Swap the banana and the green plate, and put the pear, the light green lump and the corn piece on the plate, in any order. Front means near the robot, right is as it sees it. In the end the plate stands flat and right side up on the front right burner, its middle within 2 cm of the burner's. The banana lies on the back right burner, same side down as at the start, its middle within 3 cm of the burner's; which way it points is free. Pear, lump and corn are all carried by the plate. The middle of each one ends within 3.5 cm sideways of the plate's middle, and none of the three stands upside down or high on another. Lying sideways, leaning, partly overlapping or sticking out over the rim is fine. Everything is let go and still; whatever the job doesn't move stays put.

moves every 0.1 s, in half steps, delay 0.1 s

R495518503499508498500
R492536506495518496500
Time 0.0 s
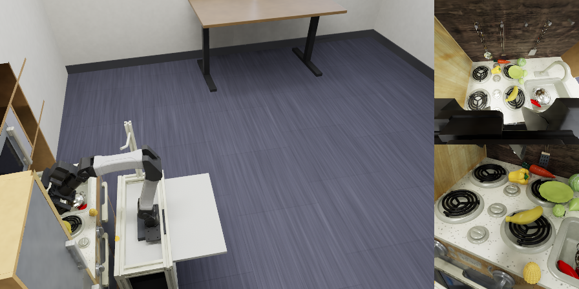C543 R337781455429569488484500599074

R484570513493532490492
R480608519491546482492
R479640524490556476492
R473656527489562474500
R476646528490562476492
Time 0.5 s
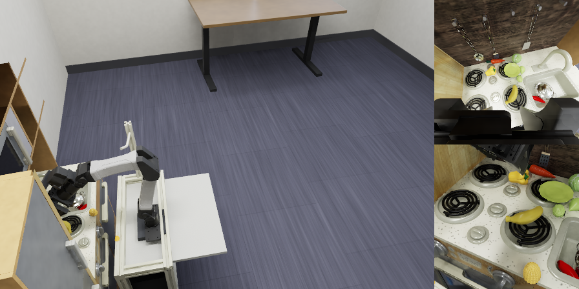C543 R333792457430572498503506600060

R478630527490558480500
R482600522494548488495
R489582519495538489500
R498562514498526492500
R505550513500518491500
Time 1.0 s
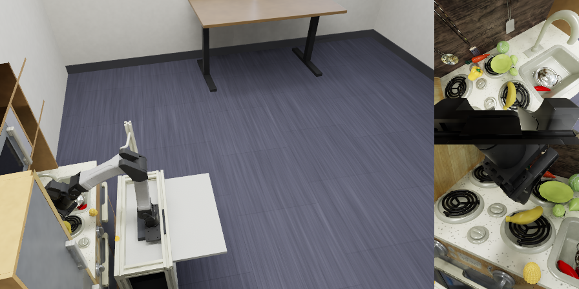C543 R329808459437577511530511595054

R511546512502512490500
R515546512503508487500
R515546512504506487500
R517548512504506487500
R517542512504504487500
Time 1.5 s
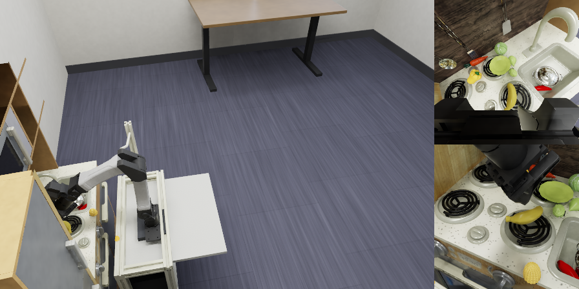C543 R328809459437577513535513593054

R513528509503504492500
R505508504
hold
hold
hold
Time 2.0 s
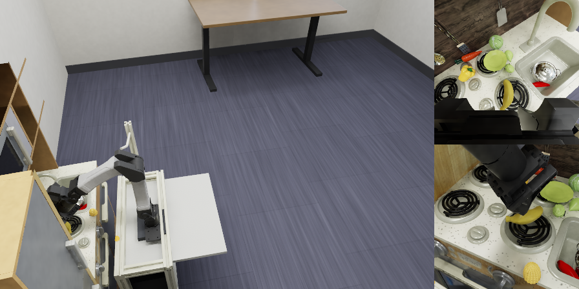C543 R330814460441579515537509592054

hold
R489512505500502496500
R480526513501504493500
R468540516501506488500
R458532515502506490500
R451516509501504497500
R461498502
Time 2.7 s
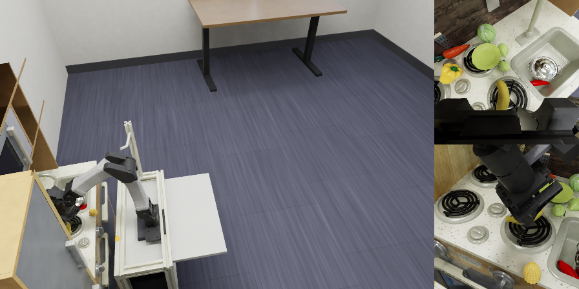C543 R328823463450584519541504591054

R470498499499500503500
R474500497500500500500
R472504498
R475504499500500500500
R479498499
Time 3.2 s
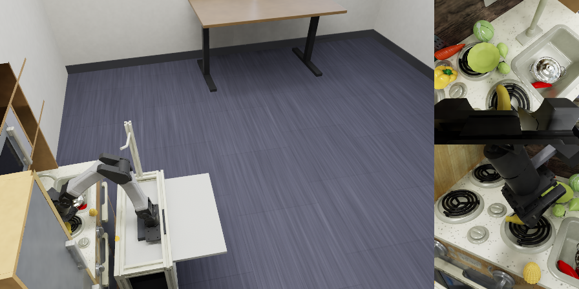C543 R326827464453586520542502591054

R477496498499500503500
R479498497499498503500
R479502497500498500500
R480502497
R479496495
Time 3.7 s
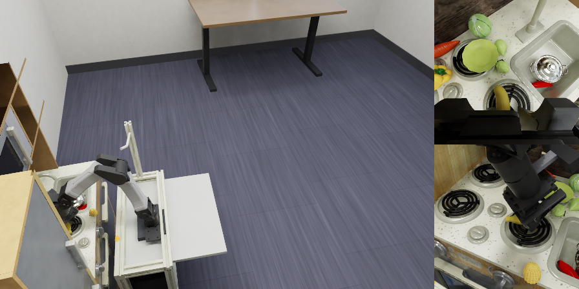C543 R325829465456587521543501590054

R481490494
R481490494
R482490496
R484490495
R489492496
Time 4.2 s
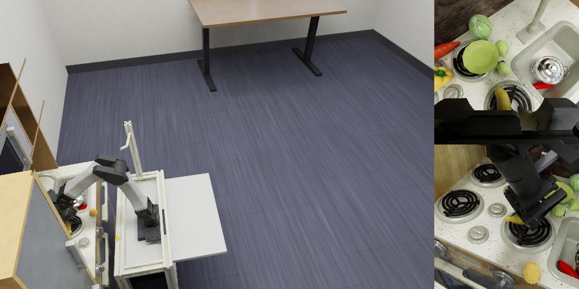C543 R324828464454587520543501590054

R494496496
hold
hold
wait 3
R501500497500500500495
R499500498500500500495
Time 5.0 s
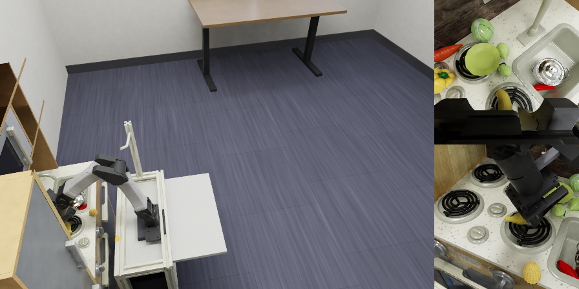C543 R323828464454586520543502590053

R500500500500500500490
R500500500500500500490
R500500500500500500490
R500500500500500500490
R500500500500500500490
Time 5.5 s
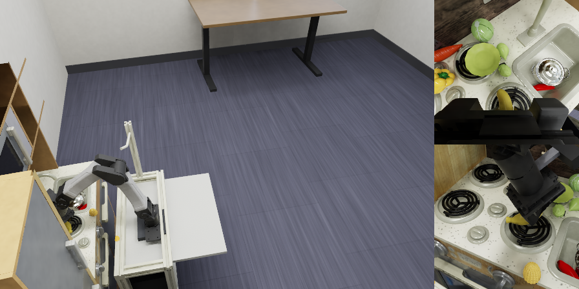C543 R323828464454586520543502590030

R500500500500500500490
R502500499500500500495
R500500500500500500495
R496468497498500510495
R491436496497500520505
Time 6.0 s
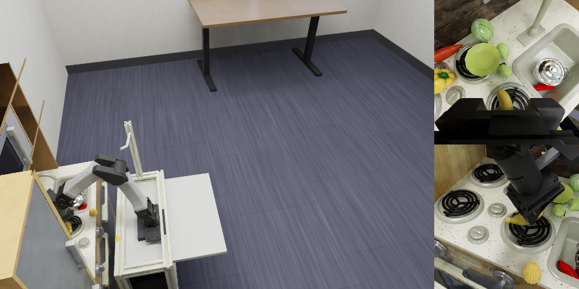C543 R323828464454586520543502590029

R500428469497486521500
R507422443496474522500
R510440445497474517500
R525470434498468510500
R536492430499464503500
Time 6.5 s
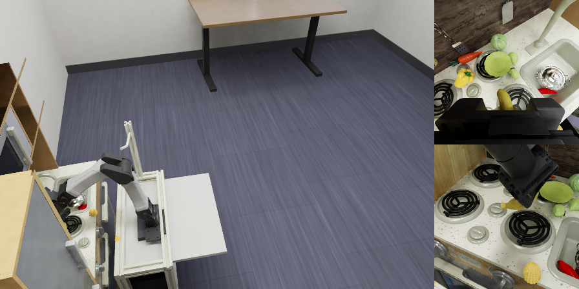C543 R321818457443581515532506594029

R541498434500466500500
R541490421498460501500
R538484420497460504500
R536482430496464506500
R538484425496462506500
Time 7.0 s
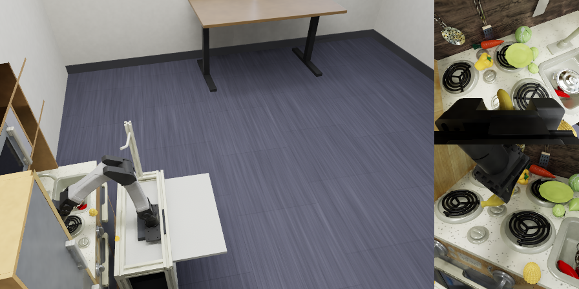C543 R327819443443582503510504599029

R539486422497458504500
R536488430497462504500
R538488425497458504500
R537490427497458504500
R533490441497464504500
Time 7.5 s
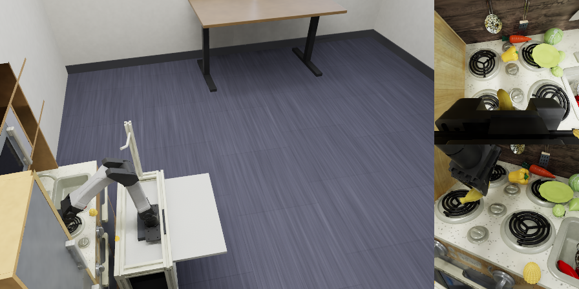C543 R332819429443582490485503599029

R530504449499472498500
R525516460500480496500
R522524464501484493500
R519530468503486492500
R512522476501488493500
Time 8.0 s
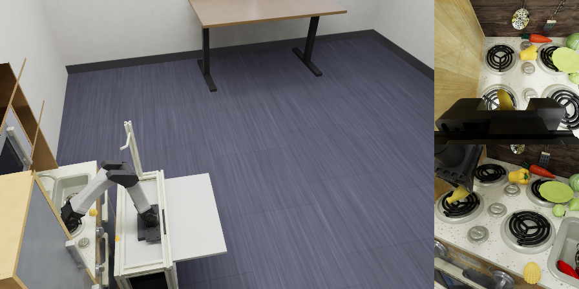C543 R336822421447583484473501596029

R507514483500492496500
R503510487498494496500
R503512487
R503516487500496496500
R503516487500496496500
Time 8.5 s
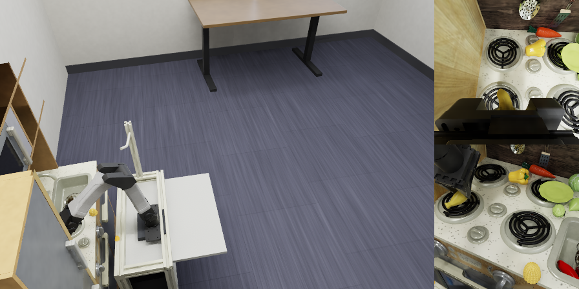C543 R337826420450585484471500596029

R503516487500496496500
R504510489
R504504489
R503500487
R503498487
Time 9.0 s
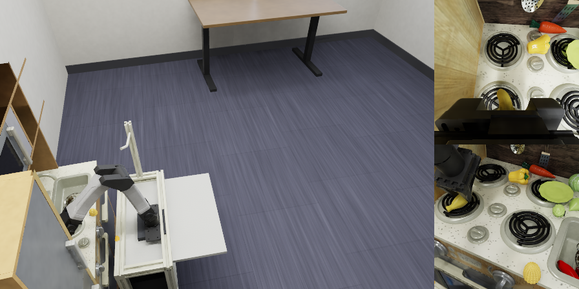C543 R337828420452586485471500596029

R503498487
R502498490
R499498494
R498498496
hold
hold
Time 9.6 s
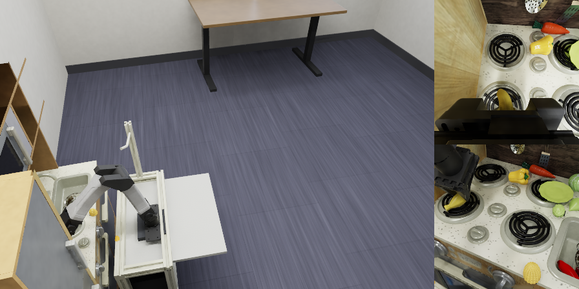C543 R337828419452586484469501595029

hold
hold
R501500502500500500522
R501500502500500500522
R501500502499500498515
hold
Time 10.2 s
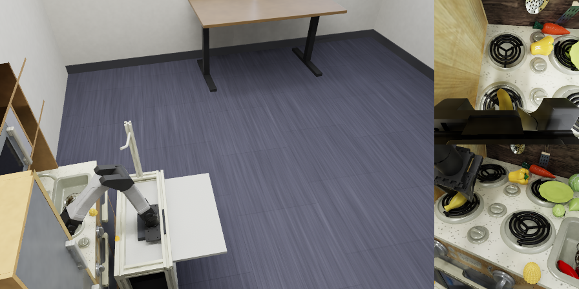C543 R337828419452586483469501595052

R497476499496500505500
R495452498492500511500
R481426507497496521500
R466400517500492531500
R449408537520482535500
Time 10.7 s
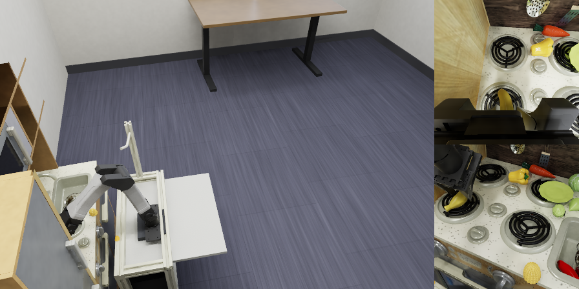C543 R336824418449584481466501594051

R438428554538474535500
R428460579557472532500
R428482597566472529500
R421496605573470528500
R416504608576470526500
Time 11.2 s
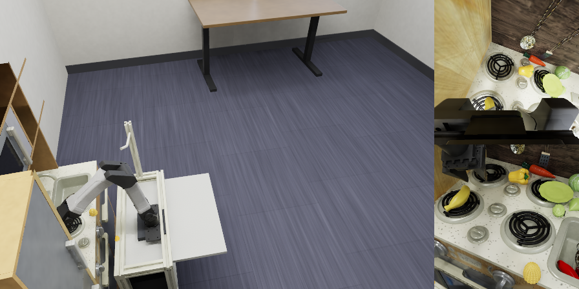C543 R324816428437577489450471582051

R420504599577470528495
R427500591577468528495
R434502585575468529490
R440510589578468525490
R443514592575472525490
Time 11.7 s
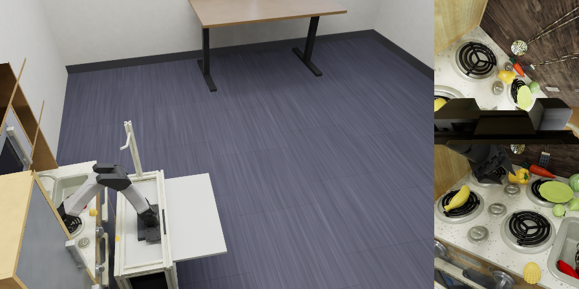C543 R310817441425567503443434549029

R445512586573474524490
R455502570557480520490
R465496554545486518490
R481490537530492514491
R494494528520498508491
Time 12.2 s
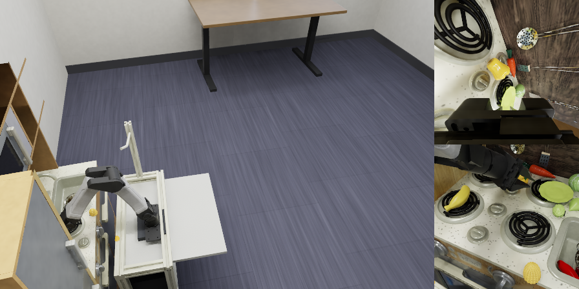C543 R301819451418556509446418519010

R506504524513502503506
R511512526511506499500
R514516527508508498500
R516520528507508496500
R514520524506508495500
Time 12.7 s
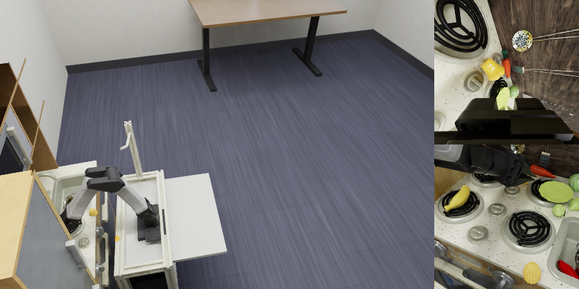C543 R300817452415552510449415514007

R511512517504506495500
R505504509
R504502503
R503502501
R503504501
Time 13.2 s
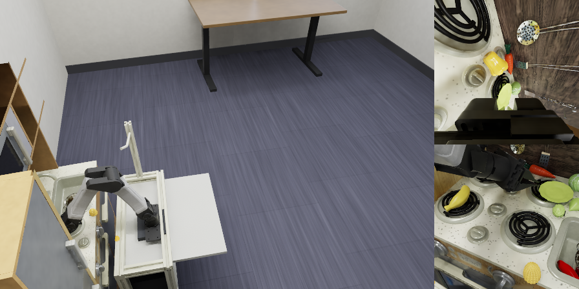C543 R300818454416553513449415514007

R502504499
R504504498
R504502498
R503502501
R502502499
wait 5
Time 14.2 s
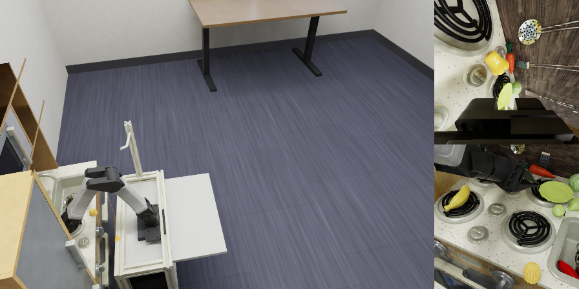C543 R301819454417554514448416513007

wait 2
R488510499
R481520498499500498500
R475528499501502497500
R470520498
R470508495
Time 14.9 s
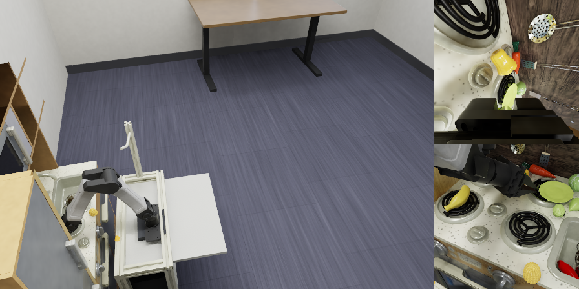C543 R300825455420557515444418512007

R475498495497500504500
R477498494
R475500495497500504500
R478504496
R479506495499500503500
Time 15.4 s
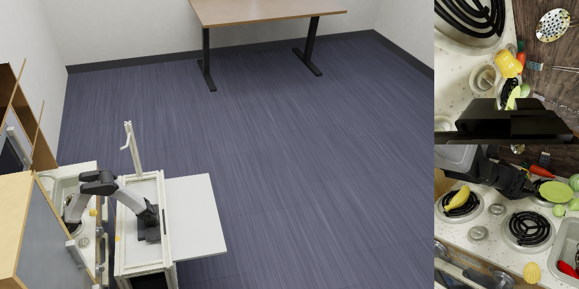C543 R299828455420559516443419512007

R481500494
R480492492
R480484492496500506500
R480484492496500506500
R484486495498500505500
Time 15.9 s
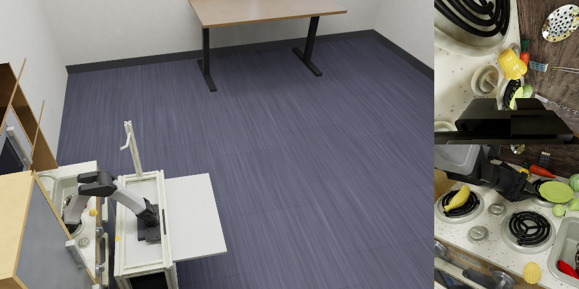C543 R298828454420558516443419512007

R492496497
hold
hold
hold
R497496499
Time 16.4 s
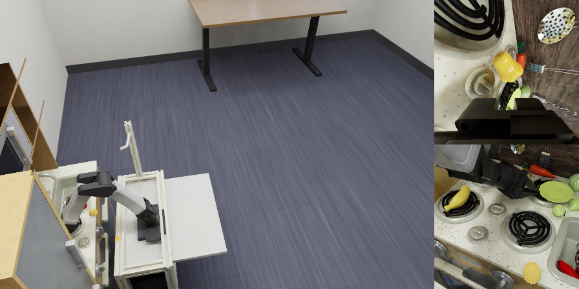C543 R297828454420558516443419512007

R497496499
R497496499
R497496499
R497496499
R497496499
R497496499
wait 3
R500500500500500500508
R500502500500500500508
R499502512500502500505
R497502521500504500500
R497502524
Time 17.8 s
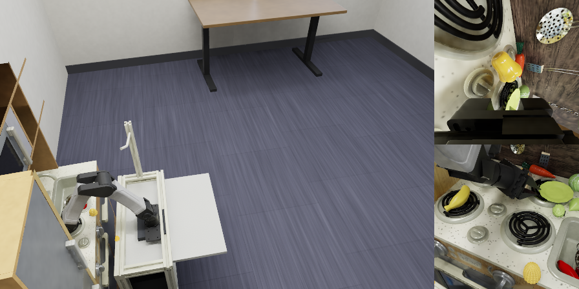C543 R297828455420557516444418513015

R498502523499506498500
R500504518
R501504515501504497500
R502504517
R502506517
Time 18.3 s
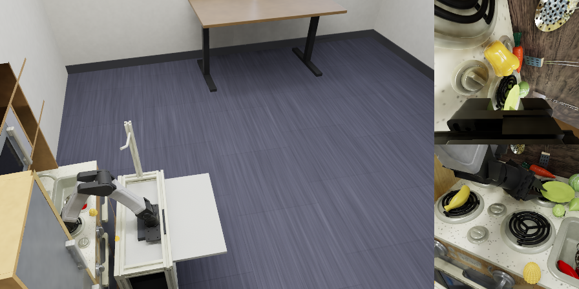C543 R296827459420557519445418515015

R502506517501502497500
R504506512
R505506504
R504506500
R504506498
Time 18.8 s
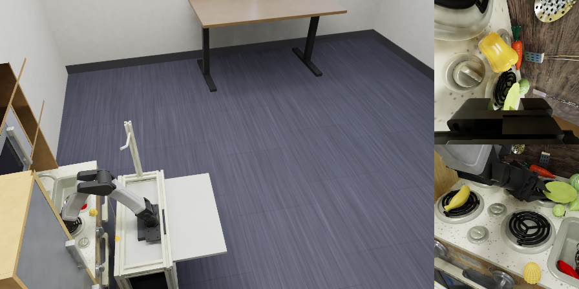C543 R296827461420557520445418516015

R504506500
R504506500
R504506498
R504506498
R504506498
R504506500
R504506500
R504506498
R504506500
R504506500
R504506500
R504504500
R504504500
R504504500
R503504501
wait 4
R500500500
R499500507
R499500512500502500500
R499500512
R500500518500504500505
R499500521500506500505
R497500520500506500508
R494500519
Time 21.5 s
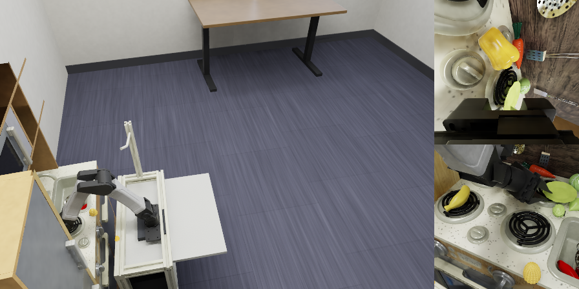C543 R296828463421558521445418516021

R494500514500504500506
R492502511
R490500507
R491498505
R491496505
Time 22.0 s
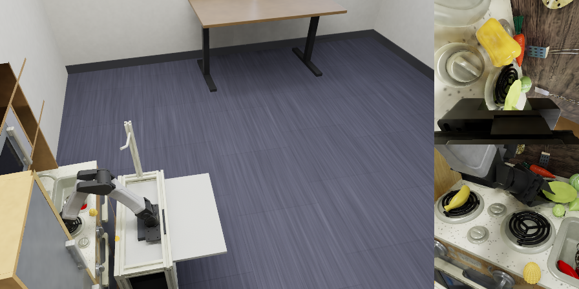C543 R296828464422558522444419516026

R491496505
R491496505
R491496505
R491496505
R491496505
R495496503
R498496501
R499496498
R499496498
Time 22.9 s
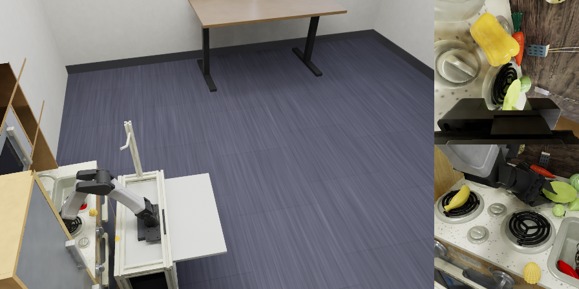C543 R295828465422558523444418517026

R499496498
R499496498
R499496498
R499496498
R499496498
R499496498
R499496498
R499496498
R499496498
R499496498
R499496498
R499496498
R499496498
R499496498499500503474
R499496498499500503474
R499496498499500503487
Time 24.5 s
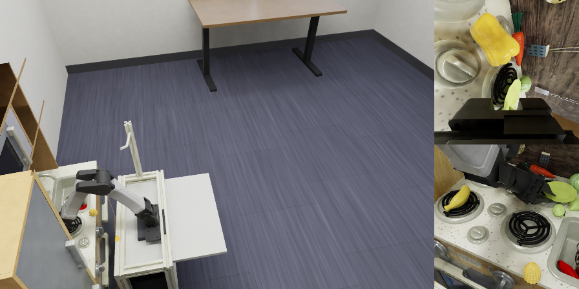C543 R295828465422558523444419517004

hold
hold
hold
R497470499497500508496
R496444500496500513496
R502402499492500524496
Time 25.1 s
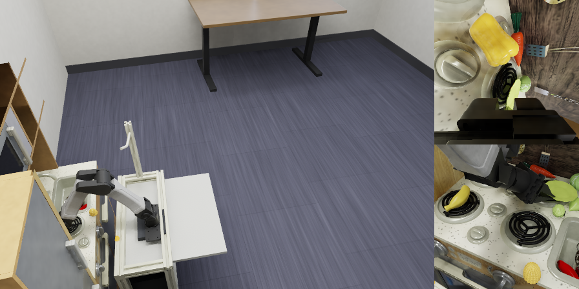C543 R294827465421557522445418517004

R510368497489500535497
R542386499490500530498
R565420500492500524498
R577458501494500514498
R585486499495500507498
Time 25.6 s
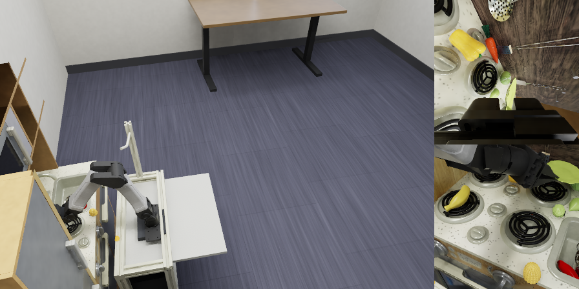C543 R300810466414546519457412521003

R588490500495502507498
R587486503496502511498
R586482506496504513498
R587482507496504513498
R586484510496506513498
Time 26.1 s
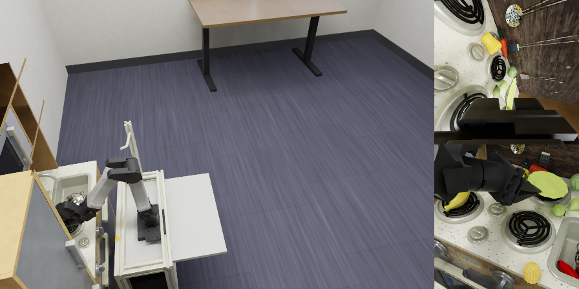C543 R320810465413547515457412521003

R583500509499506507498
R577518510503506501498
R567526513503508496498
R548540514506508490498
R531544516510508488498
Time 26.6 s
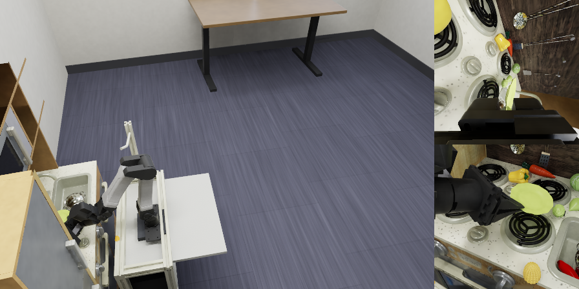C543 R332812464413547514457412522003

R523550515511506486498
R523558515513506482498
R522554513512506483498
R517544512511506486498
R517538512510506488498
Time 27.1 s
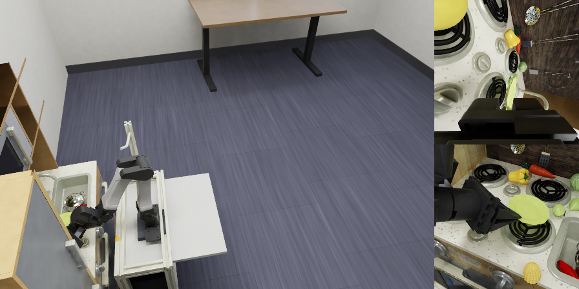C543 R334819465416552516451415519003

R515536512510506488498
R513534512510504488498
R513534512510504488498
R512528510509504491498
R510520511508504494498
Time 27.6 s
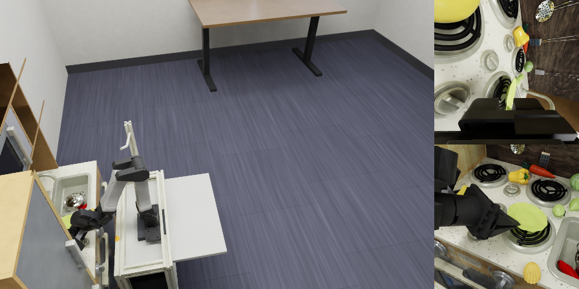C543 R335823465419556517447417518003

R509514509506504495498
R509510509507504496498
R509510509507504496498
R507510510507504496498
R507510510505504497498
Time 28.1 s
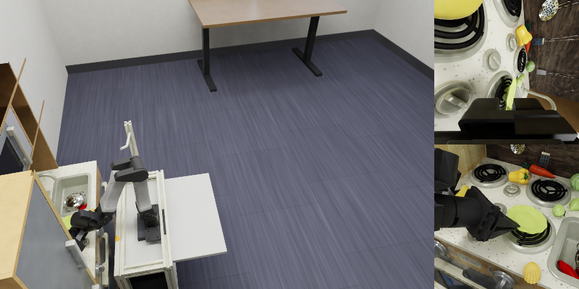C543 R335824465420557519446418517003

R506508508505504497498
R505504504
R504504503
R503502501
hold
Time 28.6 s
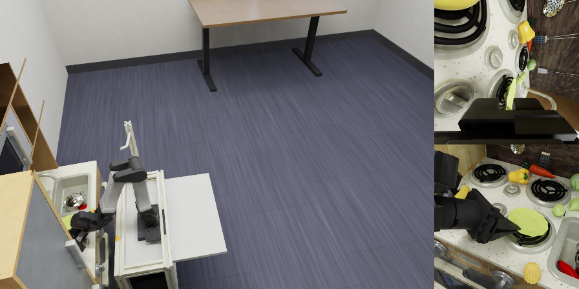C543 R336825466420557521446418516003

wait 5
R502502499499500498518
R502502499499500498518
R502502499499498498516
hold
R512490494497494504500
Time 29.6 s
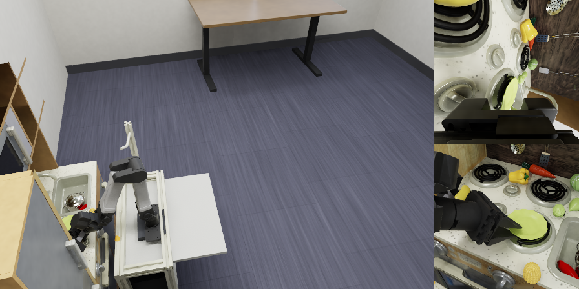C543 R336825467421558522444418516020

R528484488496490506500
R536468486484494504500
R532452488471502501500
R522440477453514497500
R519444461441520490500
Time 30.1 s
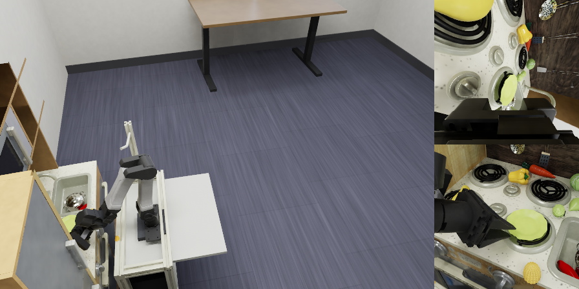C543 R342820465421558517446419523020

R515458436432524485500
R517478419428524483500
R524498402427524479500
R524506393426526477500
R521510391425528475508
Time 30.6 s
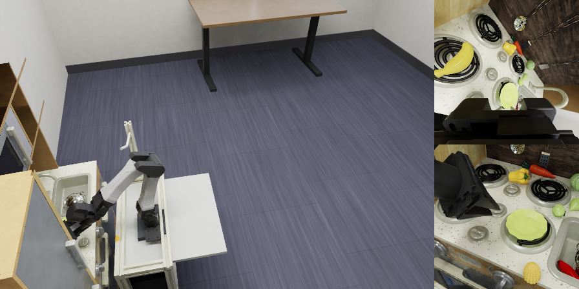C543 R343813453425566505448437557020

R516508391423530476508
R514506396424530478517
R512502395423530481511
R508500397426528482517
R506498398429526484508
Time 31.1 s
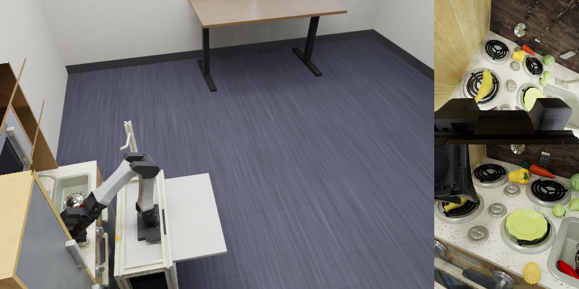C543 R346815434434574487458477588044

R500492412441520490510
R492486423450516494500
R483478441462510501500
R479474455473504505500
R478472462479500508500
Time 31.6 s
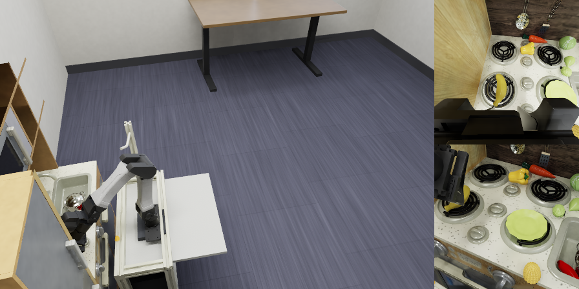C543 R349818426438576480468500595053

R477470467482498509500
R477472469485498510500
R477472472487496509500
R478476475489498510500
R485484483492498506500
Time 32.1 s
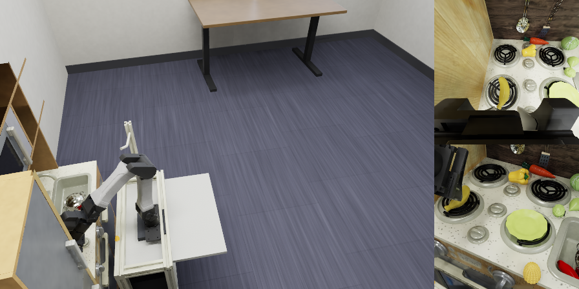C543 R347815422436573475468504595053

R494494492
hold
hold
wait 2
R488514499503502496500
R475526495505502493500
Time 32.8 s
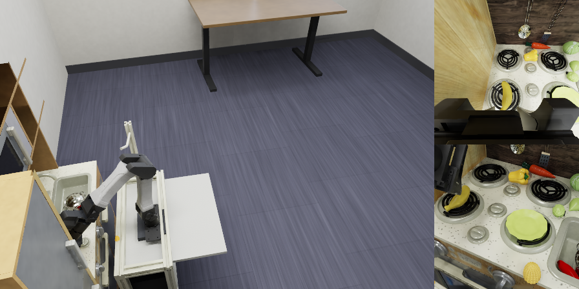C543 R345814421436572473467506594053

R462538492509504491500
R462538492507504492500
R464532496505504493500
R474516502503504496500
R480516506503504496500
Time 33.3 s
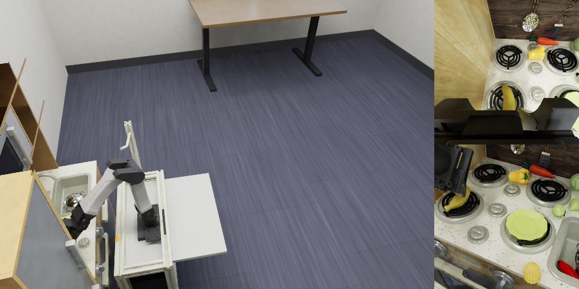C543 R340822418441577477468504595053

R486516507503504496500
R488522506504504495500
R488522508504504495500
R491514509
R494512510504502498500
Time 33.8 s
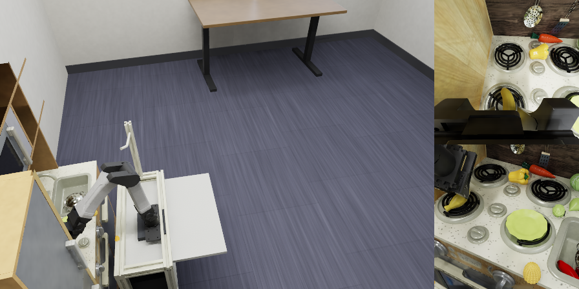C543 R338825417443579479469503595053

R494514510504502498500
R492518511504504495500
R494518510504502495500
R495510512
R497506513
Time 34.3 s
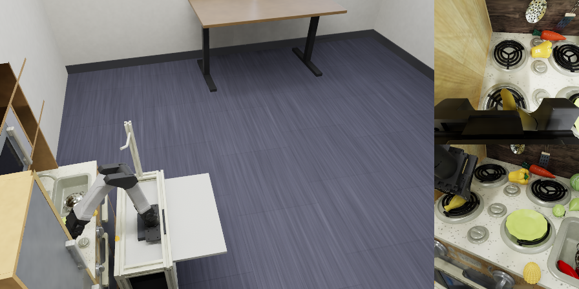C543 R338828417444580480469502595053

R497504513
R497502513
R497504513
R498502510
R499502507
R502502504
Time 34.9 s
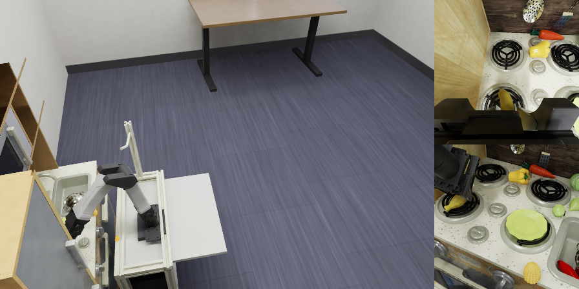C543 R337828418444580481470502595053

R502502504
R504502503
R504502503
R504502503
R504502503
R504502503
R502502504
R504502503
R504502503
R504502503
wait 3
R500502500500502500495
R500500500500502500495
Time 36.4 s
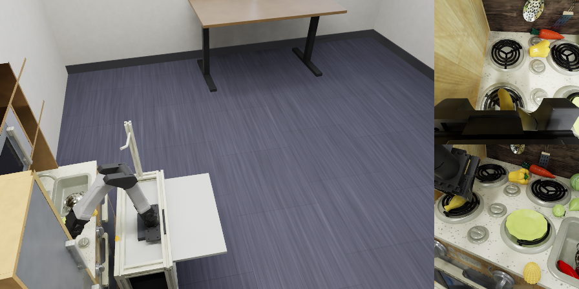C543 R337828418444581481470501595052

R500502500500502500490
R500500500500500500490
R500500500500500500490
R500500500500500500490
R500500500500500500490
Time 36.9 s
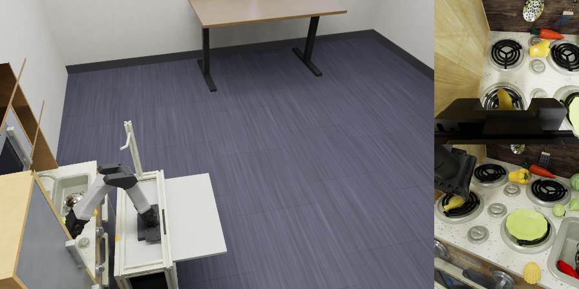C543 R337828418444581481470501595031

R500500500500500500490
R500502500500500500490
R500502500500500500495
R500500500500500500490
R500500500500500500495
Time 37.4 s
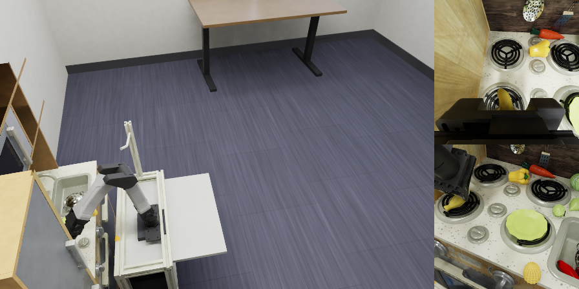C543 R337828418444581481470501595028

R500500500500500500495
R494470496493500508495
R490440494488500515505
R466434513488504517500
R442428532488510517500
R424436545490512516500
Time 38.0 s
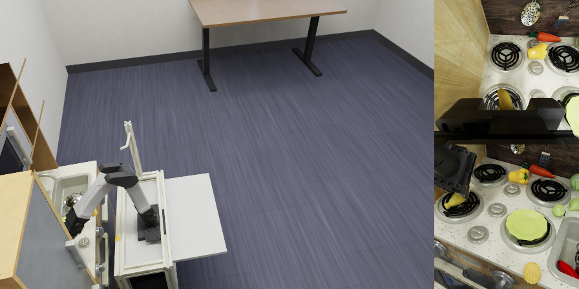C543 R334824420441579481472503596029

R419446548493512513500
R424464545497508508500
R429484545499508503500
R452500533
R456504538503504496500
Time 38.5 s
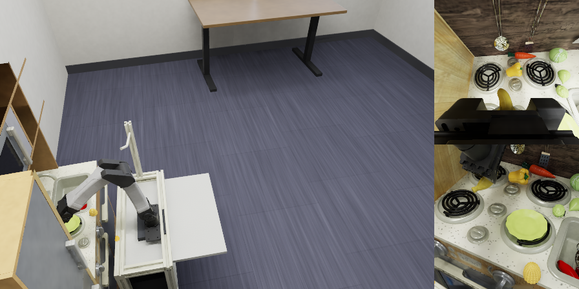C543 R319817430435574485482504598029

R452500538503504496500
R436494546502506499500
R446494539
R449496541502506499500
R448498540501506497500
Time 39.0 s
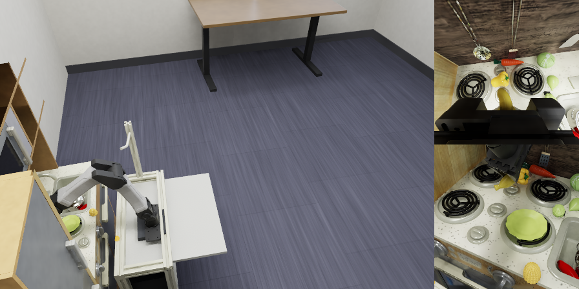C543 R307818440435575491490503599029

R438498545501508497500
R452498538501506497500
R454500541503506496500
R451502541503506496500
R439504547501508497500
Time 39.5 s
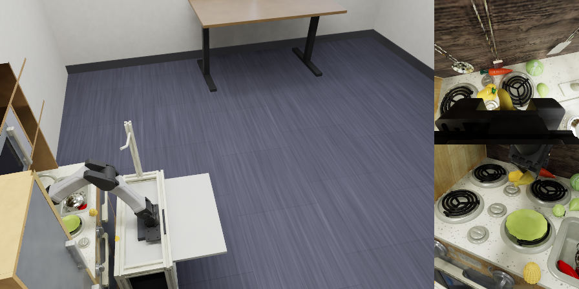C543 R296818447435575495496503600029

R454504541501508497500
R466518535501506493500
R477528521502502490500
R479536515502500490500
R483536515502500490500
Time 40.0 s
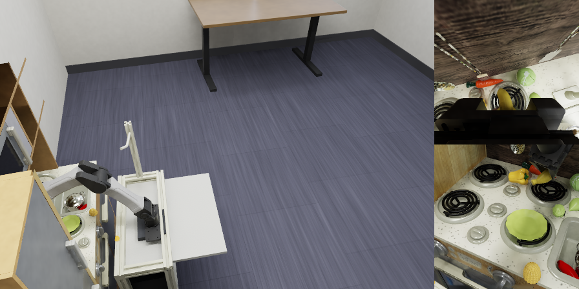C543 R286820455436576500502503600029

R489528514503500492500
R492520511
R494516505501500497500
R495516503501498497500
R495520503500498496500
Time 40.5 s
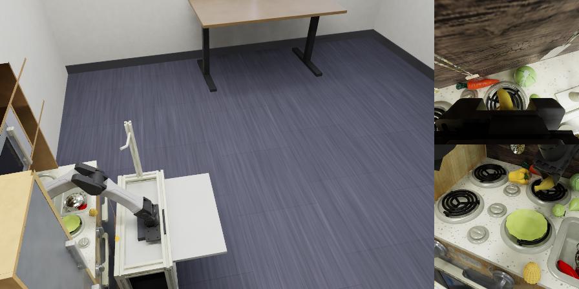C543 R285826457439579501504502600029

R496520502
R496520502500500496500
R496512502
R496506502
hold
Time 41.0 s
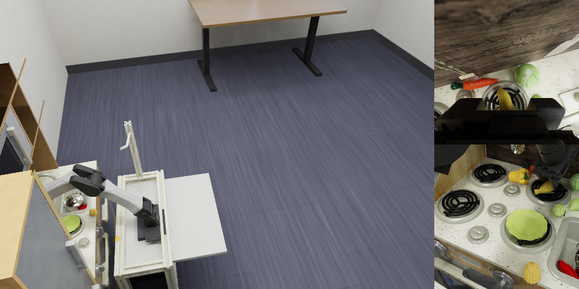C543 R285829457441581501504501600029

hold
hold
hold
hold
hold
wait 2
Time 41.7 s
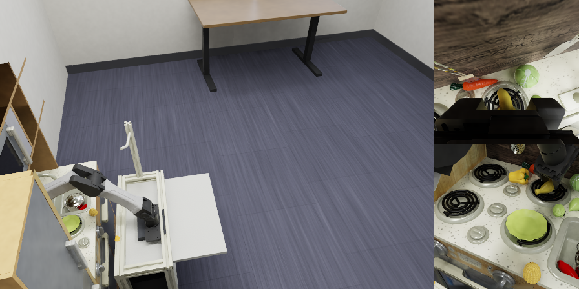C543 R284829457441581501504501600029

hold
hold
hold
R500500500500498500523
R500500500500498500523
R499500498500500500516
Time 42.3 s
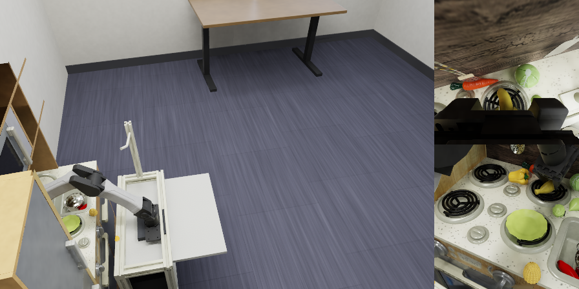C543 R284829457441581501503502600045

R498498501
R498480501500500504500
R496462500500500509500
R496426502499500516500
R495390503499500525500
R522378520498500523500
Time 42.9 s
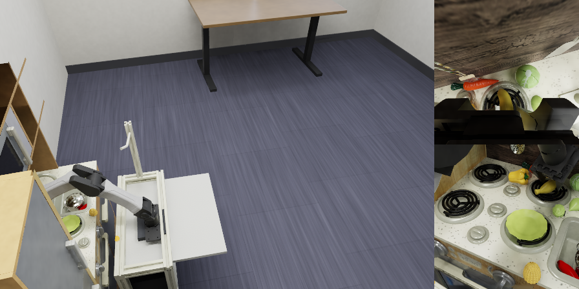C543 R284828457441581500503502600052

R549376540499500521500
R577418559499500512500
R589466569502500504500
R587504561502498499505
R577518550503496496505
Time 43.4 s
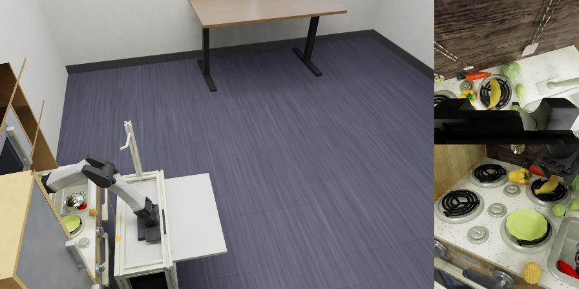C543 R299818469440580502505501600053

R552504532502496504505
R529484521501496511500
R505464509500496518500
R491456500501496520500
R487456497501498520500
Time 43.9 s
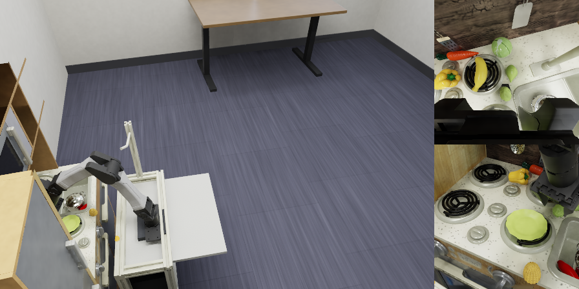C543 R308824474446584502504501600056

R489460496500498518500
R492460497501498515500
R494462496501498515500
R494464496500498513500
R494476496501500511500
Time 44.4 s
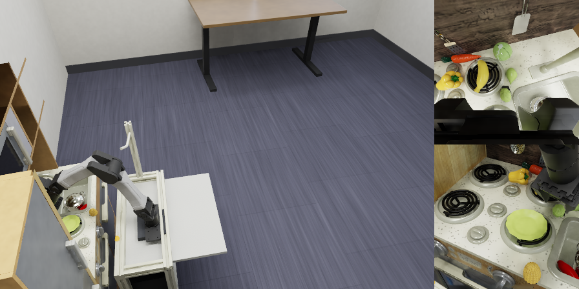C543 R307821474442581501503501600056

R496492497
R501506497
R504510500
R503506501
R503506501
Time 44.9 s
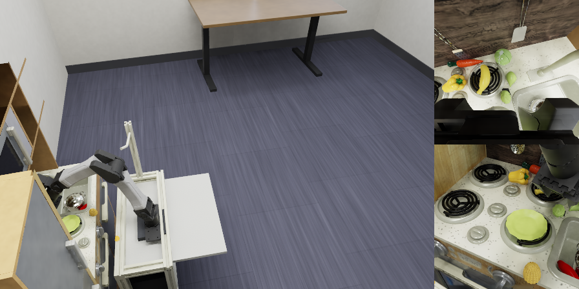C543 R306819474439579501503501600056

R503506501
R503506501
R504506503
R503506501
R503506501
R503506501
R503506501
R503504501
R502506499
R502504499
R503504501
R503504501
R491518500500500496500
R480530501499500494500
R470544502498500492500
R464540500499500494500
R465528498
R470516498499498498500
R473512500
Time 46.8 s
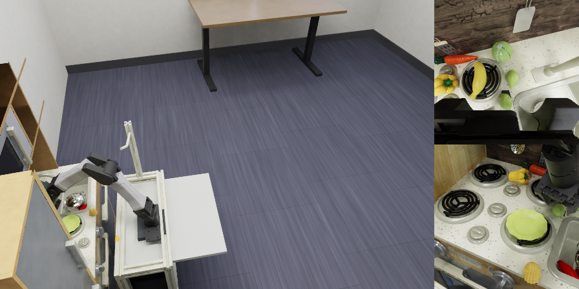C543 R303828474445583501503501600056

R475510499500500500500
R483512497
R484514499499500498500
R485514501
R485514501499500498500
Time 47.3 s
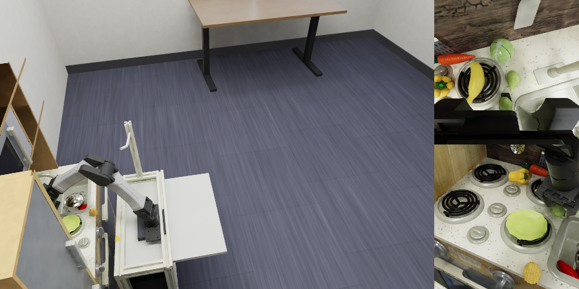C543 R302832474446584501503501600056

R486508498
R484500499
R486496498
R486494498
R487496497
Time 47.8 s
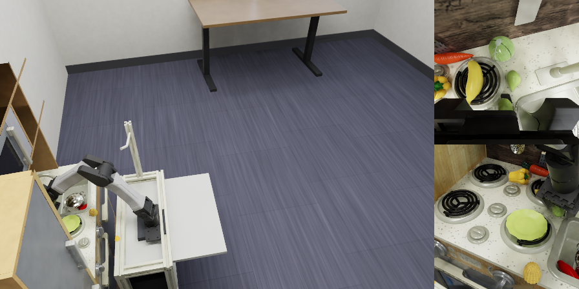C543 R302833474447585501503501600056

R488496499
R490498498
hold
hold
hold
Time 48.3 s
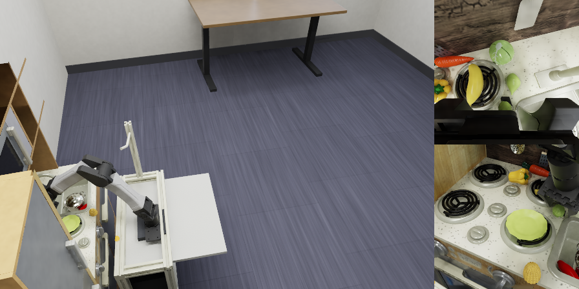C543 R300832474446584501503501600056

hold
hold
hold
R498498501500500500495
R498498501500500500495
R500500500500500500490
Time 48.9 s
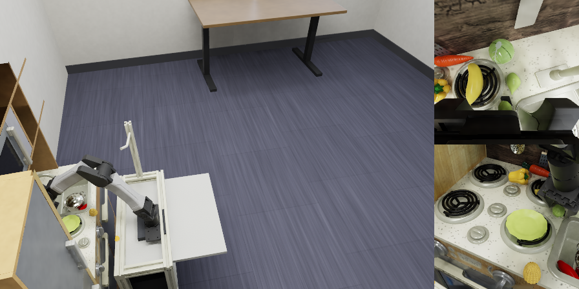C543 R300832474447585501503501600048

R502500499500500500490
R503502501500500500490
R503502501500500500490
R503502501500500500490
R502502499500500500490
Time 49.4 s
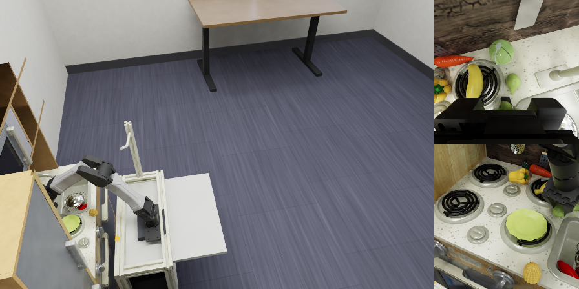C543 R300832474447585501503501600032

R502502499500500500490
R502502499500500500495
R503502501500500500490
R503502501500500500495
R502502499500500500495
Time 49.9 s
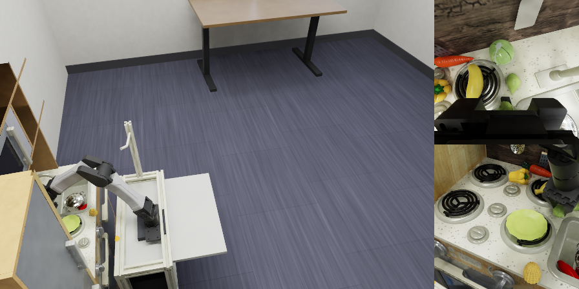C543 R300832474447585501503501600031

R497474499501500506495
R494448501500500513505
R504408494500500522500
R511370486499498534500
R529370474500496531500
R539390462498492528500
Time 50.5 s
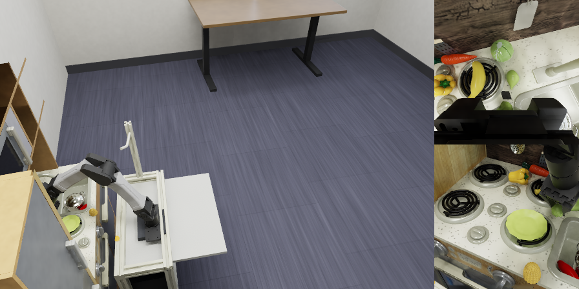C543 R304826473444583501503501600031

R549426455498492519500
R561462453498492510500
R567476455498492505500
R562474459499494507500
R536464473499496512500
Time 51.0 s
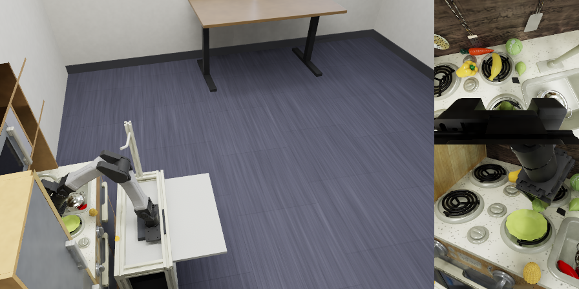C543 R319820464442582496496502600031

R521476480500498509500
R513488486500500504500
R518502486503500501500
R517502489503500501500
R512498492
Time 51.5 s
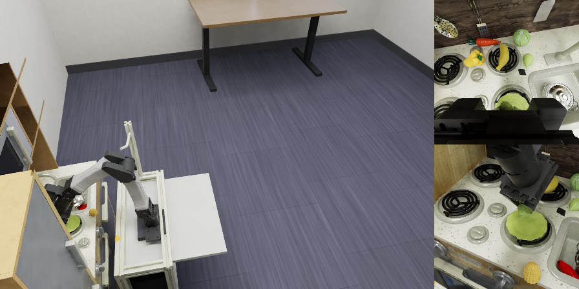C543 R324821461444583495494502600031

R504496498502502504500
R496494500502502504500
R491496500
R491502500503502501500
R493508499
R493510499
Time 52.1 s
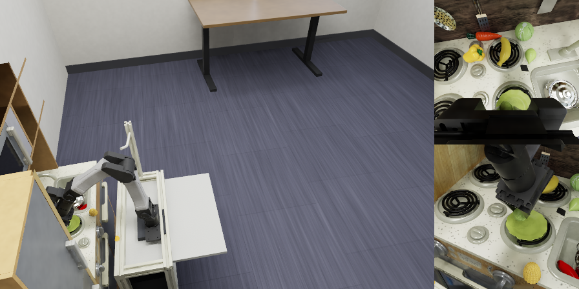C543 R326824460447585495494502600031

R491504500
R491498500
R491498500
R491498500
R491498500
R491498500
R491498500
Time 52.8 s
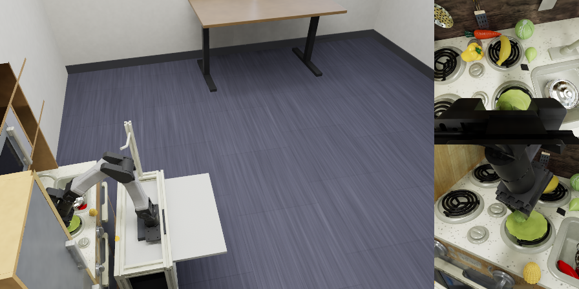C543 R326825460447584496494502600031

R496500500
hold
hold
hold
hold
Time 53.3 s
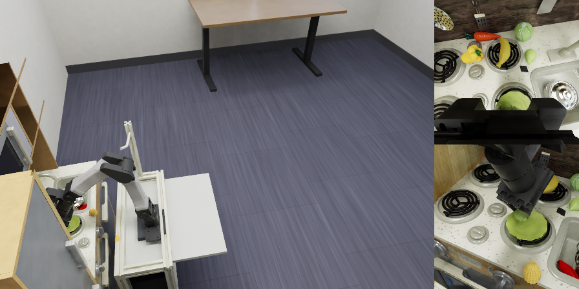C543 R325825460446584496495501600031

hold
R500500500501500497519
R500500500501500497519
R500500500499500498513
hold
R496472500498500505500
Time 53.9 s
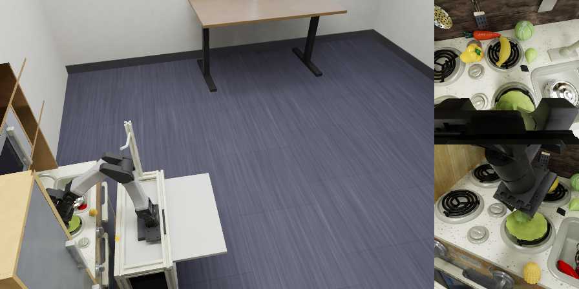C543 R325825460446584496495501600049

R493450499497500513500
R471428513497490521500
R447406529497480529500
R414418551498464528500
R390438571501450524500
R383476575504438516500
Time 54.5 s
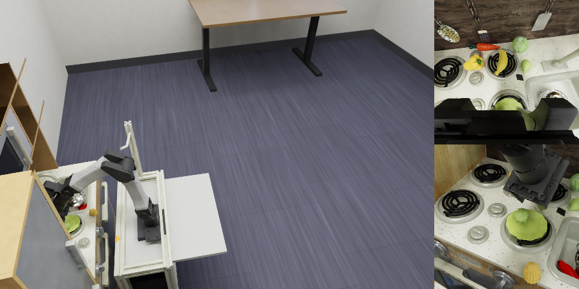C543 R314815468437577491487500599049

R394520570506428504500
R415536557505426497505
R428530548504428498505
R452514533502440499505
R468506521500450500500
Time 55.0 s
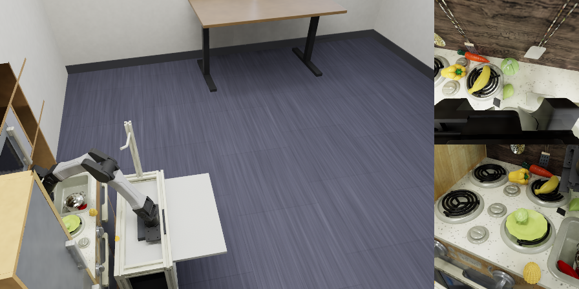C543 R292821483441577474455495589054

R493502504499464498500
R506500495496476497500
R514500493495484496500
R512498496496490497500
R506496499496492497500
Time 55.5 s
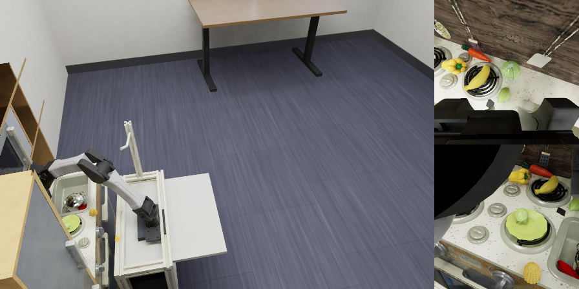C543 R290822484445577468444495583054

R504496500496492500500
R503496501496494500500
R504500503
hold
hold
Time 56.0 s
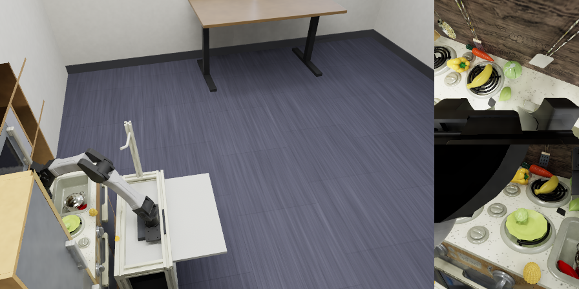C543 R291821484446577464441497581054

hold
hold
R487510493
R479522486502498499500
R471534479501496497500
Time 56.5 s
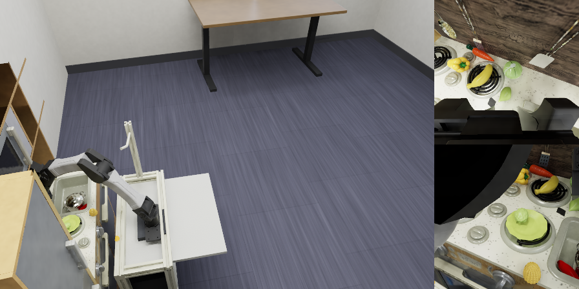C543 R290822484447577464441497581054

R471538479501496497500
R475532472501494497500
R483526475
R486518480
R491516487502498499500
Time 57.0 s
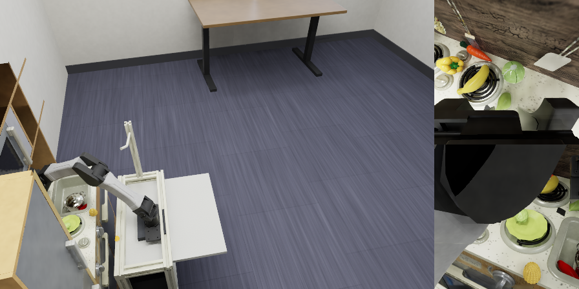C543 R286829481450578462439499579054

R490516489
R490516489502498499500
R492516488
R492516488501498497500
R495512489
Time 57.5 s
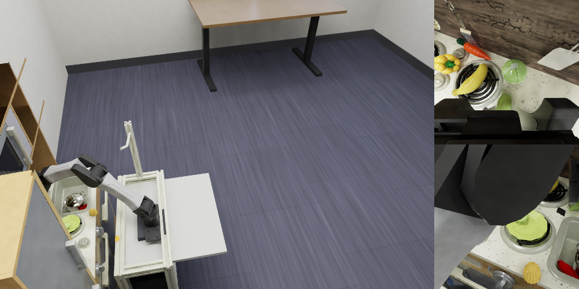C543 R286832481451578462439500579054

R495506489
R501502488
R501500488
R501500488
R501500488
R500500491
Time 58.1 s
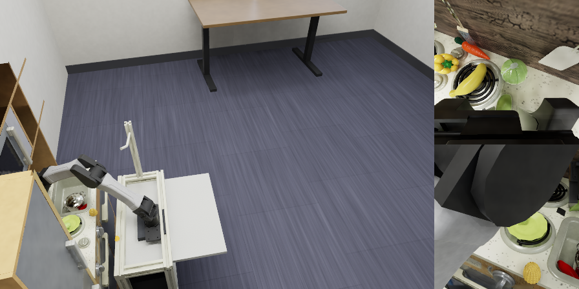C543 R285834481452579462439501579054

R501500493
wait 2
R500500504
R500500504
R500500504
R500500504
R500500504
hold
R500500504
hold
R501500502500502500495
R501500502500502500495
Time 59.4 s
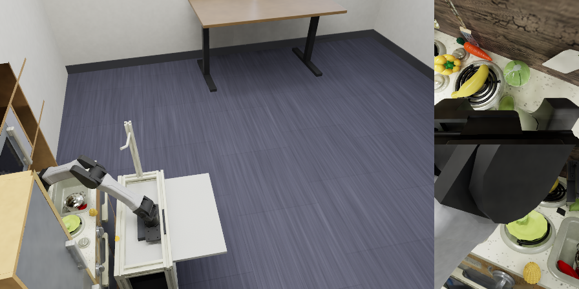C543 R285834480452579462438501578054

R500500500500502500490
R500500500500502500490
R500500500500500500490
R500500500500500500490
R500500500500500500495
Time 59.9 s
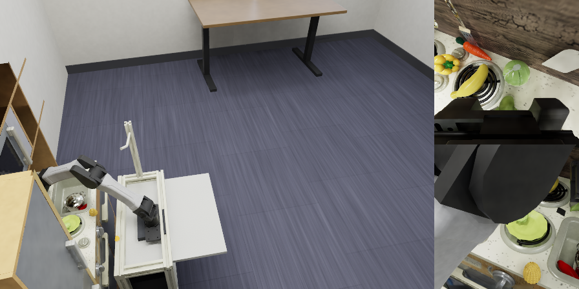C543 R285834480452579462438500579036

R500500500498500501490
R500500500498500501490
R500500500500500500495
R501500497500500500490
R501500497500500500495
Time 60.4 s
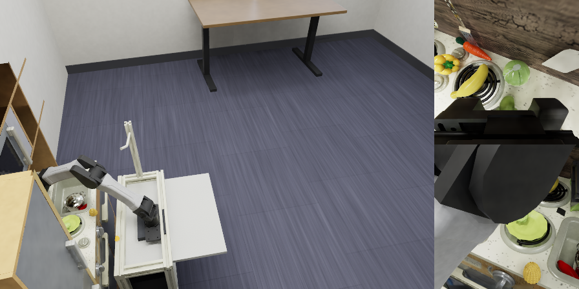C543 R285834480452579462438500579033

R500500500500500500495
R496472502501500506495
R494444501502500513505
R504406498503498523500
R513366495505496531500
R531366491505490531500
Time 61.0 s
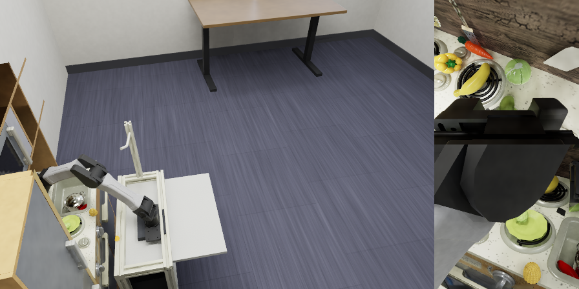C543 R289831479453579462438501579033

R538380487506484530500
R549416482506480524500
R564454476503476514500
R572472474501474511500
R570472475501474511500
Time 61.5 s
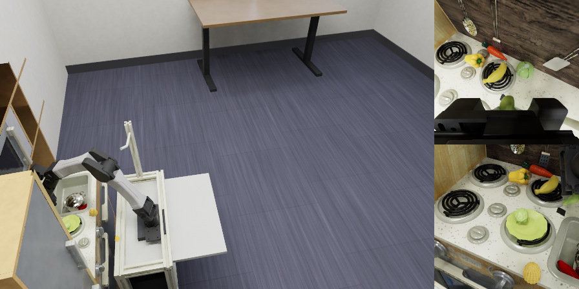C543 R303820477451578460432495573033

R570464475501474515500
R569458476502474517500
R567462477501474515500
R539464485501480515500
R529484487498484510500
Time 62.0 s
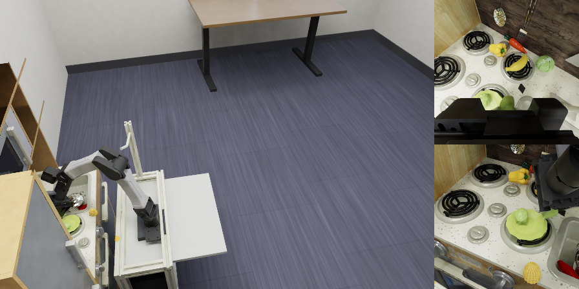C543 R318819473455578456424493565033

R526500489496488502500
R528508488496490500500
R524504490496492500500
R520500490496492500500
R512498492496494502500
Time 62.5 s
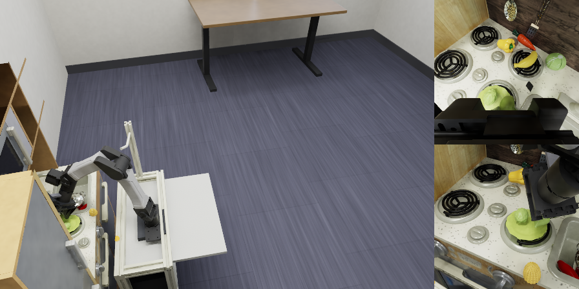C543 R323823472460579454422497562033

R506498495496494502500
R506502495496494500500
R504508494495494498500
R505512493494494496500
R505516493494496496500
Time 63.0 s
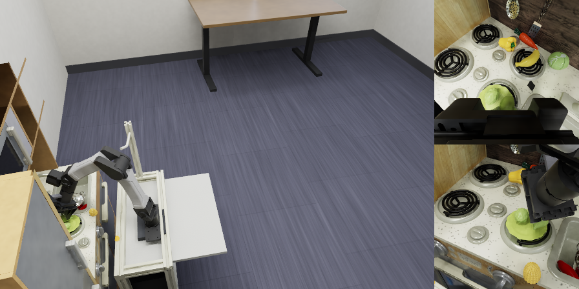C543 R323824472460579454421497561033

R504514495494496496500
R504510495494496496500
R504508494495496498500
R504506495495496498500
R503504496495496498500
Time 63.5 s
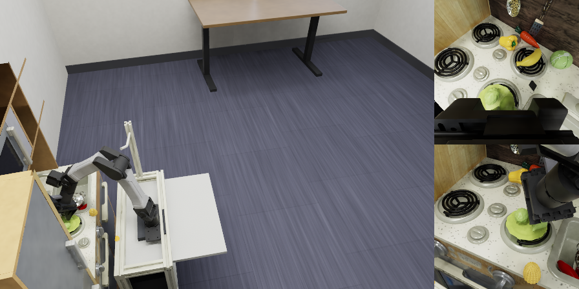C543 R323825472461580453421498561033

R503504496495496498500
R503504496
R503502496
hold
hold
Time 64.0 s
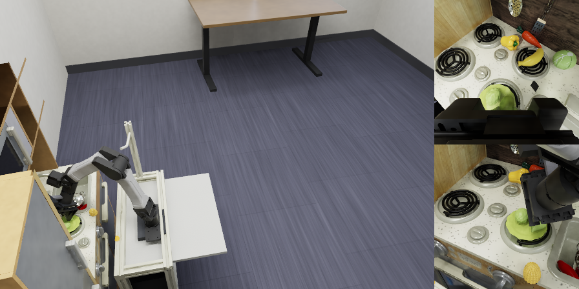C543 R324826471463579451420500560033

hold
hold
R498498501
R496498502501500502519
R496498502501500502519
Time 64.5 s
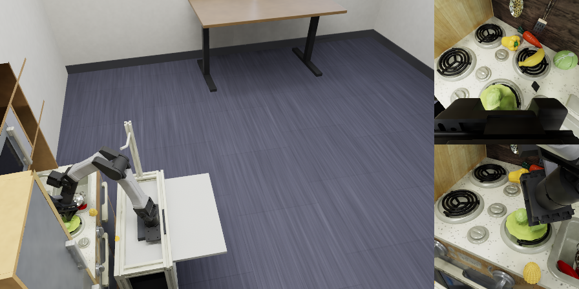C543 R324826471463579450420500560038

R496496502501500502513
R496496502
R495474503502500508500
R490452503503500514500
R506434512510510515500
R520416521514522515500
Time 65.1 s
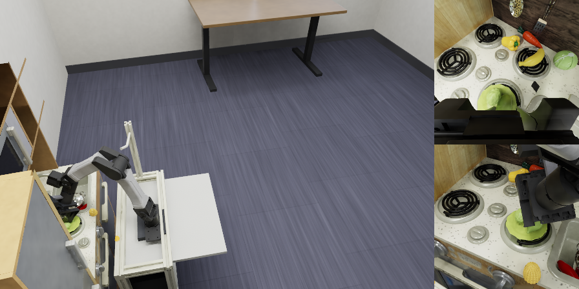C543 R324825471463579451420500560052

R553428538521538503500
R584460551527552486500
R607500560528564470500
R615522563527570461500
R610524561527568461506
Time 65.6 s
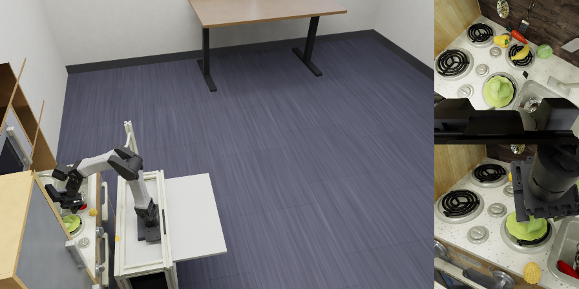C543 R333815477455584469434492574052

R599518557527566466506
R580510547523554475506
R566504538520544483500
R547498526515530490500
R533494517511520495500
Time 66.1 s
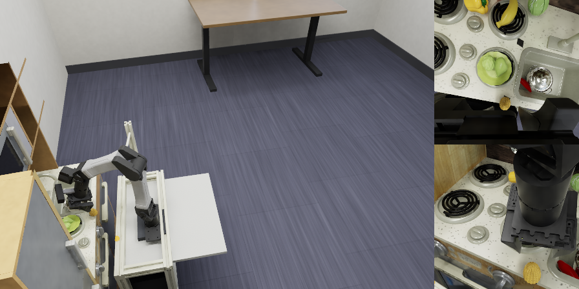C543 R347820484466594492458492590058

R522492511508514498500
R518492509507510501500
R515492508507508501500
R515492508507508501500
R512492505505506502500
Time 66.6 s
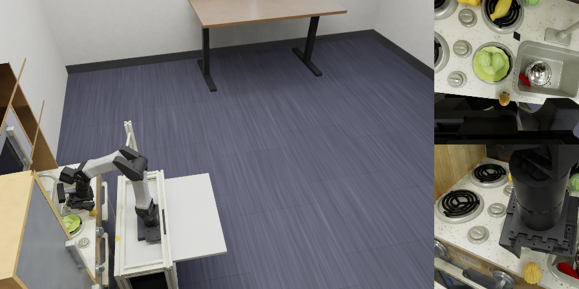C543 R348819485467594495461491592058

R508496503
R504500500
R502502499
hold
hold
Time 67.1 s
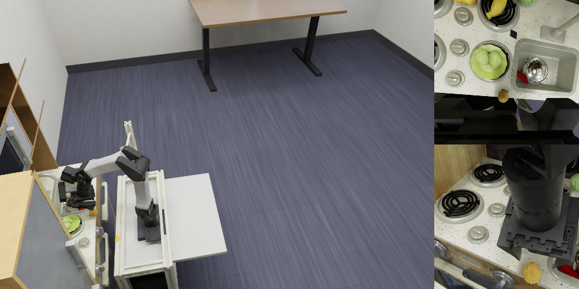C543 R350818486466594498464489592058

hold
R498518496499498494500
R495532496498498487500
R495550496496498479500
R493562495494498476500
R488552495496496479500
R482534496498496487500
R478522496498498492500
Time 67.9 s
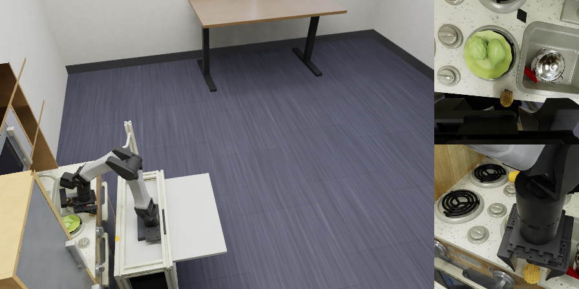C543 R352828486480598496462496593058

R477518498497498495500
R478520500497498495500
R481516498
R479516499498498496500
R479516499498498496500
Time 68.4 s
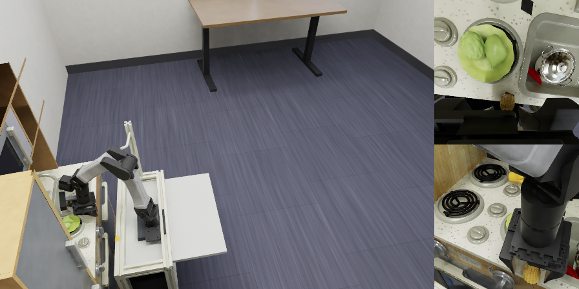C543 R352831486484599495462499592058

R478520500497498495500
R479516499
R479510499
R479504499
R479502499
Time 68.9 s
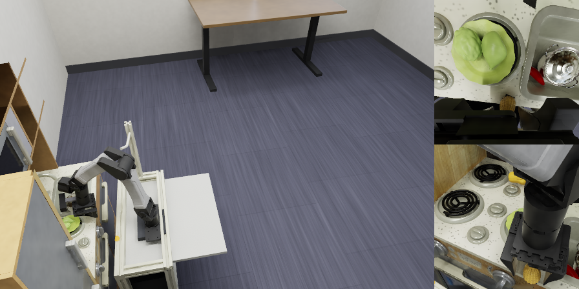C543 R352833486487599495462500592058

R479502499
R484504499
R492504497
R496504497
R496500497
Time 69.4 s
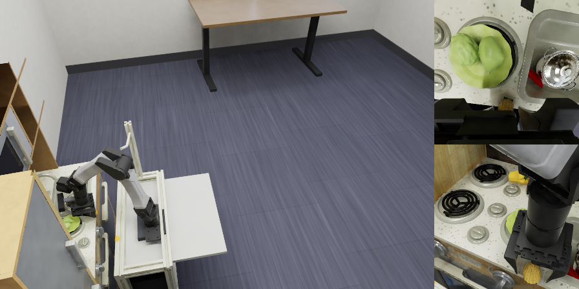C543 R350834486487599495462500592058

R495500498
R495500498
R497500499
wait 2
R499500498500500500495
R500500500500500500495
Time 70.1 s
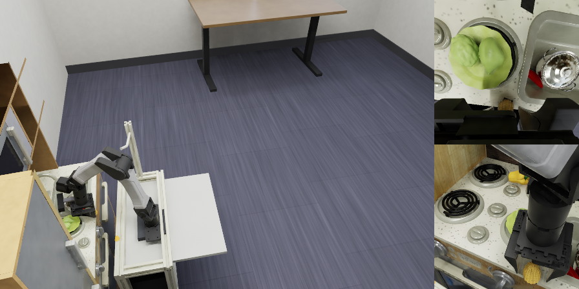C543 R349833486487599495462500592057

R500500500500500500490
R500500500500500500490
R500500500500500500490
R500500500500500500490
R500500500500500500490
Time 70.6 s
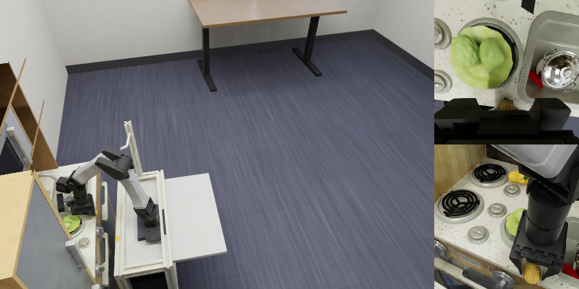C543 R349833486487599495462500592037

R500500500500500500490
R500500500500500500490
R500500500500500500495
R500500500500500500490
R500500500500500500495
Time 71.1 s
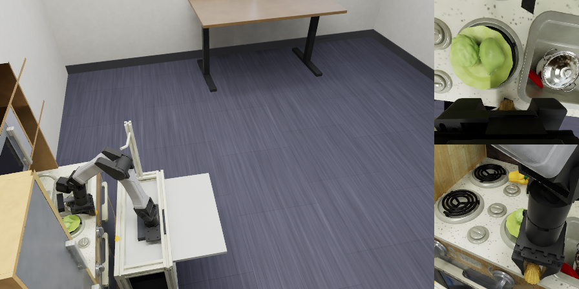C543 R349833486487599495462500592031

R500500500500500500495
R494476501503500510495
R487452502503500519505
R477418498506500533500
R467388497508500547500
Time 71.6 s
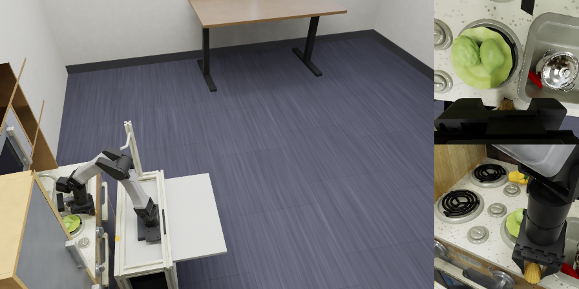C543 R348831486483598495462498592031

R459392472504508538500
R455414451500516522500
R455454433494524501500
R466480428489530488500
R484506438490534476500
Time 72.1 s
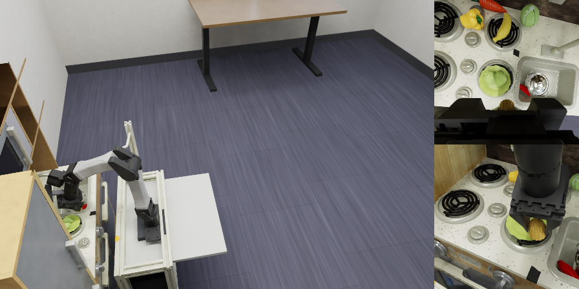C543 R335814475464593494465492593031

R504528455494530471500
R511532470499524471500
R513532482501518475500
R510526488503514480500
R509518495503510485500
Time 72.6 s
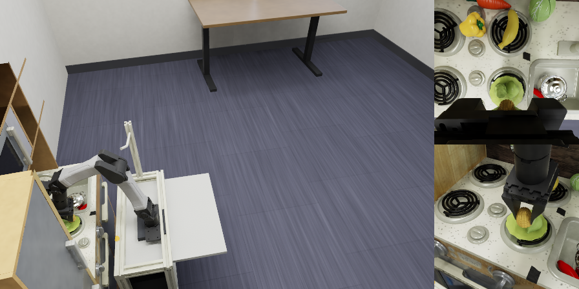C543 R333820466477597493474501597031

R509514500505508488500
R509514504504506489500
R510516506506506490500
R510518506505506488500
R510518506505504488500
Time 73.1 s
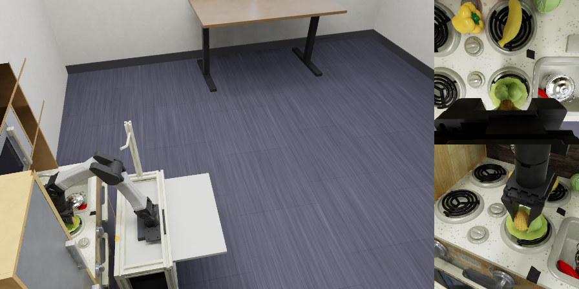C543 R333823465482598494476502597031

R508514507504504491500
R508508507505504493500
R508504507504504495500
R508500507504504495500
R508500507504504495500
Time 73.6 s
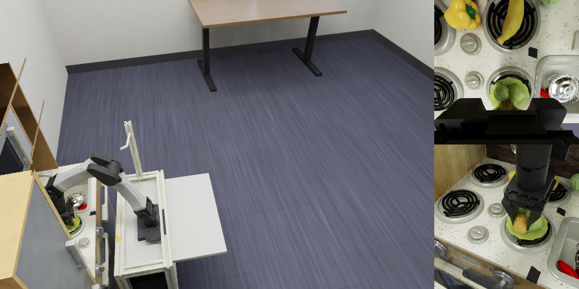C543 R333825465484599494476502597031

R508500507504504495500
R508500507504504495500
R508500507504504495500
R506502504
R504502503
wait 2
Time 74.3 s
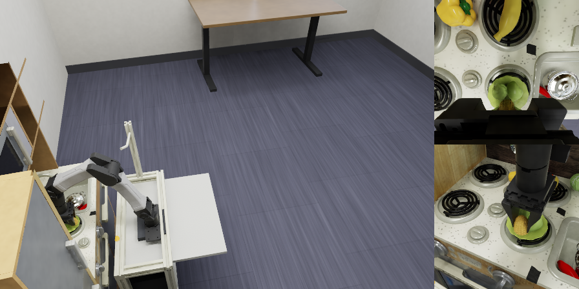C543 R334825466487599496478501598031

hold
hold
R499498498499500503519
R499498498499500503519
R499498498499500503513
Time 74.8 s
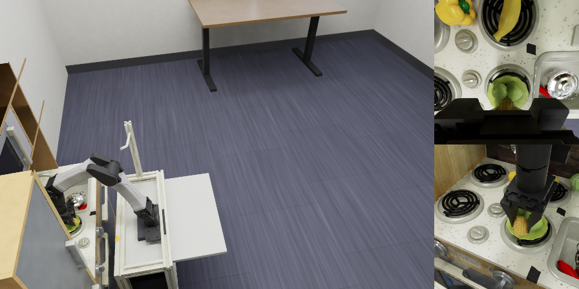C543 R334825466487599496478501598052

hold
R496476500498500510500
R493454499499500516500
R490418498498500528519
R486386498498500539519
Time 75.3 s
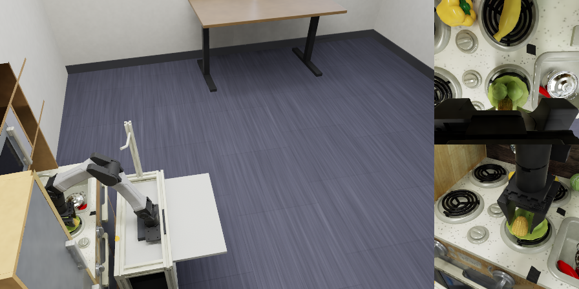C543 R334823466484599496478500598059

R488388499498500539515
R494408501498500532500
R498450501498500519500
R498478501500500509500
R500488500
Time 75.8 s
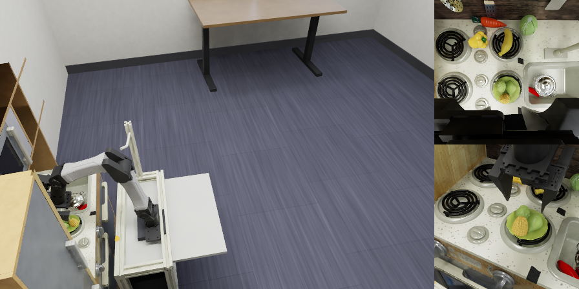C543 R332809466468594495478497598073

R500488500
R500488500
R499488503
R499488503
R499488503
R501492502
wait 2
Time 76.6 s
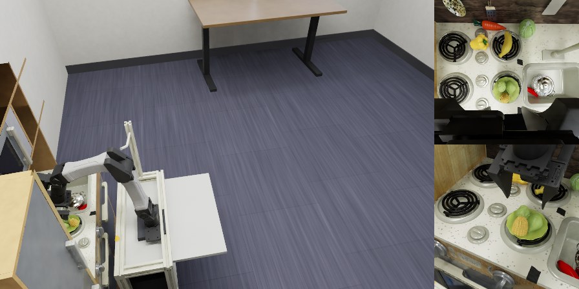C543 R332806466465594495478497598073

R498506501
R498504501
R498502501
R498504501
hold
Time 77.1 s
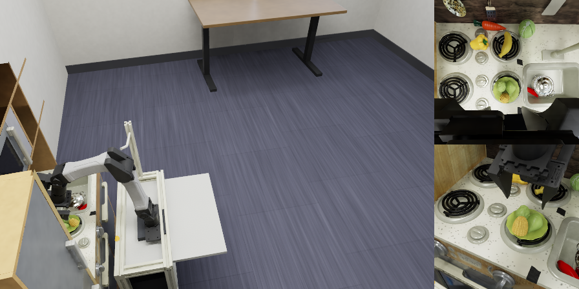C543 R332807466465594495478497598073

hold
hold
hold
hold
hold
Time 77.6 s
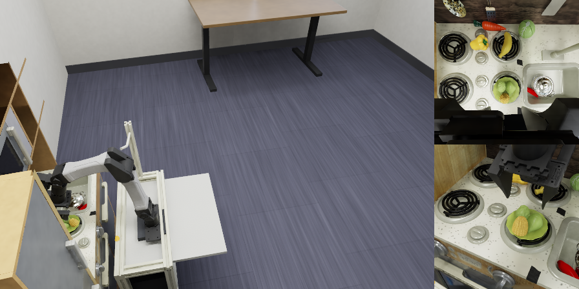C543 R332807466465593495478497598073

hold
hold
hold
hold
hold
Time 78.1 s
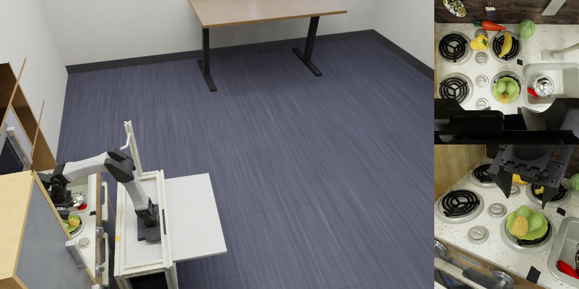C543 R332807466465593495478497598073

hold
hold
hold
hold
hold
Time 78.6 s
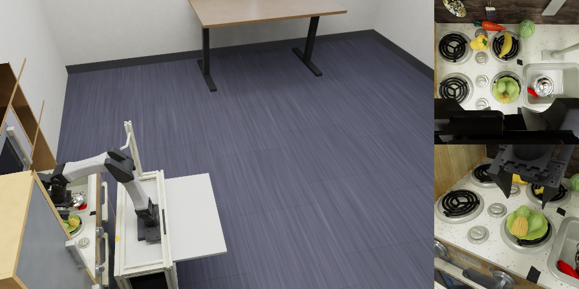C543 R332807466465593495478497598073

done
